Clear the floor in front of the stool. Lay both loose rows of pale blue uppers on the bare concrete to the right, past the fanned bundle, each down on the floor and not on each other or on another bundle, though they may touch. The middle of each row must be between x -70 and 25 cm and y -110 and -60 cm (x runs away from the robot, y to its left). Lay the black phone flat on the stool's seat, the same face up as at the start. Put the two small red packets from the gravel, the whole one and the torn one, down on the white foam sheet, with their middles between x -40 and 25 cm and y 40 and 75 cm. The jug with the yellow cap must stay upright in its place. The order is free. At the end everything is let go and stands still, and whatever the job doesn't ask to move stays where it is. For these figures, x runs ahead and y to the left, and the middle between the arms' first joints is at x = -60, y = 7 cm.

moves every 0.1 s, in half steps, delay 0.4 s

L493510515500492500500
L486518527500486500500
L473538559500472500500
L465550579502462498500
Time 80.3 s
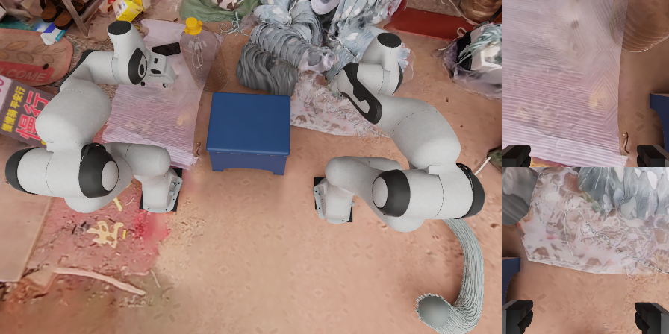C574 R603729390501600498600499495079e599642275 L407732401501600498600499494078e399642289

L454564600502454498500
L451570607502448498500
L451568611502448500500
L455568610502448500500
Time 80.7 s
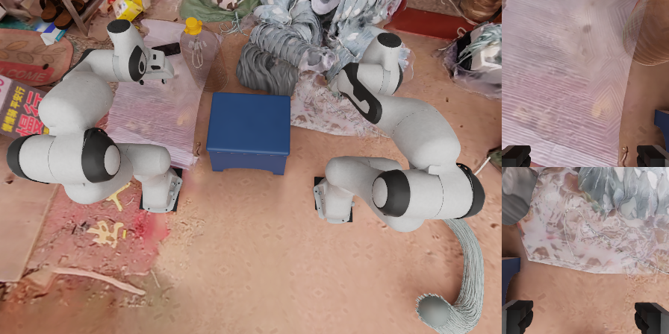C574 R603729390501600498600499495078e599642275 L401739411502600499599498514078e400639303

L461568612502448500500
L464570614502448498500
L470570615502448498500
L474570617502446500500
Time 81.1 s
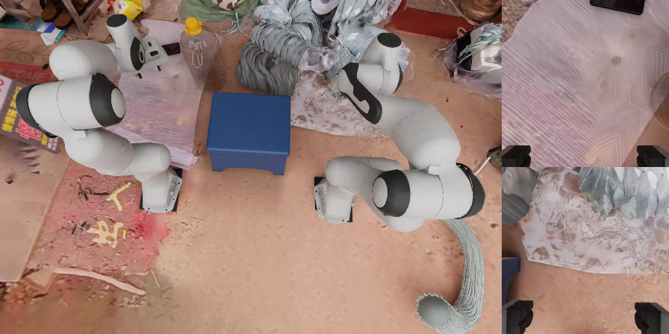C574 R603729390501600498600499495078e599642275 L391753433503600502586497552078e399639333

L484570618502446500500
L490572619502448500500
L496570621502448498500
L498570621502446500500
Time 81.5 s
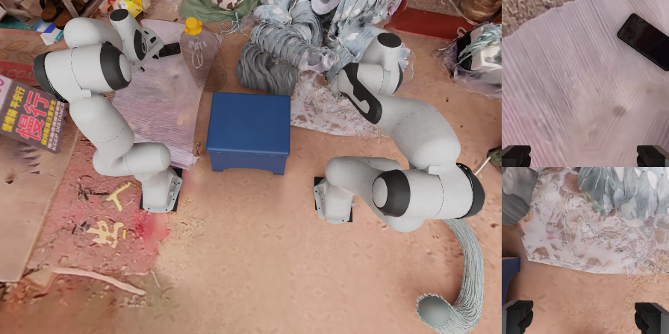C574 R603729390501600498600499495078e599642275 L384768456502600505558495581078e397649360

L504570620502446500500
L507570622502448500500
L504564610500454498500
L501556600500458500500
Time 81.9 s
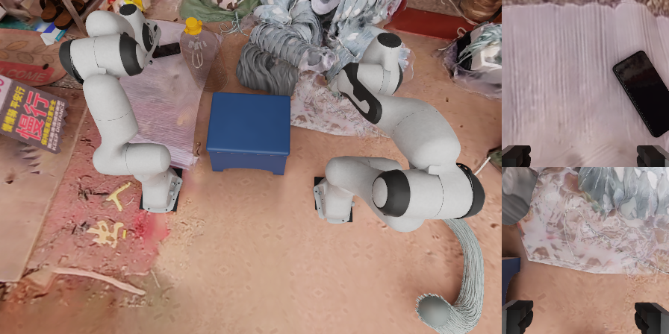C574 R603729390501600498600499495078e599642275 L383784481501600507521493598078e398667381

L500538572500470500500
L504526550500482500500
L502510520500490498500
L497500506
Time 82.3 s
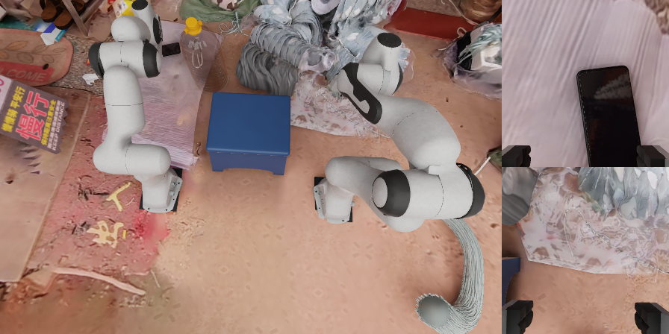C574 R603729390501600498600499495078e599642275 L384798503499600508484491598078e401688395

hold
hold
hold
hold
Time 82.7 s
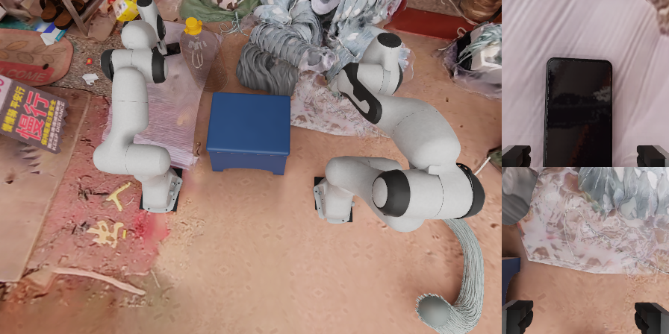C574 R603729390501600498600499495078e599642275 L385801509498600509476491597078e401699399

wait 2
L500510498
L500520496500502498500
L500534496501504494500
L500540496503504492500
L498532498
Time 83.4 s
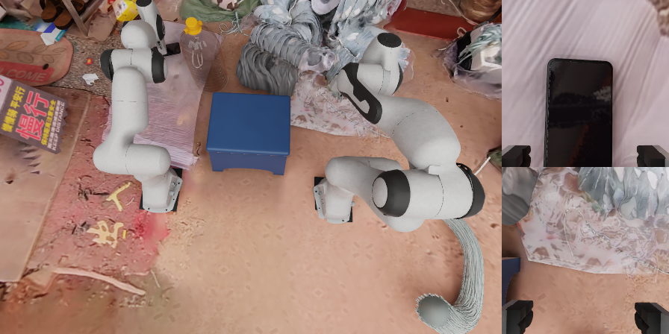C574 R603729390501600498600499495078e599642275 L384801509499600508476492597078e401700399

L500524500
L504514504
L502514504
L501510506
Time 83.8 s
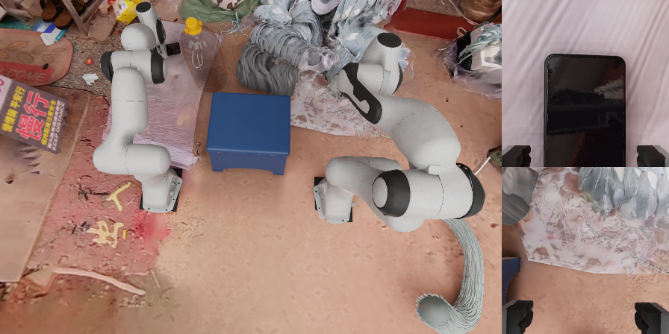C574 R603729390501600498600499495078e599642275 L384808507502600509478492597078e399702399

L499504510
L499502512
L497502512
L499506508494500499500
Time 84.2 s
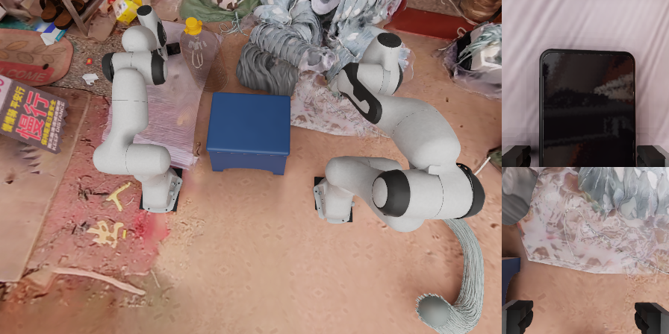C574 R603729390501600498600499495078e599642275 L384811508502600509478492597078e399705400

L499508506490500497500
L498508504486500497500
L498508504486500499500
L498506504492500501494
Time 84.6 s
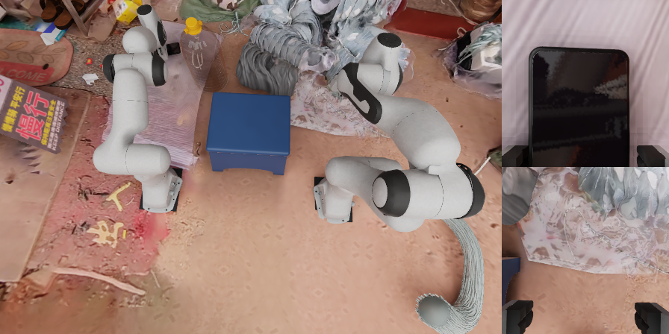C574 R603729390501600498600499495078e599642275 L384811509503600508478493597078e398708400

L498502504498500500494
L498502502500498500489
L498502500500498500494
L498502500500500500494
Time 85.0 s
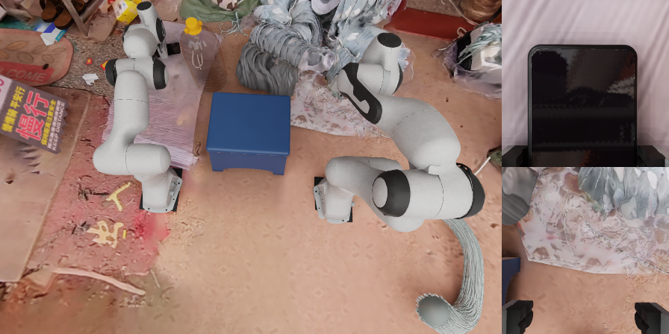C574 R603729390501600498600499495078e599642275 L385813510505600499479502598075e397714401

L498502500500500500494
L498502500500500500504
hold
hold
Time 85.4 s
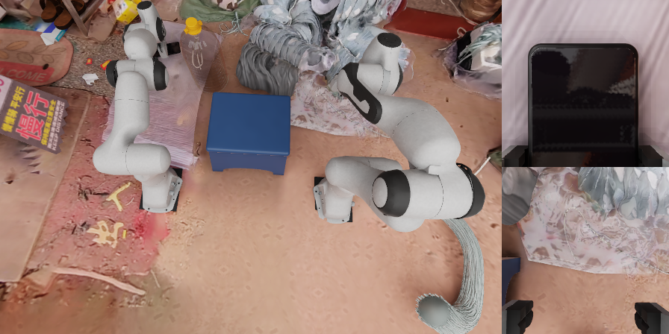C574 R603729390501600498600499495078e599642275 L384813510505600499478502598075e397715401

L498484500
L498466500
L499434484500502500500
L503416468500504502500
L502412428500508502500
L497418400500512504500
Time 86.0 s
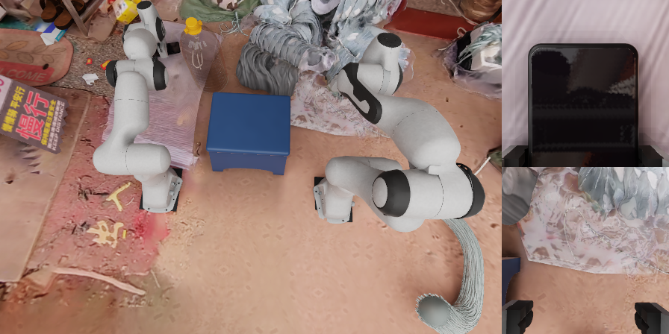C574 R603729390501600498600499495078e599642275 L384811510505600499478502598075e397710400

L494422380502512504500
L494416382502512504500
L500418386500510502500
L502418387500510502500
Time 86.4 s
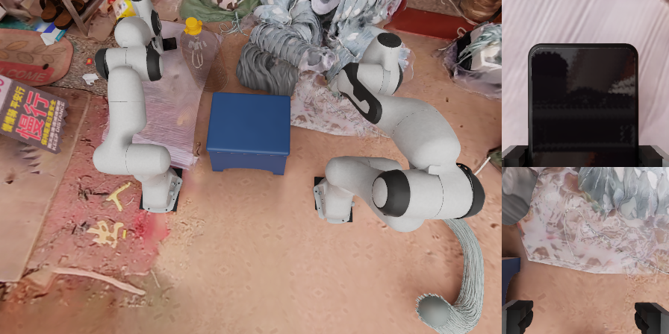C574 R603729390501600498600499495078e599642275 L383794498503600498484502599075e399689394

L506420387502508502500
L508420385502506502500
L512420387
L516420388500504502500
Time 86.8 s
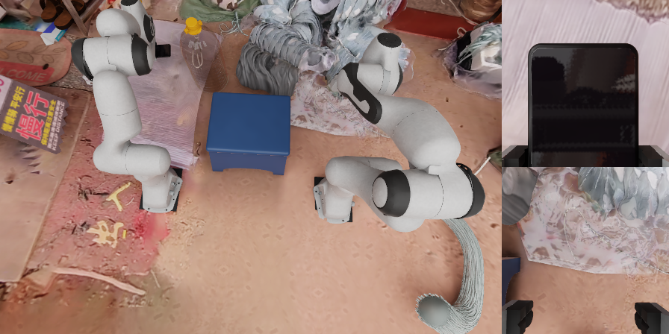C574 R603729390501600498600499495078e599642275 L383777475501600499493501600075e400662377

L520422386
L524422385
L524424385
L528424387
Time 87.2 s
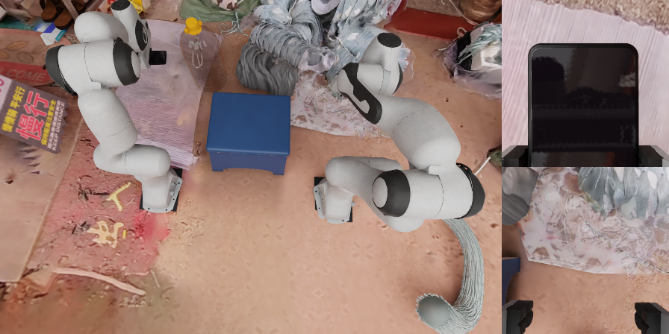C574 R603729390501600498600499495078e599642275 L385760453500600500497500600075e400646354

L541430388
L551434389
L567444394
L578450399
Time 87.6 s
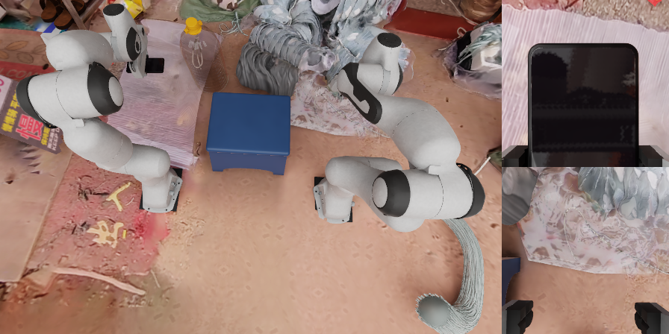C574 R603729390501600498600499495078e599642275 L390744430500600500497500600075e397638325

L597464409
L607474416
L616486430
L621492437
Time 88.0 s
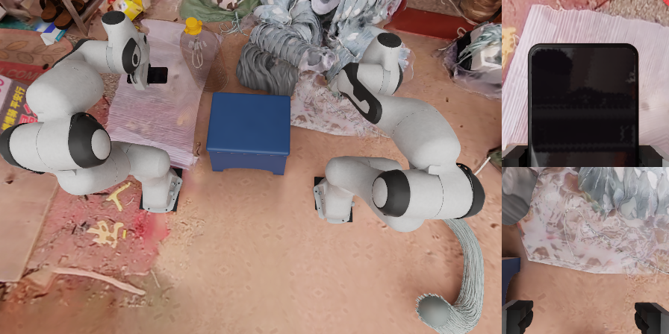C574 R603729390501600498600499495078e599642275 L402732408499600500497500600075e394640297

L626498445
L626502447
L624502449
L624502451
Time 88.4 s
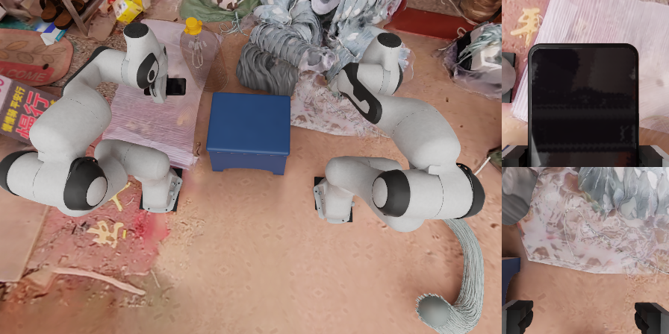C574 R603729390501600498600499495078e599642275 L426728394499600500497500600075e392645283

L626502451
L626502451
L624502451
L622502453
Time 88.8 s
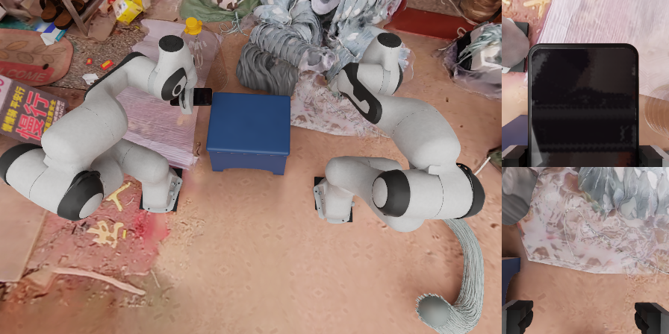C574 R603729390501600498600499495078e599642275 L452728383499600500497500600075e392645285

L611500456
L601500461
L568498474
L545500482
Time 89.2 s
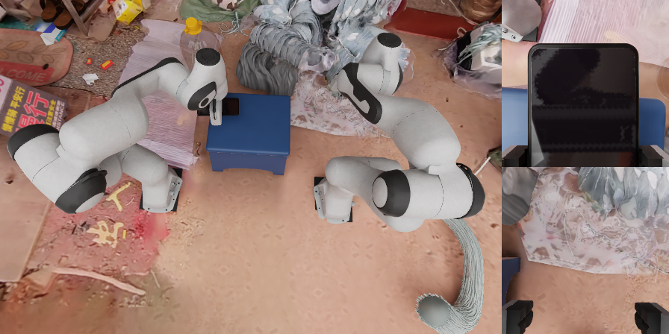C574 R603729390501600498600499495078e599642275 L478729373499600500498500600075e397642292

L516500495
L504500498
hold
hold
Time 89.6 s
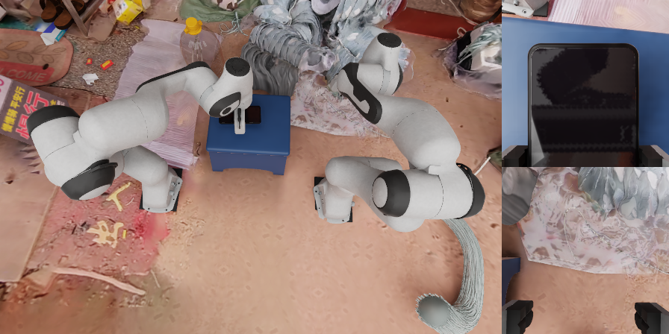C574 R603729390501600498600499495078e599642275 L494729367500600500497500600075e403639298

hold
hold
hold
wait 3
L500512500500500500490
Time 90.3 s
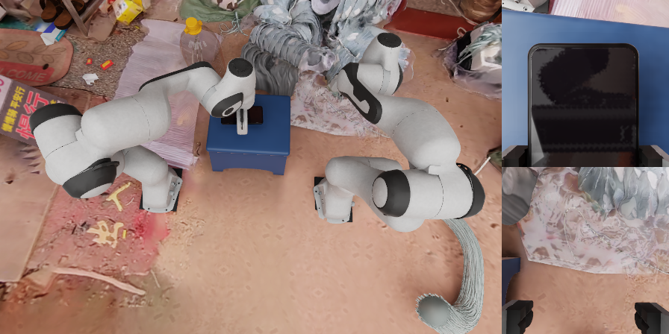C574 R603729390501600498600499495078e599642275 L495729367500600500497500600075e404639299

L500526500
L502544502
L504550502
L504536504
L502520504
L502508502
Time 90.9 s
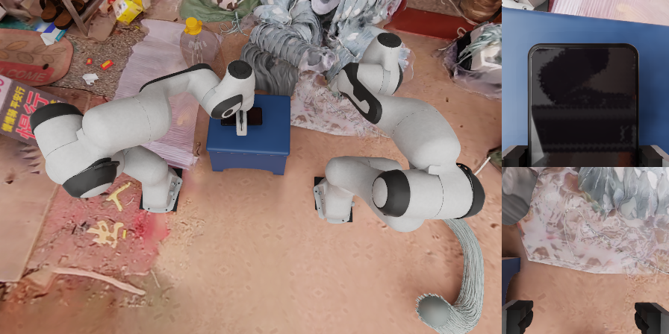C574 R603729390501600498600499495078e599642275 L495733366500600500497500600075e404639300

L502512502
L502510502502500500514
L502504504
hold
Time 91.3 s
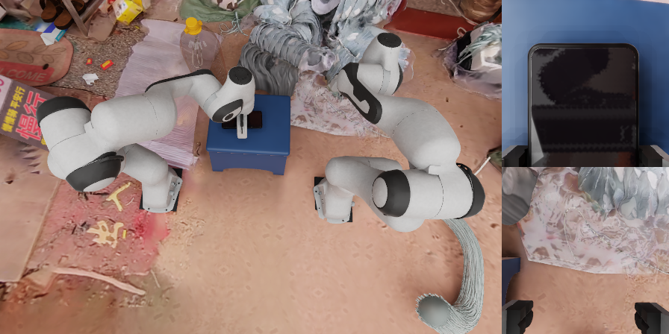C574 R603729390501600498600499495078e599642275 L495739367500600499497501600075e406638303

hold
hold
hold
hold
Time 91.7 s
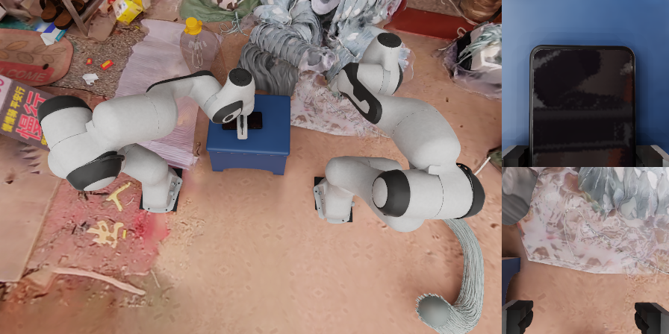C574 R603729390501600498600499495078e599642275 L495739367500600500497500600076e407638303

hold
hold
hold
L500484500
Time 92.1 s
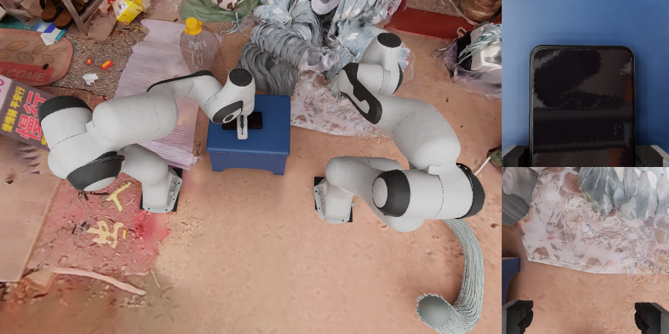C574 R603729390501600498600499495078e599642275 L495739367500600500497500600076e407638303

L500466500
L488448503498504500500
L474444504498506500500
L439466517498516498500
L412488526498524498500
L383506534498530498500
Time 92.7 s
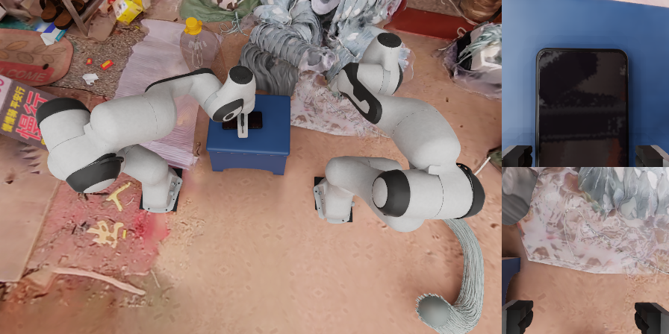C574 R603729390501600498600499495078e599642275 L495734367500600501498499600076e405639300

L377504537498534498500
L375500539500534500500
L373500539500534500500
L373502541500534498500
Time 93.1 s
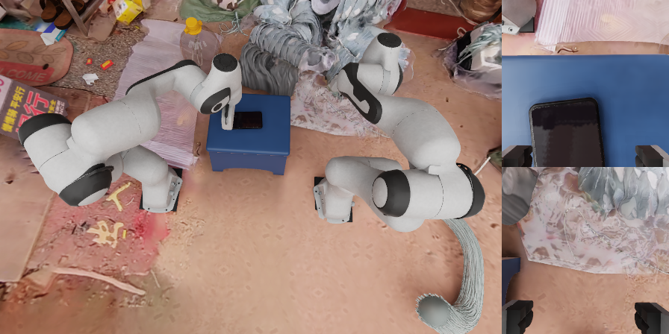C574 R603729390501600498600499495078e599642275 L478730374500600500514500599076e398641292

L373502539498536498500
L375504541498536498500
L377508543498534500500
L378514547500534498500
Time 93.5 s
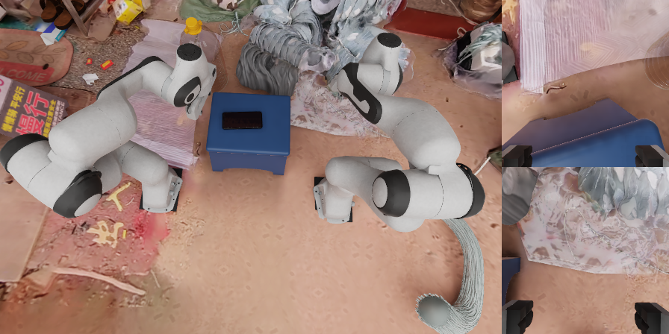C574 R603729390501600498600499495078e599642275 L451730383499600501539500592076e391645285

L380518549500536498500
L382524554500536498500
L385528558500536500500
L389532562500536498500
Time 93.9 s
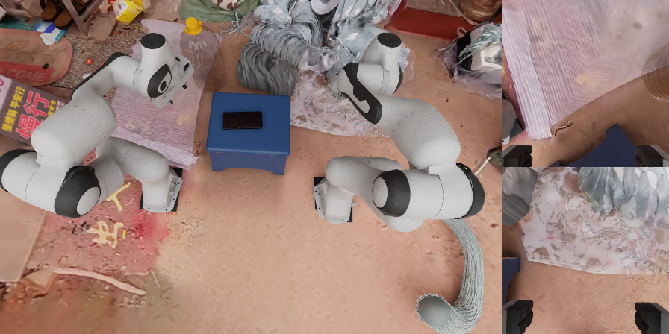C574 R603729390501600498600499495078e599642275 L425731392499600500561500579076e389646284

L391536560498534498500
L393542563498534498500
L395546567500536500500
L400550569500536498500
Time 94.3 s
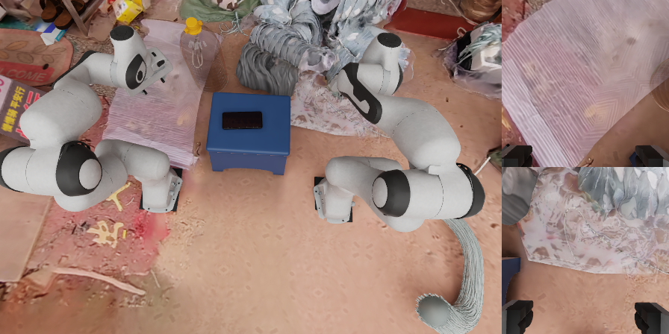C574 R603729390501600498600499495078e599642275 L400737404499600500580500560076e389642294

L402552569500534498500
L404552573500534498500
L406552574500534498500
L408556576500534498500
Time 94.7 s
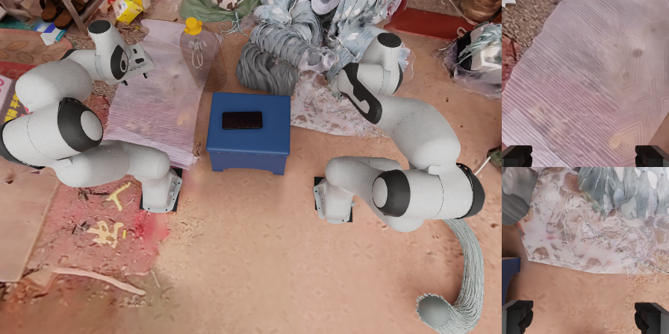C574 R603729390501600498600499495078e599642275 L377746417499600500593501537076e390638315

L408556578500534498500
L413558580500534498500
L415558582500534496500
L419558585500534496500
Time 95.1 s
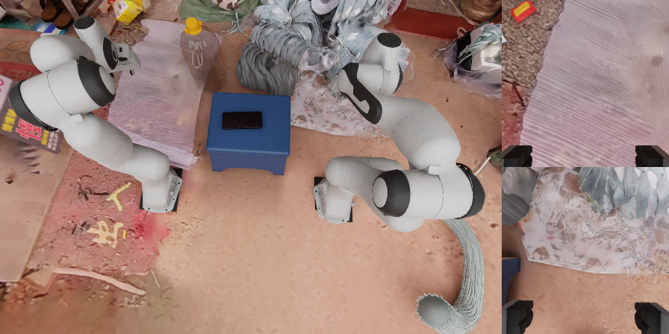C574 R603729390501600498600499495078e599642275 L356758432499600500599501512076e393641342

L417560587502534496500
L424562591502534496500
L426562591500534498500
L428562593500534498500
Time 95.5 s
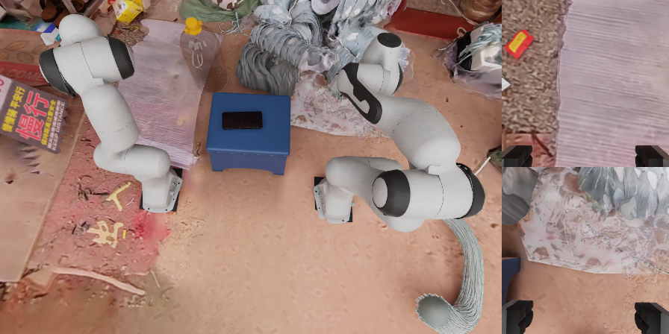C574 R603729390501600498600499495078e599642275 L337771448499600499599501486076e393654368

L428562595500534498500
L433556584500530498500
L438550578500528498500
L461532556500520498500
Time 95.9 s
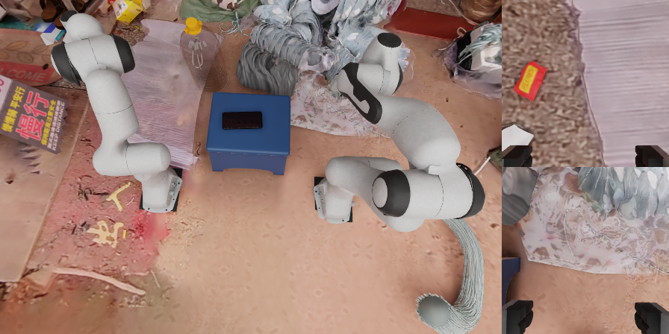C574 R603729390501600498600499495078e599642275 L321785466499600499592501461076e383674384

L473520538500512498500
L489504517500506500500
L501496508
L504494502
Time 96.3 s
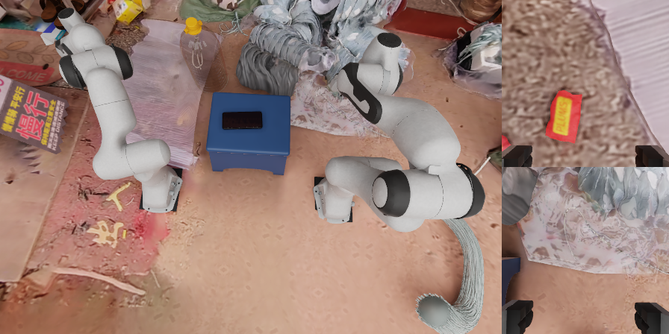C574 R603729390501600498600499495078e599642275 L308797481500600500583500444076e373694392

L504496502
L504496502
L504496502
L502496500
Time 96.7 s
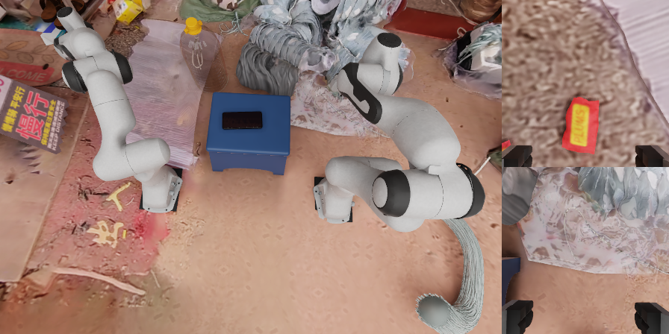C574 R603729390501600498600499495078e599642275 L306797483500600500581500442076e370700393

L502498500
hold
hold
hold
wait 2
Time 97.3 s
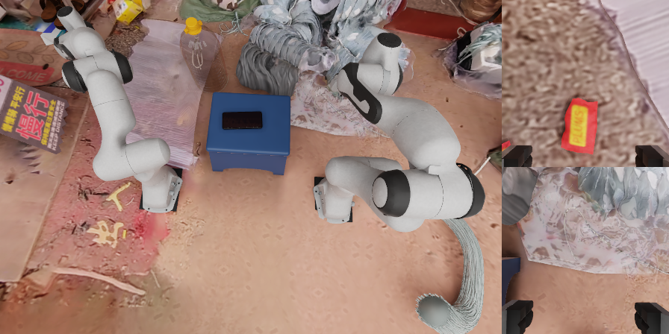C574 R603729390501600498600499495078e599642275 L307797483500600500581500441076e370701393

L498514500500500500495
L496528500500500500495
L492550503500500500494
L493560507
L495552506
L497538506
L498518504
L500512504
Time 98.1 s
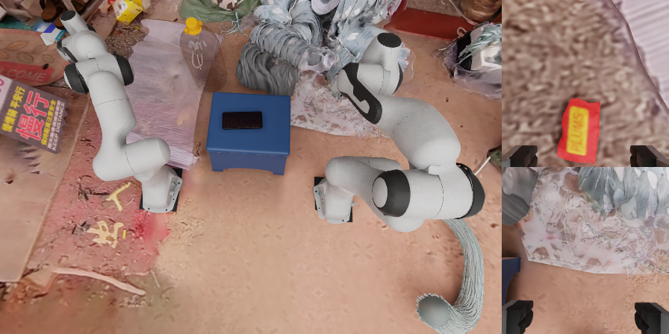C574 R603729390501600498600499495078e599642275 L306806483500600499581499441068e369706393

L500510502
L500510502
L498508502502500500495
L498504502502500500495
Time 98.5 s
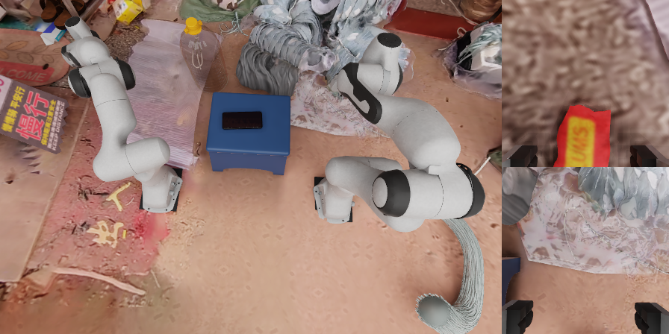C574 R603729390501600498600499495078e599642275 L305811483500600499581500441068e368712393

L500500502502500500494
L500500502500500498494
L500500500500500498495
L500502500500500500494
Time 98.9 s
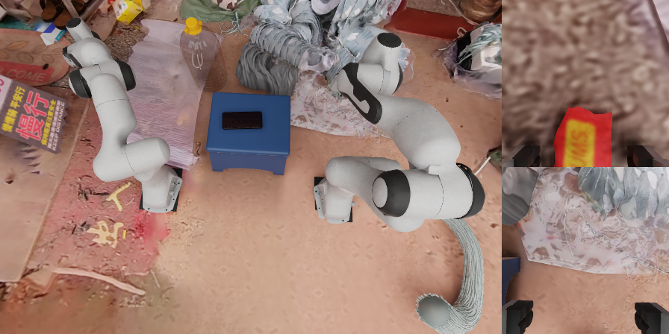C574 R603729390501600498600499495078e599642275 L305812484500600499581500442060e367713393

L500502500502500500494
L502502502500500500494
L502500500500500500494
L498498500500500500494
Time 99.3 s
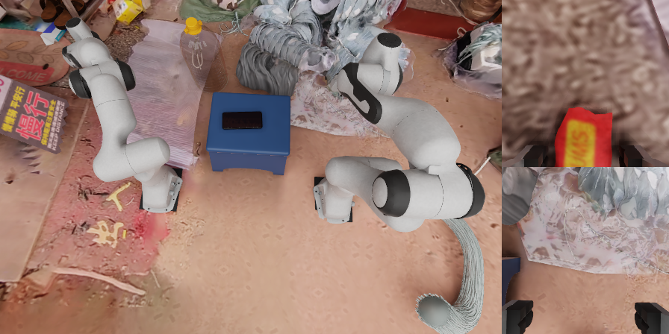C574 R603729390501600498600499495078e599642275 L305812484500600499581500442050e367713393

L498500500500500500494
L500500500500500500495
L500500500500500500495
L500500500500500500507
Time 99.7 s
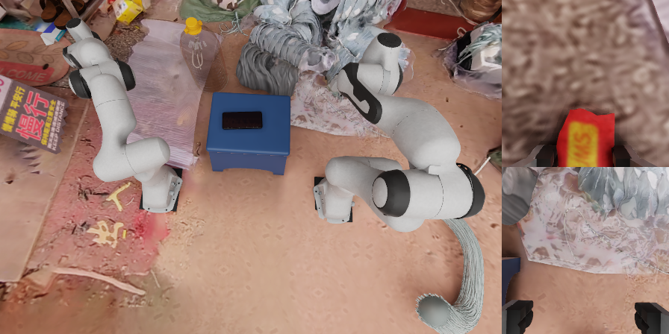C574 R603729390501600498600499495078e599642275 L306813484500600500581500442038e367713393

hold
hold
hold
L504482500
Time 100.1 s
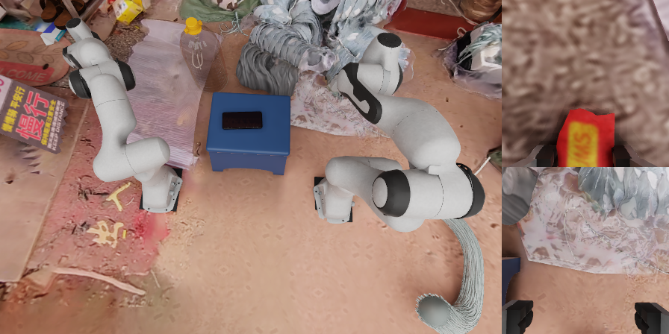C574 R603729390501600498600499495078e599642275 L305813484500600500581500442038e367713393

L508464499
L520432498
L530418495
L563436490
L589462488
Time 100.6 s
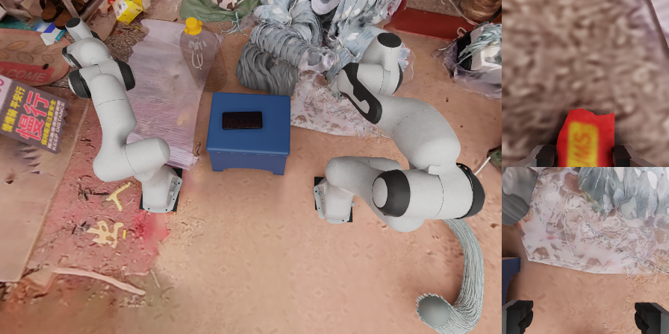C574 R603729390501600498600499495078e599642275 L306809484500600500581500442038e368709393

L621498487
L632508489
L633516486
L629516487
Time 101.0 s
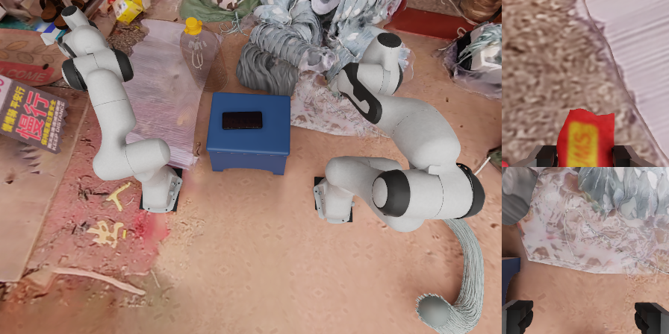C574 R603729390501600498600499495078e599642275 L318796483501600500581499441038e375694392

L597538490
L570558492
L532562495
L518550500
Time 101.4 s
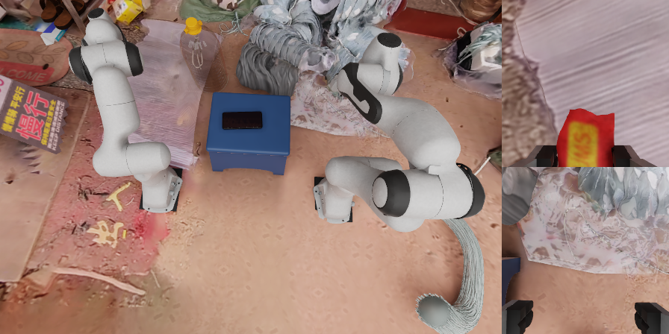C574 R603729390501600498600499495078e599642275 L346799482501600499581499441038e387685392

L506524503
L502514504
L500506502500500500520
L502502502500500500520
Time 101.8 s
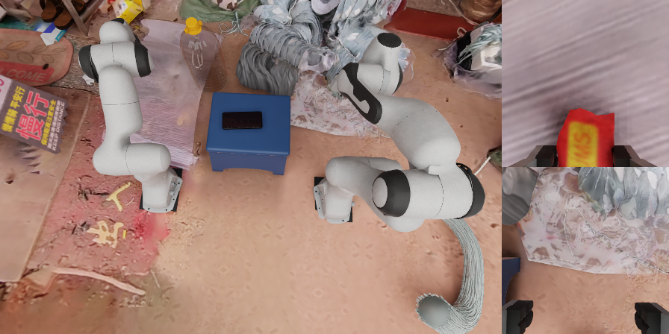C574 R603729390501600498600499495078e599642275 L356810480500600499581500441038e392687394

L502500502500500500513
hold
hold
hold
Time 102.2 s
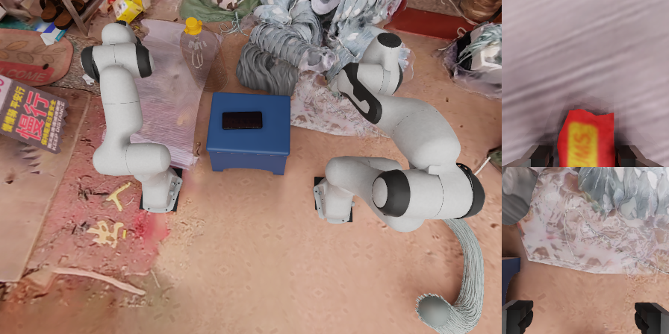C574 R603729390501600498600499495078e599642275 L356812480500600499581500441059e392689395

hold
hold
hold
hold
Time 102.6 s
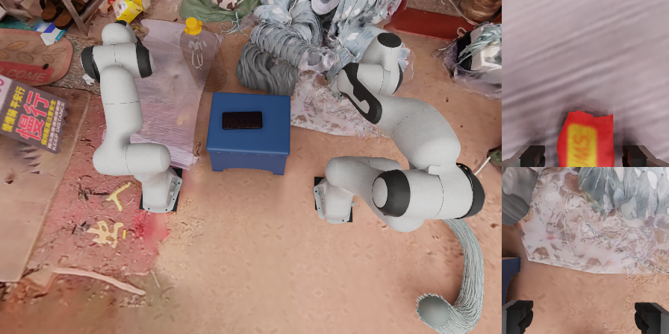C574 R603729390501600498600499495078e599642275 L357812481500600499581500441057e392688394

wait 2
L500484500
L500468500
L496438498502498498500
L492422495
L463434495508492497507
L435456496512488497507
L399484497519480492506
L386490500525476490500
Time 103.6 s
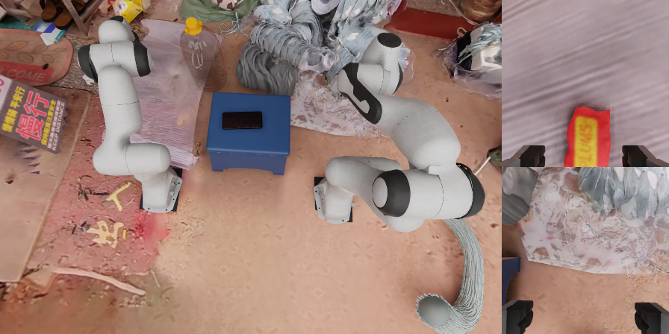C574 R603729390501600498600499495078e599642275 L356801481501600501582500442057e391683392

L378492505529476489500
L380496506527476490500
L382504508527476490500
L380508508527476492500
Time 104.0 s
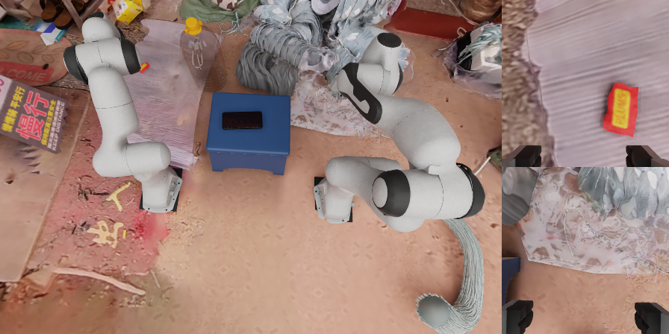C574 R603729390501600498600499495078e599642275 L336794481503599514589503455062e382680388

L380514508529476491500
L380516508529476489500
L394516509525478492500
L406514508522482494500
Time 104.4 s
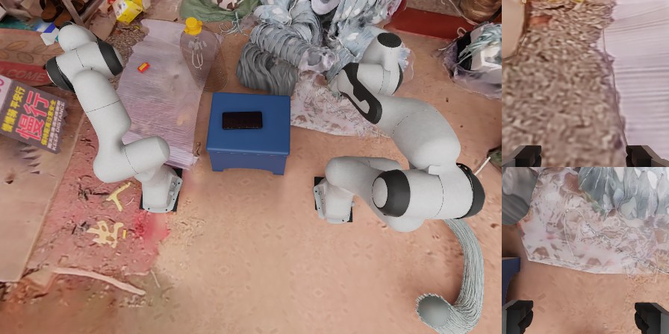C574 R603729390501600498600499495078e599642275 L309794481505594533597504474062e366686385

L441508511516488495500
L459506510512492497500
L482502504506496497500
hold
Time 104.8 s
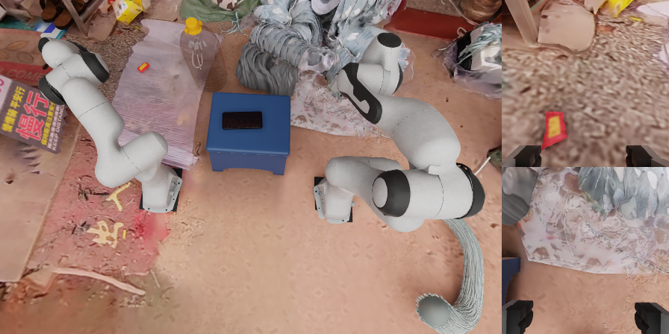C574 R603729390501600498600499495078e599642275 L286797481503587550600501492062e353696382

L504498502
hold
hold
hold
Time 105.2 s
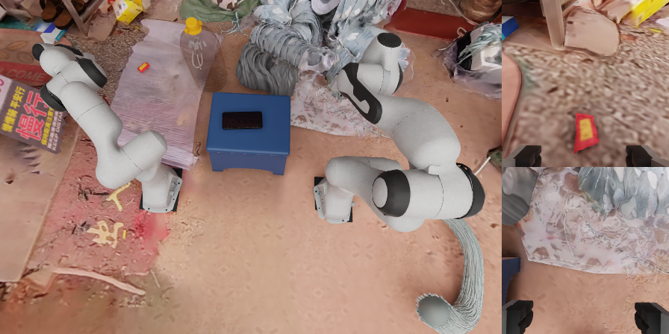C574 R603729390501600498600499495078e599642275 L281798482503584554600499496062e350702381

hold
hold
hold
hold
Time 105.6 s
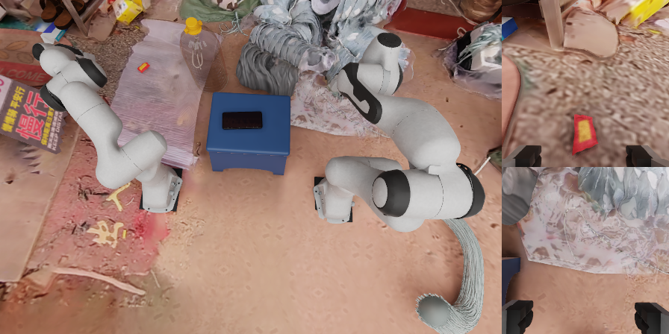C574 R603729390501600498600499495078e599642275 L281798482503584554600499496062e350702381

hold
L501512508500498502495
L501524516502498502495
L501544530504496500494
L497552536506494499500
L495544533
L498532526
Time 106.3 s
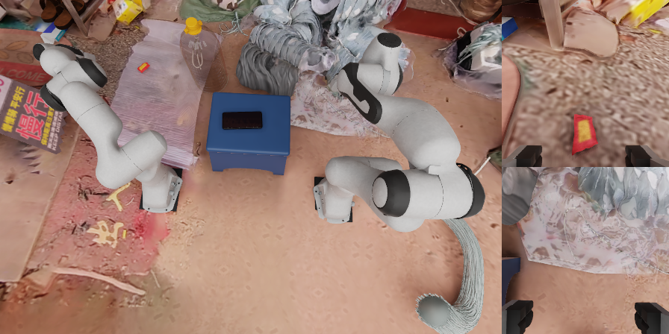C574 R603729390501600498600499495078e599642275 L281800484502584555600500496052e350705381

L497516516
L495510508
L496508504
L499508506
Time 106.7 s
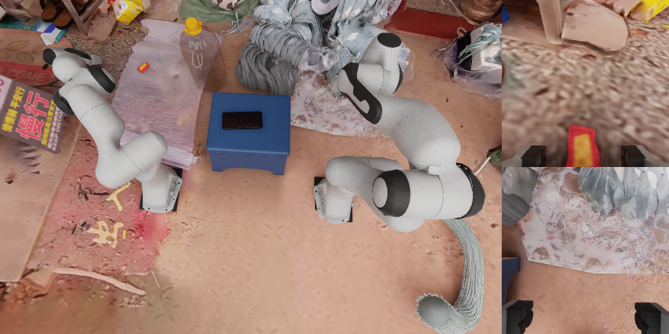C574 R603729390501600498600499495078e599642275 L282809490501582558600500499055e350717383

L501504506500500500495
L500502502500500500495
L500502500498500500494
L500502500498500500494
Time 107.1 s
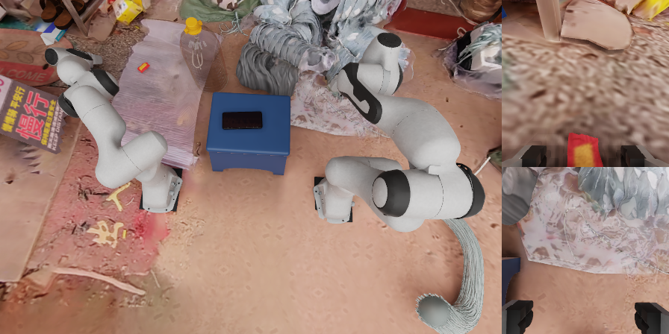C574 R603729390501600498600499495078e599642275 L281811491501582558600500499055e351721384

L500502500498500500495
L500502500498500500494
L498502500500500500494
L498500500500500500494
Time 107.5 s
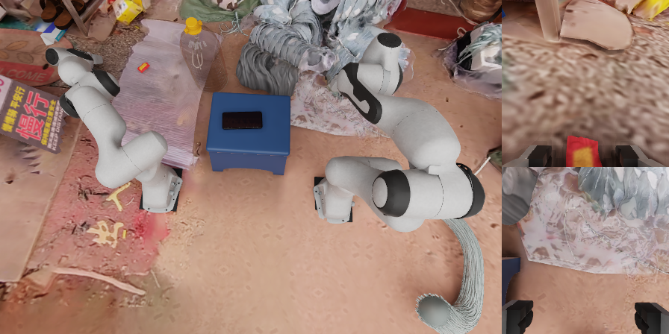C574 R603729390501600498600499495078e599642275 L281811491501582558600500499037e351722384

L502502500500500500494
L500500500500500500494
L500500500500500500494
L500500500500500500495
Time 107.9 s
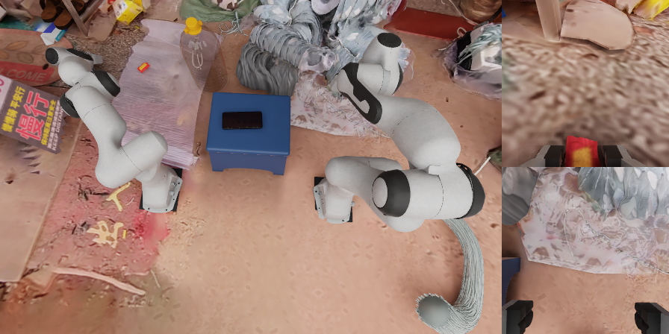C574 R603729390501600498600499495078e599642275 L281811491501582557600500499030e351722384

L500500500500500500495
L500500500500500500507
hold
hold
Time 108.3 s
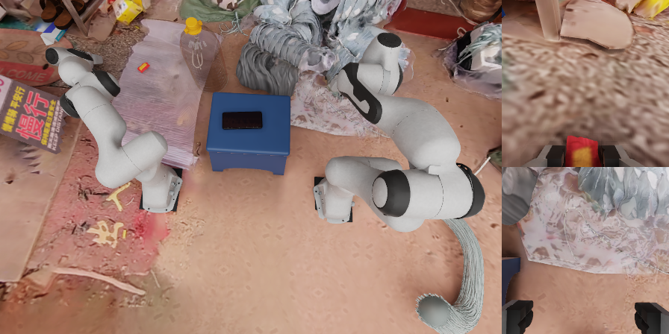C574 R603729390501600498600499495078e599642275 L281811491501582557600500499025e351722384

hold
L504484498
L508466497
L520434494
L530416493
L562436499498508500500
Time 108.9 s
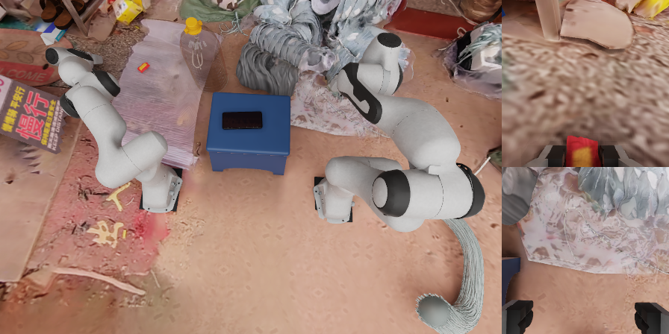C574 R603729390501600498600499495078e599642275 L281811491501582557600500499025e351719384

L589462506498514500500
L616494516498516500500
L626502521498518502500
L630506521496520500500
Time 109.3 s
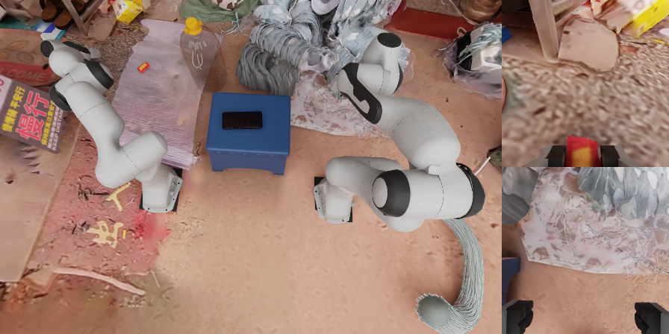C574 R603729390501600498600499495078e599642275 L288796491502582557600500496025e353705384

L628504523496520502500
L626504521496520502500
L626504521496518502500
L624508521496518500500
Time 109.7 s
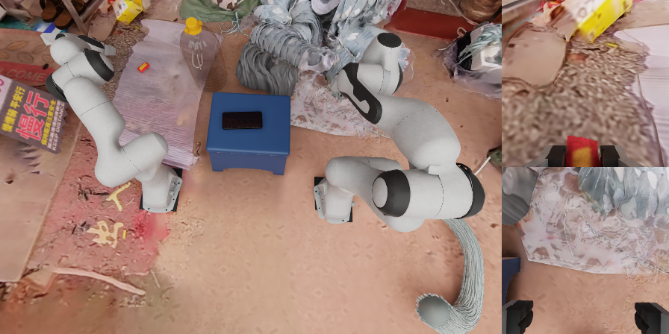C574 R603729390501600498600499495078e599642275 L315796496510584554598499482025e360695386

L620512522496518500500
L590536516498512500500
L559558511500506502500
L527562506
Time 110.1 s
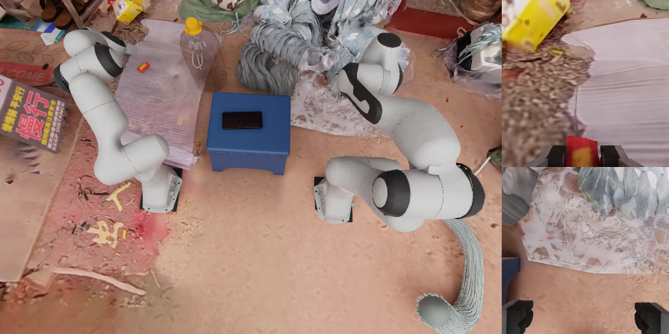C574 R603729390501600498600499495078e599642275 L342798501517585549595500467025e368692389

L515546507
L505518506
L500512502
L498506500500500500520
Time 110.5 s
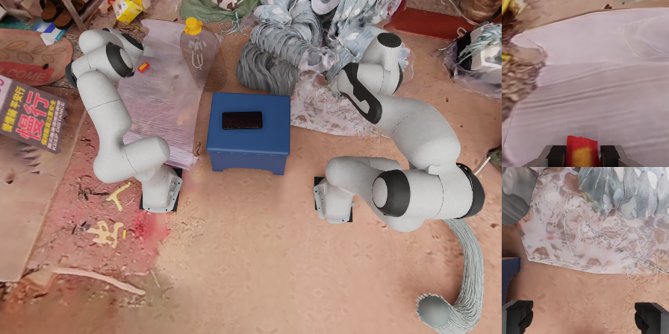C574 R603729390501600498600499495078e599642275 L358809503520586547592500461025e373696393

L498502502500500500520
L498498502500500500512
hold
hold
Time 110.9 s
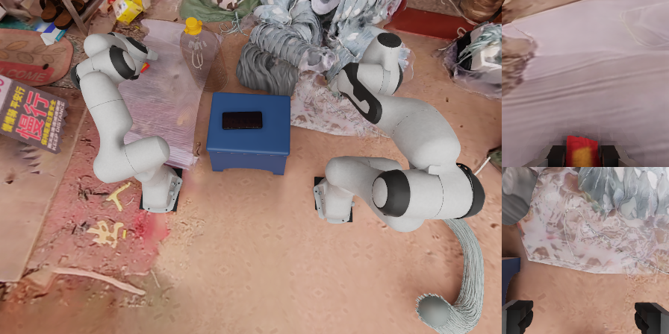C574 R603729390501600498600499495078e599642275 L359812504520586547592499461032e374700394

hold
hold
hold
hold
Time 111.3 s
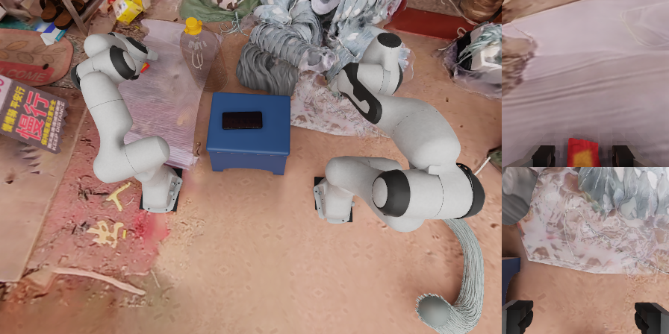C574 R603729390501600498600499495078e599642275 L359812504520586547592499461042e374700394

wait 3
L498486498
L498472498
L499442490
L499424484
L498410458
L496408436
L499426424
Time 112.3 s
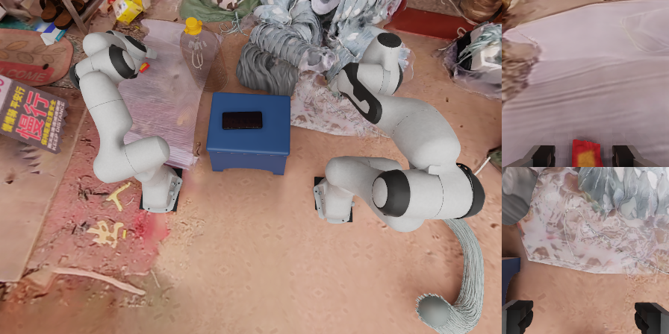C574 R603729390501600498600499495078e599642275 L358806504520586547592500461042e374694392

L502440432
L504464451
L503474468
L501488486
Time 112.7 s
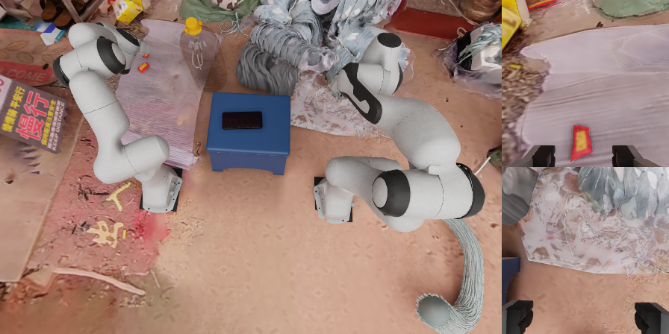C574 R603729390501600498600499495078e599642275 L357787494520586547592499461042e374679385

L502498496
hold
hold
hold
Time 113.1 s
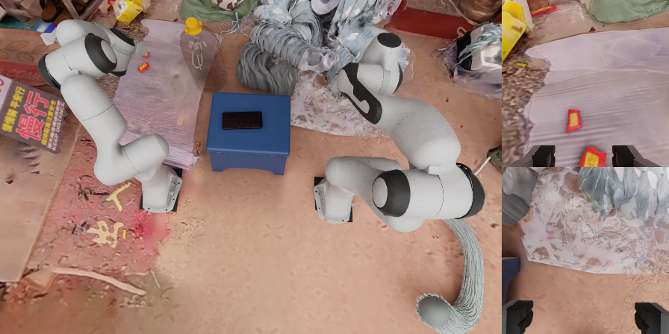C574 R603729390501600498600499495078e599642275 L357781487520586547592499461042e373669378

hold
R491508511502502504500
R482514520505502508500
R461534541508504517500
R449544557510508523500
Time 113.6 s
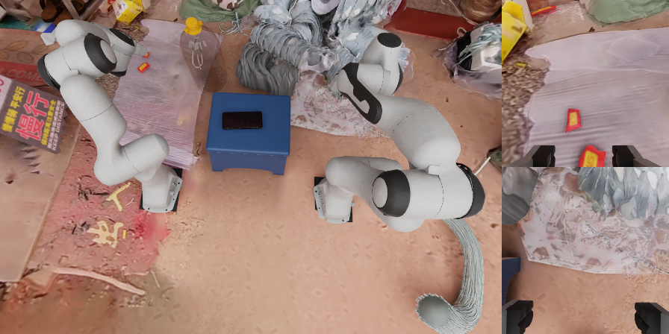C574 R603729390501600498600499495078e599642276 L357781487520586547592499461042e373669378

R436556576515510529500
R429560584515510531500
R425562587517510533500
R425562587517510533500
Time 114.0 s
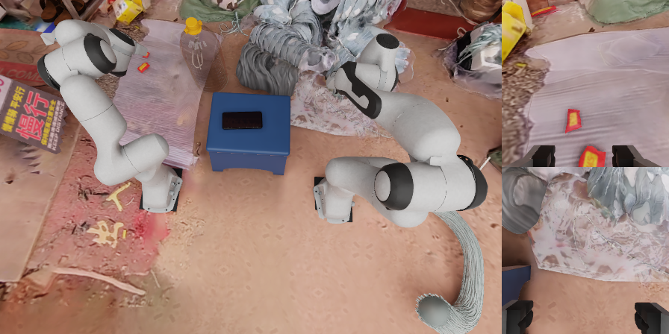C574 R596735397490599504599511491078e601640285 L357781487520586547592499461042e373669378

R427560587517510533500
R431558582515508533500
R459536556512506521500
R464528547512506517500
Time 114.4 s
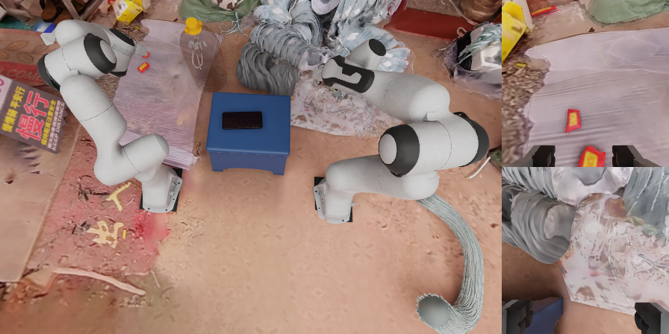C574 R581747414469593517593534486078e601637308 L357781487520586547592499461042e373669378

R456530550512508521500
R456536548510504519500
R473532538507502511500
R491504515503502506500
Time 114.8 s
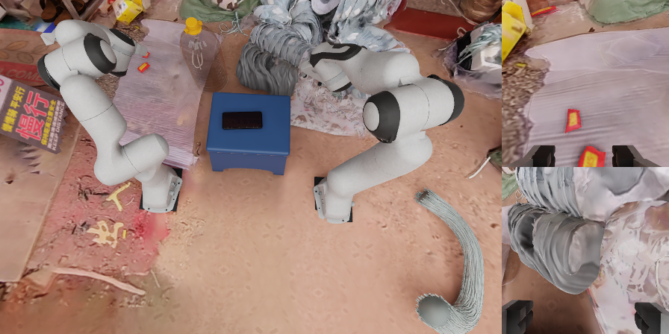C574 R571756427454585527585550485078e596639328 L357781487520586547592499461042e373669378

R496496502
hold
hold
hold
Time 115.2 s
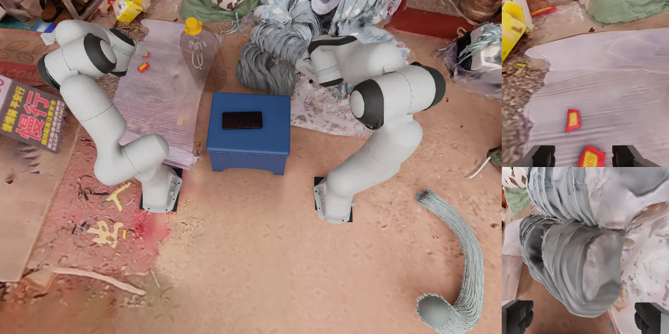C574 R564761434447578532579560485078e592642337 L357781487520586547592499461042e373669378

R494516505
R489532507
R477556516
R472566521
R474554520
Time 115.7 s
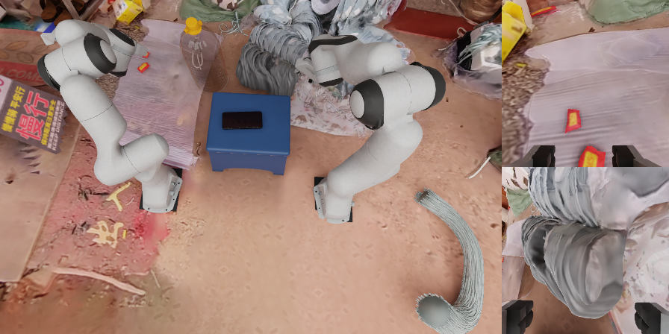C574 R564762434447579532579559485078e591643339 L357781487520586547592499461042e373669378

R481536516
R487516511
R489516509
R492512505502500500460
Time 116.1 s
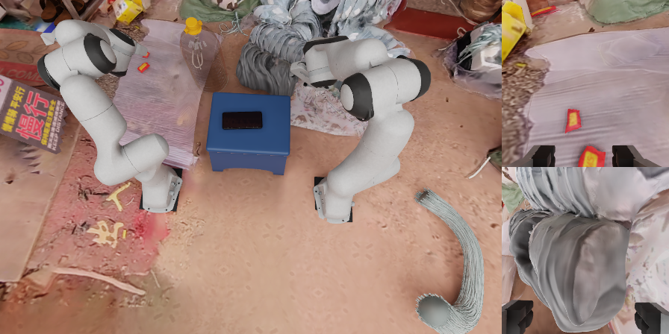C574 R559774437447579531579559485078e587647346 L357781487520586547592499461042e373669378

R496506504502500500460
R500500502502500500460
R504504500500500500460
R502504498500500500468
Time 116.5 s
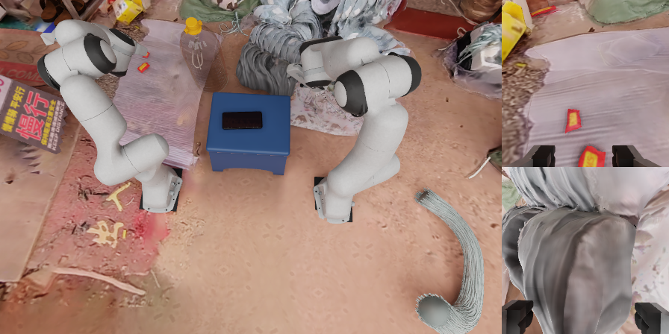C574 R556777438447579531579560485062e585650350 L357781487520586547592499461042e373669378

R502504498500500500468
R502504498500500500469
R502504498
R502504498
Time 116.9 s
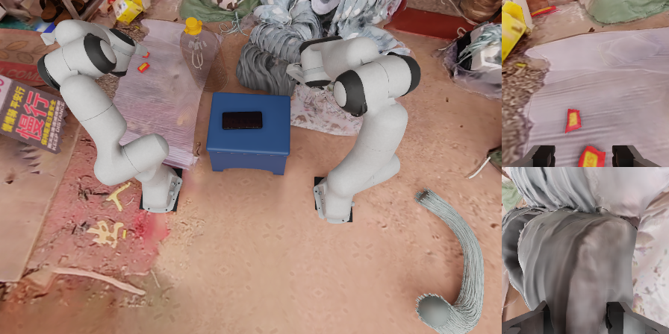C574 R557777438447578532579560486032e585650350 L357781487520586547592499461042e373669378

R502504498
hold
hold
hold
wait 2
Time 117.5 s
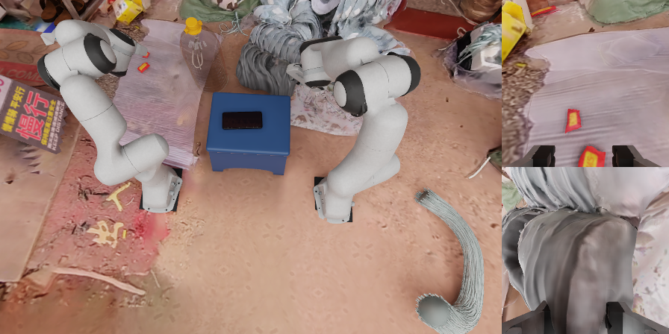C574 R557777438447578532579560486032e585650350 L357781487520586547592499461042e373669378

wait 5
R500488500
R496472500
R496446500500502500490
R492424503
R492422505504504502490
R491430507
R491450509
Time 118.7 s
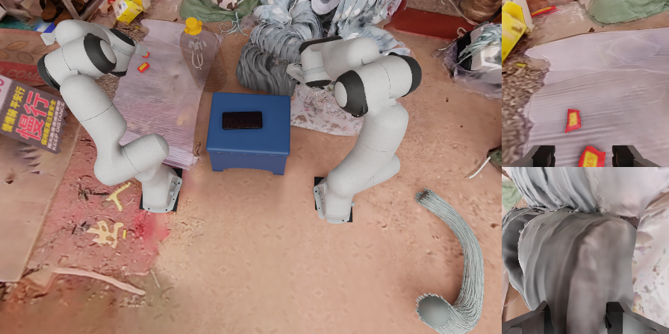C574 R557774438448579531580559485032e585648348 L357781487520586547592499461042e373669378

R491466509
R491474509
R491474509
R491474509
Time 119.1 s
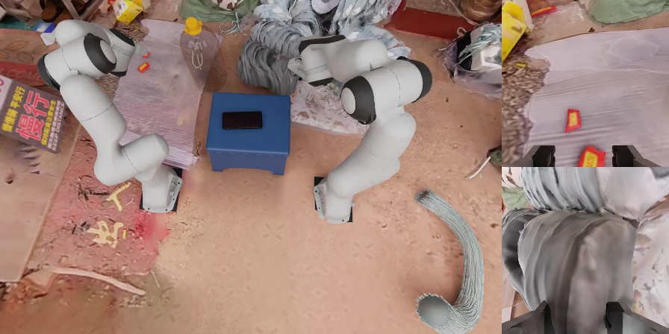C574 R557765437449580532580558484032e587645343 L357781487520586547592499461042e373669378

R491474509
R491476509
R493482509
R495490506
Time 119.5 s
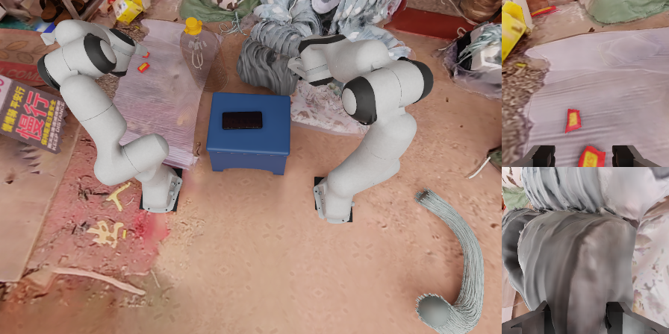C574 R557765437449580533580558484032e588644342 L357781487520586547592499461042e373669378

R496494504
R504504498
R511522491
R504512498
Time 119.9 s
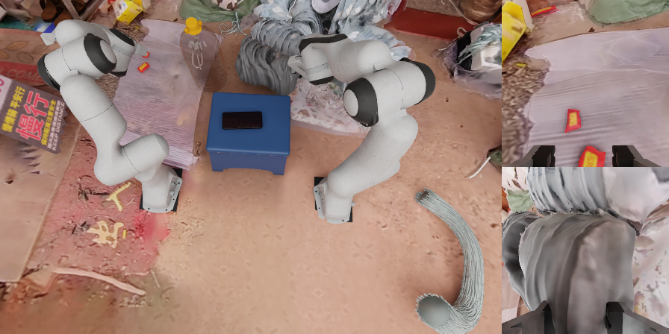C574 R555762439447578534578560485032e588644341 L357781487520586547592499461042e373669378

R498498504
hold
R502504496
hold
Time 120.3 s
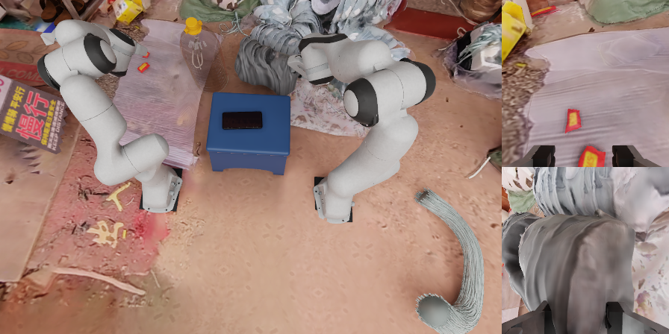C574 R556762438448578534579559484032e588644340 L357781487520586547592499461042e373669378

hold
hold
hold
R508488497
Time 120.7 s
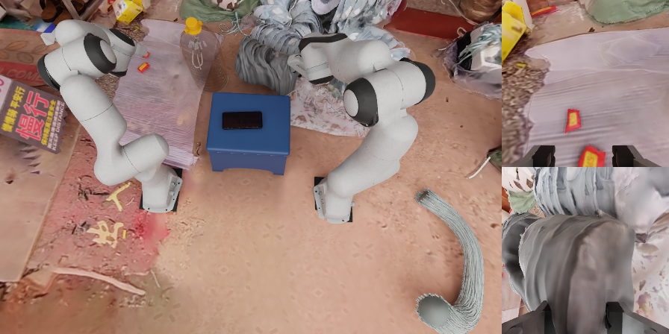C574 R556762438448578534579559484032e588644340 L357781487520586547592499461042e373669378

R515478493
R532454479
R542440470
R555420463
R561410461500502500490
R570412456
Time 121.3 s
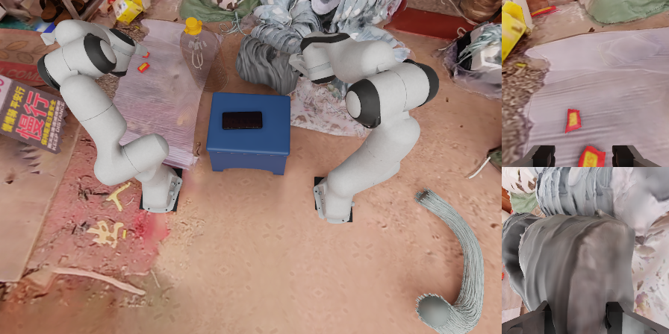C574 R559758437448578534579559485032e591642335 L357781487520586547592499461042e373669378

R574418451
R584436449
R592446448
R601460441
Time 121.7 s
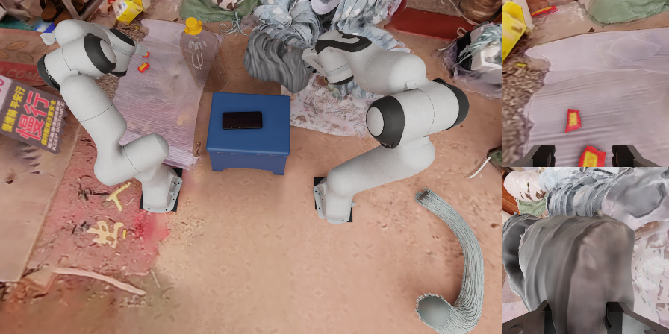C574 R572739430448578536579560485031e600637316 L357781487520586547592499461042e373669378

R607468437
R613478434498498500490
R615486436
R613496438500496500490
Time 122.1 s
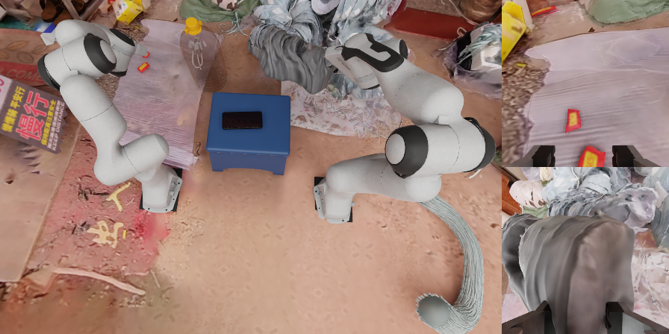C574 R591728418448578535579559484031e607637296 L357781487520586547592499461042e373669378

R613500438
R611504436498496500490
R613502436498494502490
R613504438500492502490
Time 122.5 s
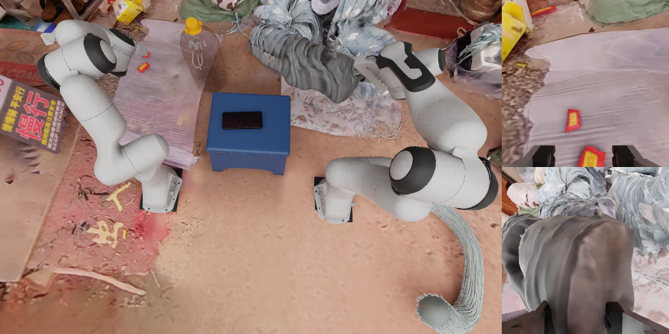C574 R616724405448578534580559485031e608640282 L357781487520586547592499461042e373669378

R615508438500492502490
R613514436498492500490
R611514436498490502490
R611514438498490502490
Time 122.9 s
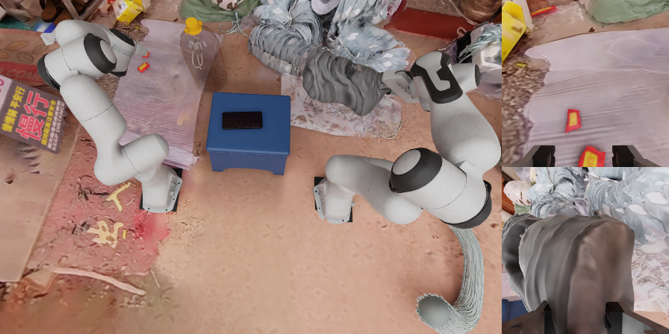C574 R640725390447578533580559489031e608641280 L357781487520586547592499461042e373669378

R611516436498488502490
R611518436498488502490
R611520436498488502490
R611520438498488502490
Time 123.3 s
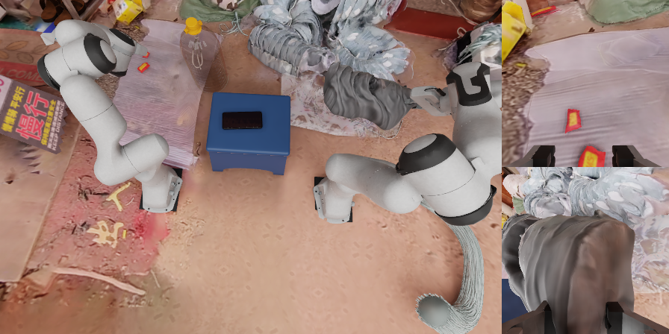C574 R664728376445578529581559493031e611640287 L357781487520586547592499461042e373669378

R609520438498486502490
R609522438498486502490
R611522436500486502490
R611524434500486504490
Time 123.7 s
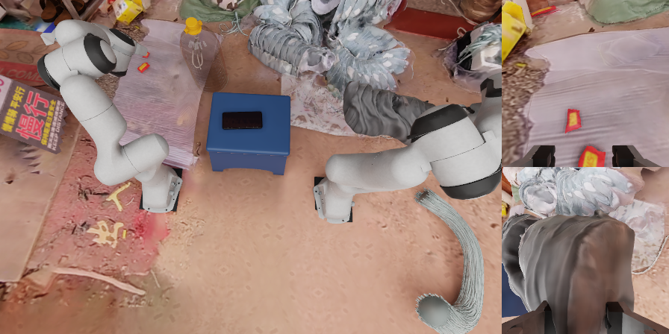C574 R688733361444579524581558500031e619640307 L357781487520586547592499461042e373669378

R611522432500488504490
R603528441498488504490
R594536448497488506490
R581550457497490508490
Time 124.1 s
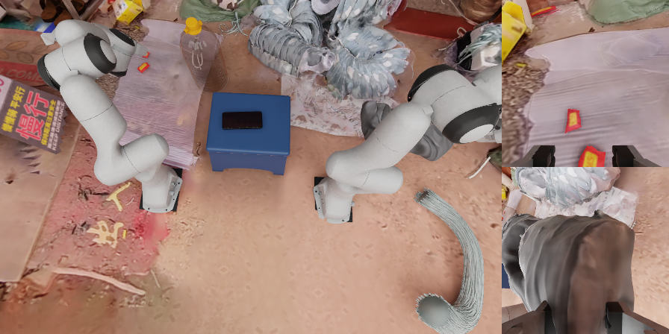C574 R711739347441579518581558509031e633649336 L357781487520586547592499461042e373669378

R577560461497492508490
R560570471497494506490
R544572478497494506490
R521570492499496506490
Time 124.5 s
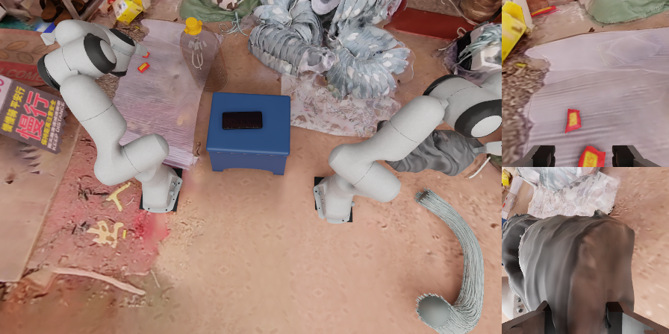C574 R731747335438578513579560515031e653665341 L357781487520586547592499461042e373669378

R512570495
R504562498
R498554498
R496532500
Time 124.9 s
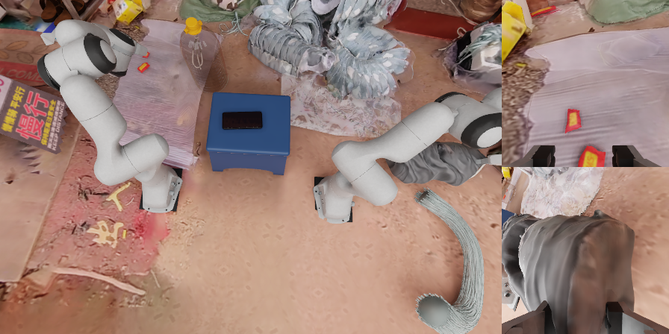C574 R741762330436576510576562517031e665679339 L357781487520586547592499461042e373669378

R496520500
R496514498
R496518496
R496514498496498502540
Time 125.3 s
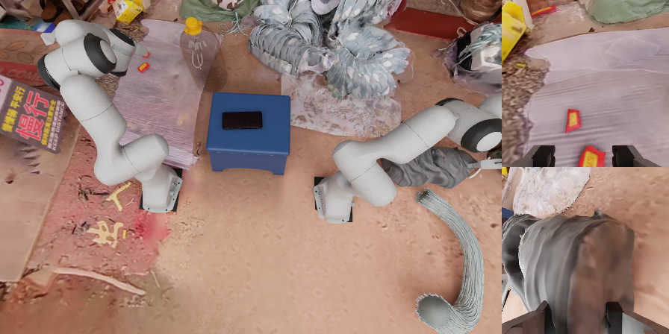C574 R742773330435576510576562517031e669685338 L357781487520586547592499461042e373669378

R496506498496498502540
R498504498496498502540
R498508496498500500523
R498510496498500500505
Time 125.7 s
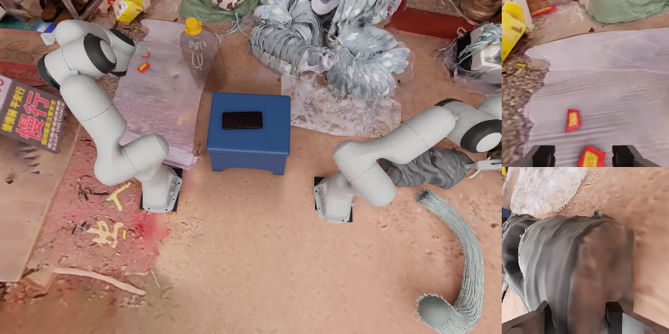C574 R742775330435576510576563517033e669686338 L357781487520586547592499461042e373669378

R498510496
R500508498
R500504500
hold
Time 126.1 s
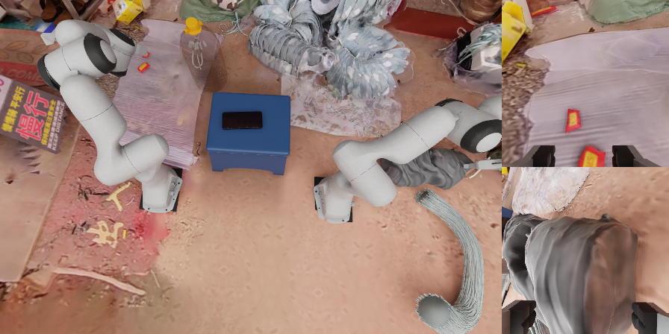C574 R741775330435575510575563518076e669687338 L357781487520586547592499461042e373669378

hold
hold
hold
hold
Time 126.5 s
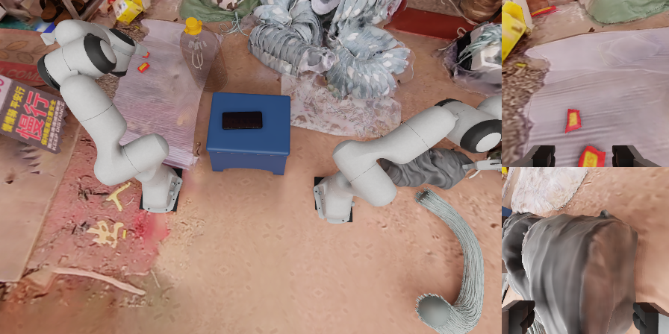C574 R741776330435575509575563517076e669686338 L357781487520586547592499461042e373669378

R504484500
R506466499
R510428499
R514406499
R491406513504494498500
R464422529505488494500
R420444553509482489500
R395452563513478485500
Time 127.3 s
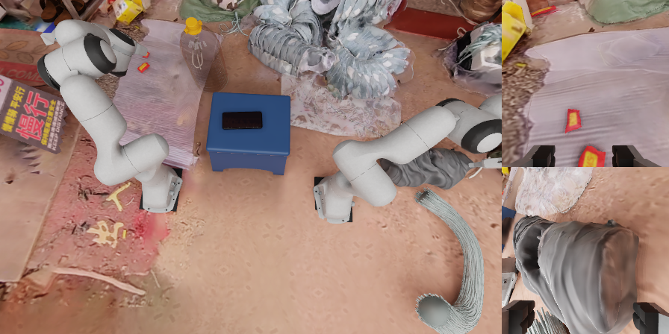C574 R744763329435576509576563517076e667681338 L357781487520586547592499461042e373669378

R383456562513478485500
R387458560513478485500
R393462567513476485500
R394470573515476485500
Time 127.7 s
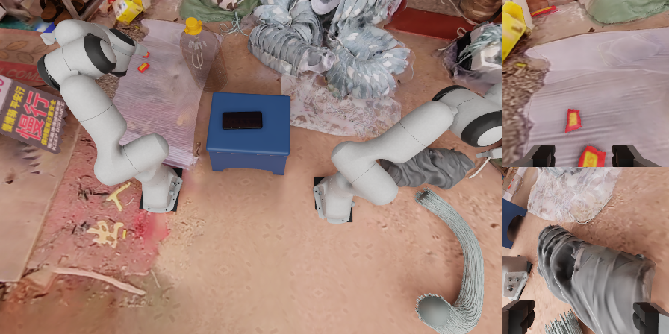C574 R731749339439579506577556531076e653665338 L357781487520586547592499461042e373669378

R394478579513478485500
R396482579513478485500
R399486583513476485500
R401490587515478485500
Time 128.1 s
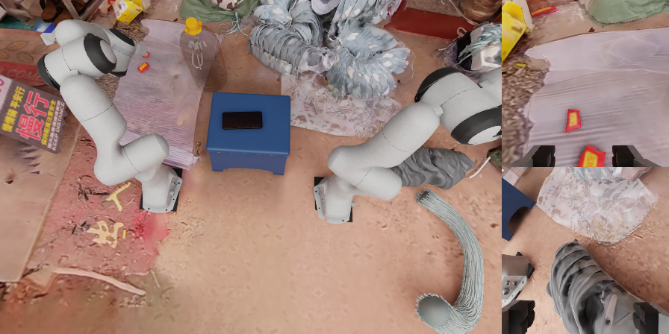C574 R709741354447585505575544550076e631646330 L357781487520586547592499461042e373669378

R403494591513478485500
R405496588513478485500
R406498592513478485500
R408500592515478485500
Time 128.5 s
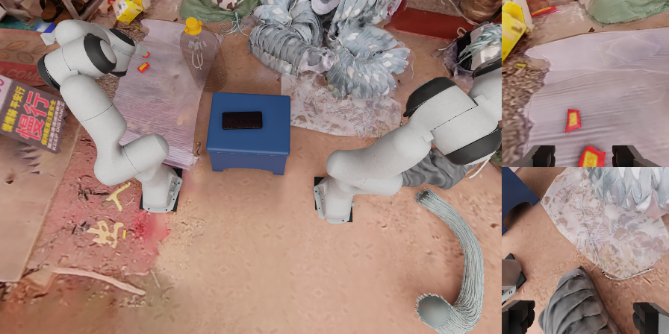C574 R688737373456590505568530567076e618638316 L357781487520586547592499461042e373669378

R408502592513478487500
R408502594513478487500
R408500596515478487500
R410502596515478485500
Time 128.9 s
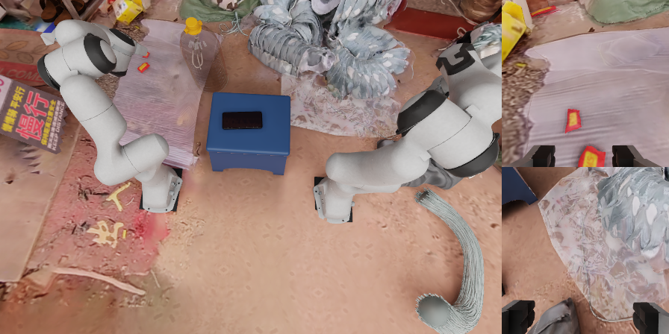C574 R668736393465594507558515580076e612637309 L357781487520586547592499461042e373669378

R410504596513478485500
R410504598513478487500
R410500598513478487500
R414500596513478487500
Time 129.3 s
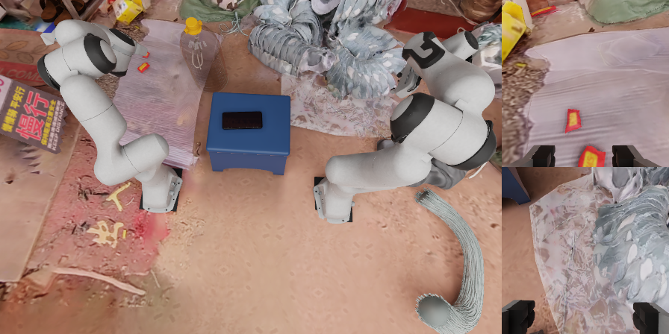C574 R648736413474596512543501590076e609637312 L357781487520586547592499461042e373669378

R412504596513478487500
R412506598513478487500
R412514600515476487500
R416520598515476485500
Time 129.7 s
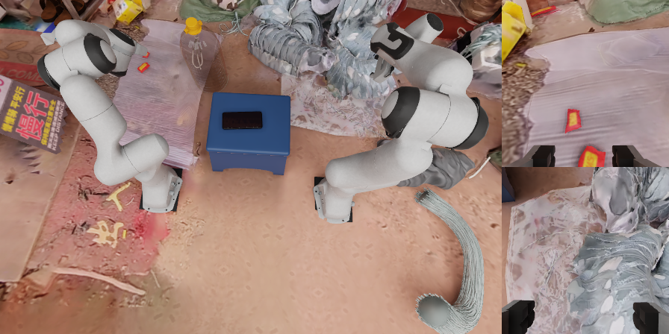C574 R629736434482597517526488596076e606638322 L357781487520586547592499461042e373669378

R420538595513476485500
R420548593513476485500
R433556582513480487500
R444558569511482489500
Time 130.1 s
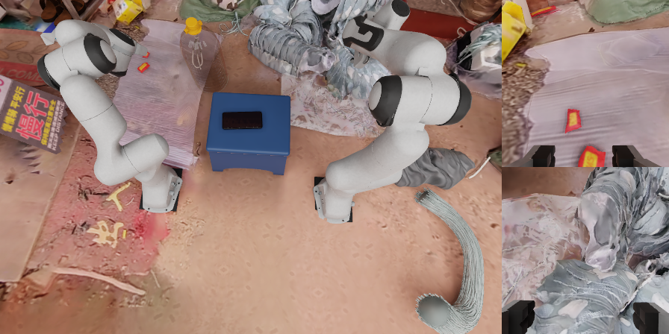C574 R610739454488596525507476597076e601642336 L357781487520586547592499461042e373669378

R464542545507488493500
R475524534506492495500
R489506513
R496500502
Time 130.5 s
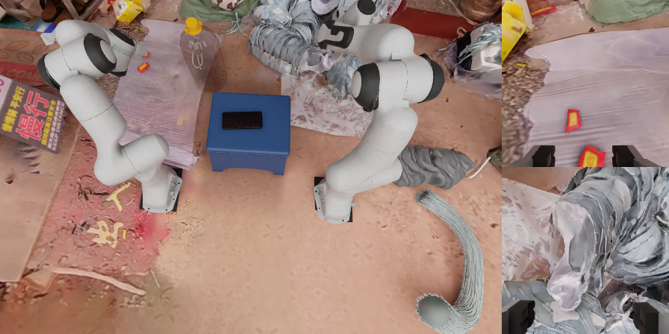C574 R595751471493595531488468594076e596649351 L357781487520586547592499461042e373669378

hold
hold
hold
hold
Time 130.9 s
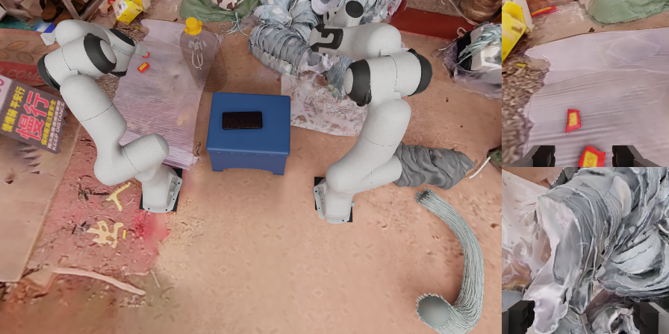C574 R592754475494594533484466593076e594653357 L357781487520586547592499461042e373669378

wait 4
R498514504
R499528508
R497554516500500498500
R498568522
R496566524
R498558522
R499538516
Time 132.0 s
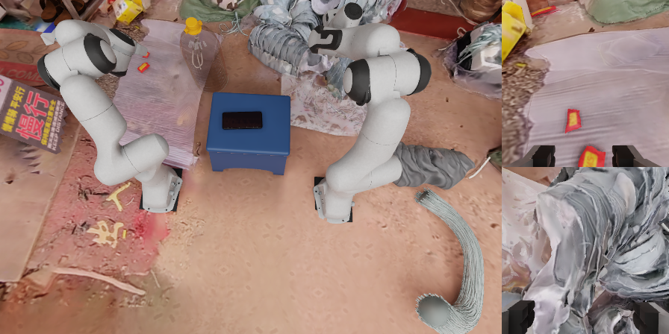C574 R591760476495594533484466593076e594655360 L357781487520586547592499461042e373669378

R499528512
R499518510
R499516510
R499510506498498500460
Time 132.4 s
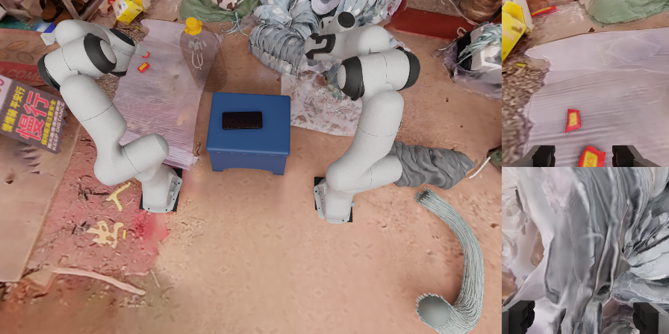C574 R591772480495594533484467593076e593662367 L357781487520586547592499461042e373669378

R498504504498498500460
R500500502500500500460
R500500504500500500461
R502504500500500500472
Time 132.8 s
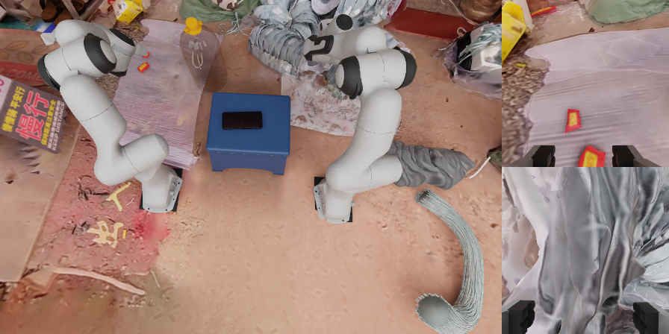C574 R591775481495594533484467593061e593664369 L357781487520586547592499461042e373669378

R502504502500500500474
R502504502500500500475
R502504502500500500475
hold
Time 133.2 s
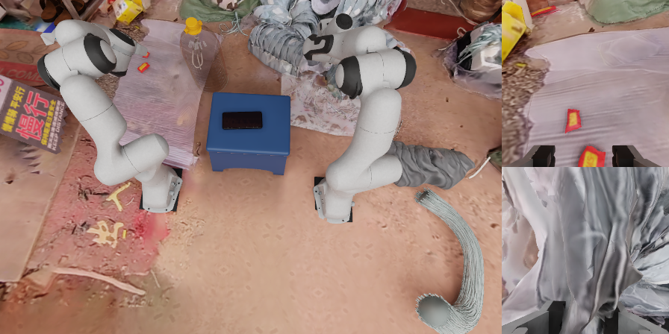C574 R590774481495594533483467593026e593664369 L357781487520586547592499461042e373669378

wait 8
R496492500500500504490
R490480501501500510490
R486464501499500516490
R484448501502500520490
R486426501502498524490
R490418501502498526490
R500430502502498520490
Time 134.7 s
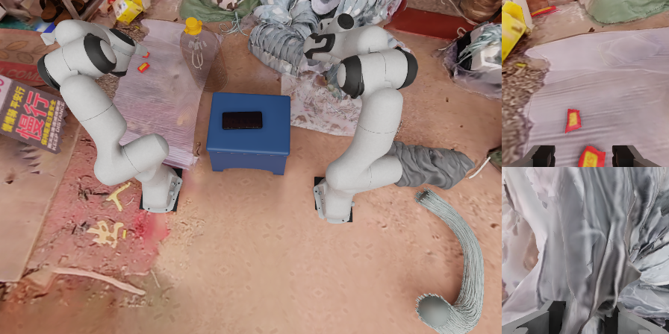C574 R590774481490594532485467593026e596663368 L357781487520586547592499461042e373669378

R505442506503500514490
R503464506503500508490
R503476506
R503480506
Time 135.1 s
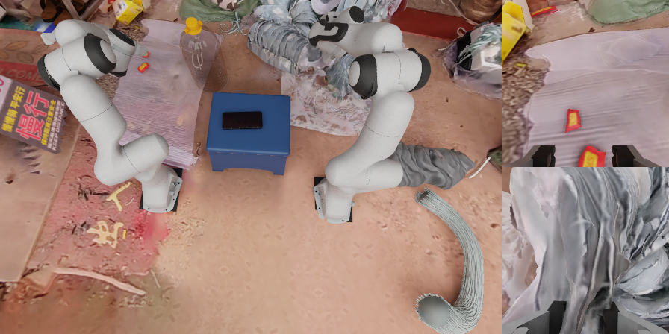C574 R587762480474591531490465593026e601659365 L357781487520586547592499461042e373669378

R501480506
R501480506
R503484506
hold
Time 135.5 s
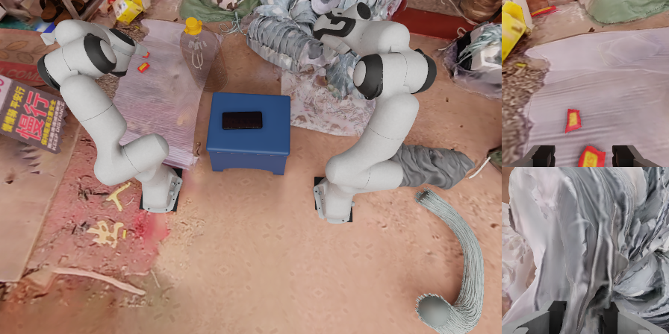C574 R587760480471591531491465593026e603658363 L357781487520586547592499461042e373669378

R498506498
R502504498
R504502500
R504502500
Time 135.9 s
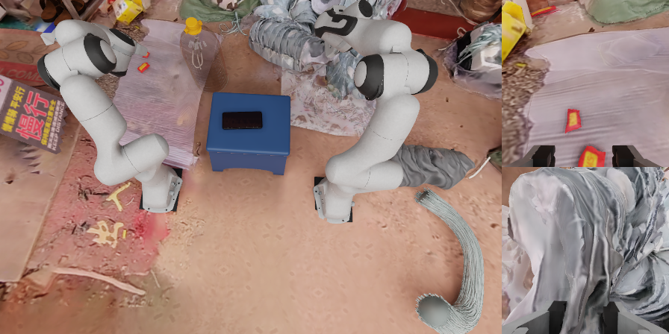C574 R587757481471590532491464593026e603657362 L357781487520586547592499461042e373669378

hold
hold
hold
R505488494500500502490
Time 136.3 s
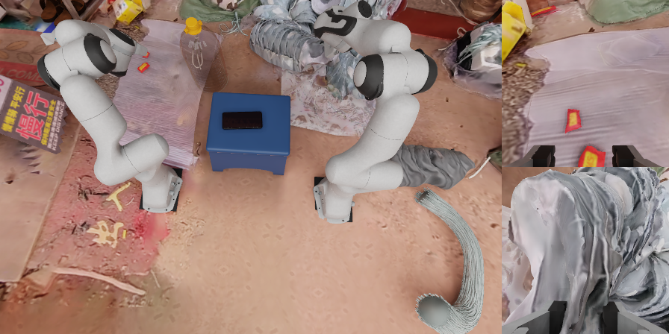C574 R587757481471590532491464593026e603657362 L357781487520586547592499461042e373669378

R507472489501500506490
R512442479501500512490
R514420473502500518490
R513406467502500518490
R517406460501498514490
R530408453501500506490
R540404448
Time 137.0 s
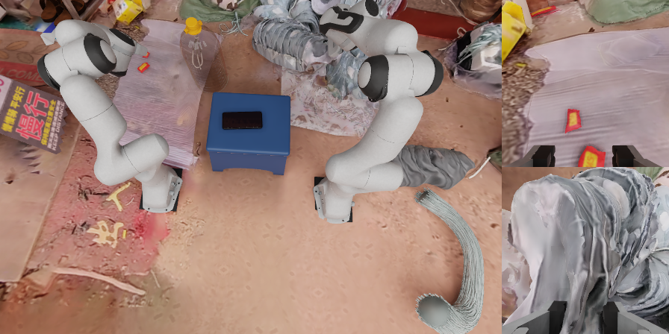C574 R591748478465588533495463593026e605652356 L357781487520586547592499461042e373669378

R555414439498504502490
R564428432498506502490
R582452429500510502490
R588462426500510502490
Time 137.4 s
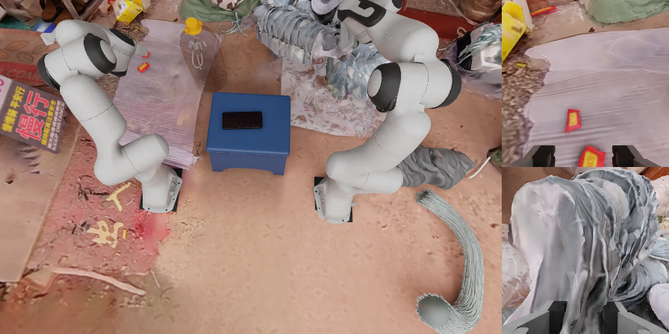C574 R599728469461585535498462592026e606644342 L357781487520586547592499461042e373669378

R594476422500510502490
R598482421500510502490
R598490421502512502490
R598492423500512502490
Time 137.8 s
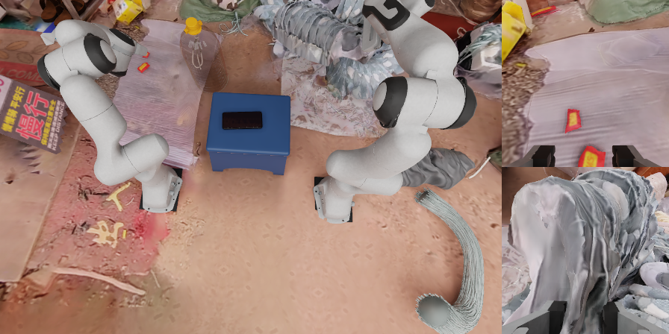C574 R618717454464586537505462593026e605639327 L357781487520586547592499461042e373669378

R600492427500512502490
R600494431500510502490
R605496433502512502490
R605498433502514502490
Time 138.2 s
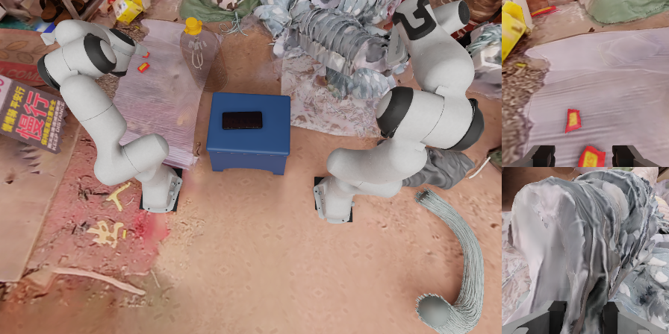C574 R641715437468586540515462591026e604637317 L357781487520586547592499461042e373669378

R607498437500514502490
R607500441500514502490
R612502446500514502490
R614504448500514502490
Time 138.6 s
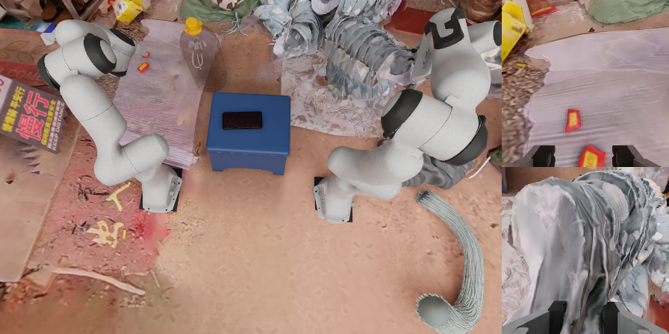C574 R666715422472585544525462589026e606636313 L357781487520586547592499461042e373669378

R612504450500514502490
R614504450500514502490
R614504454502514502490
R617506456502514502490
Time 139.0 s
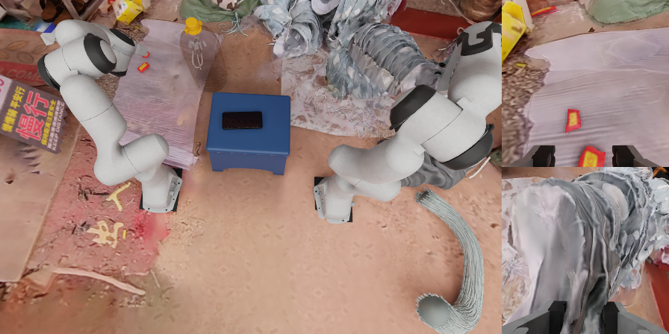C574 R691717408478586547536462585026e612637314 L357781487520586547592499461042e373669378

R617506456502516502490
R617506456502516502490
R617512458502514502490
R617516460502514502490
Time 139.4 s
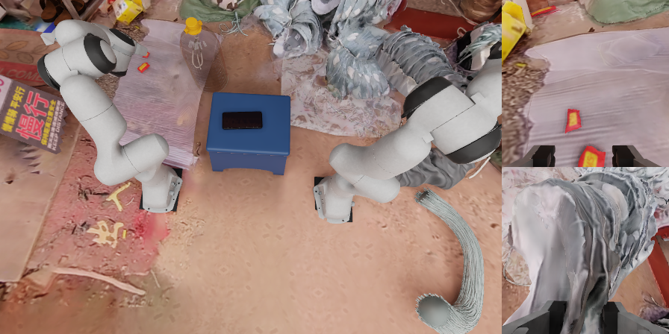C574 R717719395485586549547462580026e622640320 L357781487520586547592499461042e373669378

R606536467502512502490
R596550472502510502490
R575572485502506502490
R562582495502504502490
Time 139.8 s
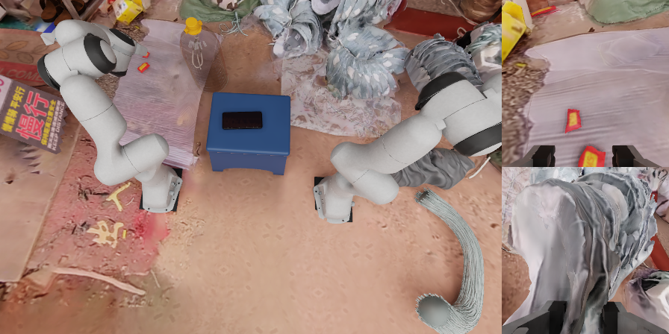C574 R743723383492586550557463573026e635647327 L357781487520586547592499461042e373669378

R543592504
R537596505
R529592508504500502490
R525586508
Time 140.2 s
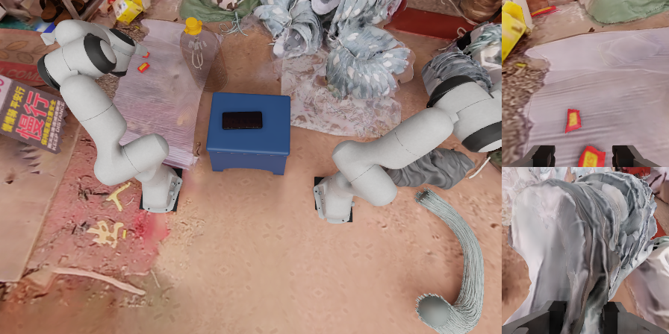C574 R760738377495586551562463569026e649658333 L357781487520586547592499461042e373669378

R513574511
R505568512
R499562512
R495564514
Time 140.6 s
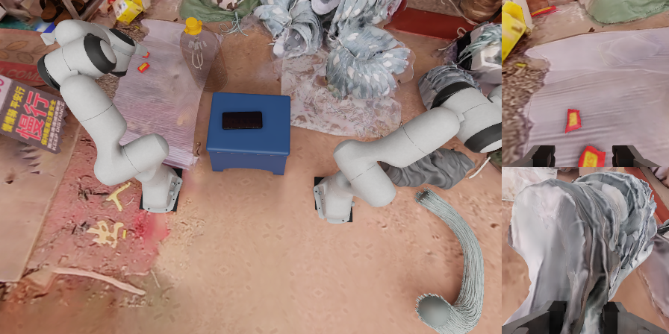C574 R767760375495586551563463568026e659669335 L357781487520586547592499461042e373669378

R493544517
R495526512
R495518510
R493520511
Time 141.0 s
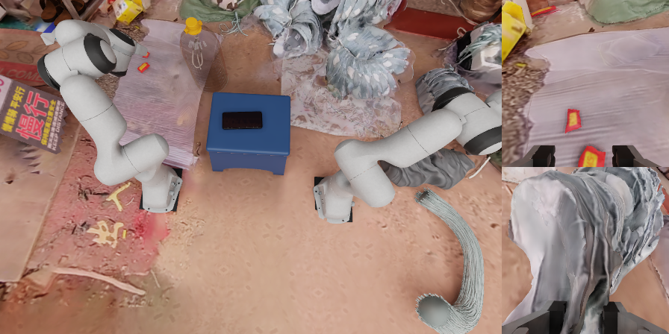C574 R769772375495585552564462567026e664675336 L357781487520586547592499461042e373669378

R493518511500498500540
R491510513500496500540
R491506513500496500540
R495504508500498500528
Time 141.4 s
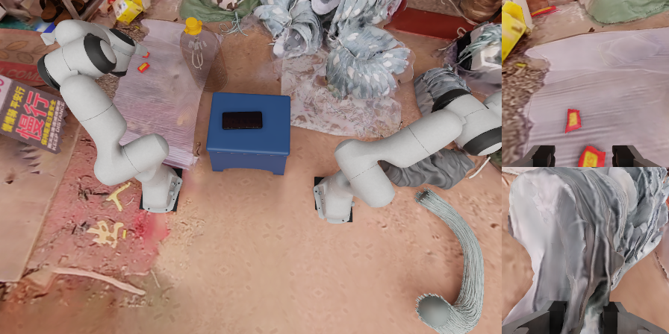C574 R769776375496585552564462567025e665677337 L357781487520586547592499461042e373669378

R494504505500500500511
R495504506500498502506
R494504505
R498502502
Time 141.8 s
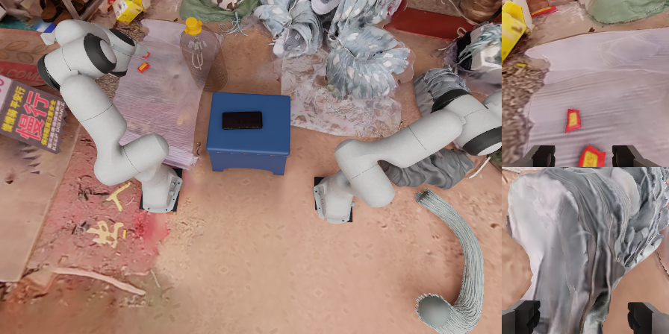C574 R769777376496585552563462567072e666678337 L357781487520586547592499461042e373669378

hold
hold
hold
hold
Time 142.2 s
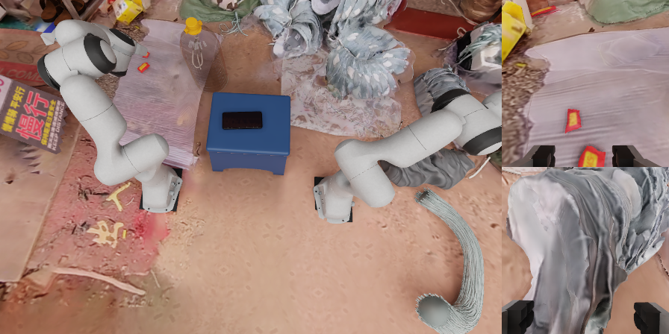C574 R768777377495585552563462568077e665678337 L357781487520586547592499461042e373669378

hold
R499488494
R501478486
R502452474
R499438464
R497424466
R498420474
R497420486
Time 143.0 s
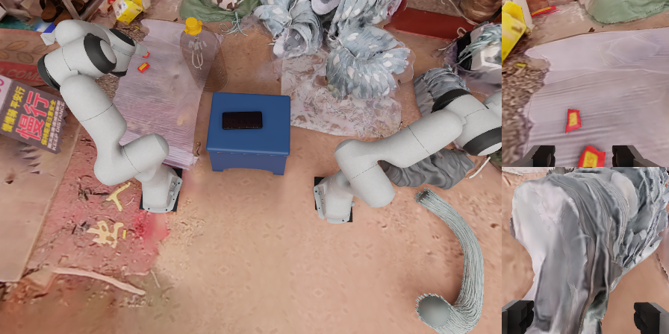C574 R769773374495585552563462568077e664676336 L357781487520586547592499461042e373669378

R497422492
R496444496
R498464496
R498488498
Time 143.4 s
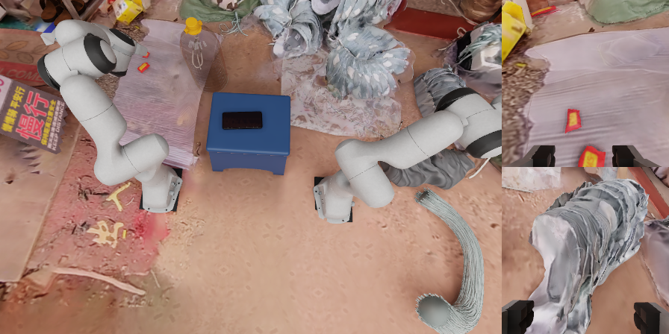C574 R769756368495585552563462568077e661669332 L357781487520586547592499461042e373669378

R498496500
hold
hold
hold
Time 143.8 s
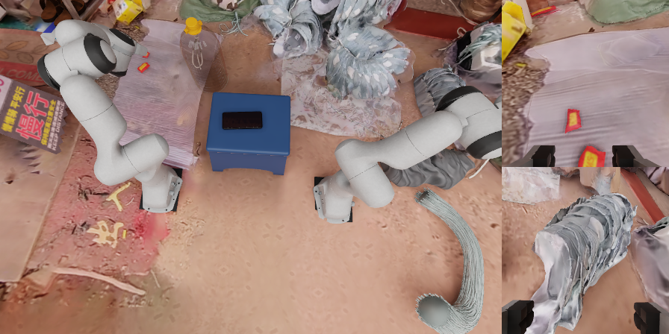C574 R769748368495585552563462568077e659665330 L357781487520586547592499461042e373669378

hold
hold
hold
hold
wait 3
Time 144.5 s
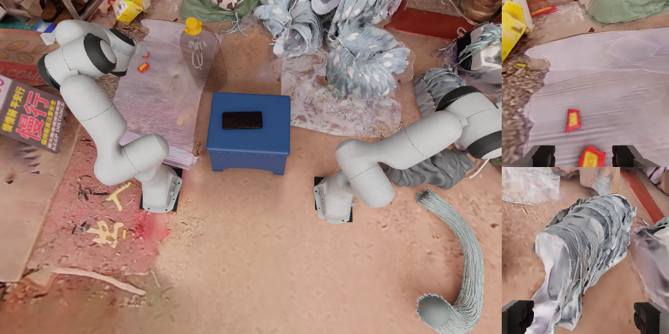C574 R769747368495585552563462568077e658665330 L357781487520586547592499461042e373669378

hold
hold
hold
hold
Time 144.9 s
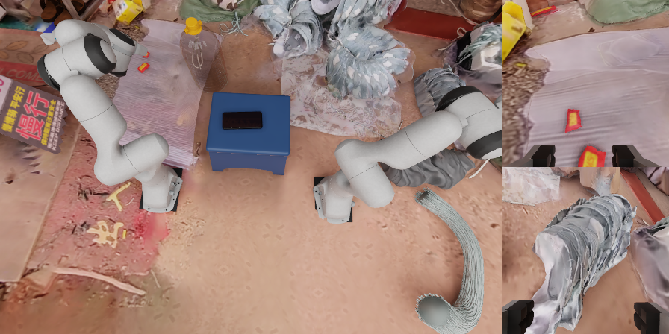C574 R769747368495585552563462568077e658665330 L357781487520586547592499461042e373669378

done
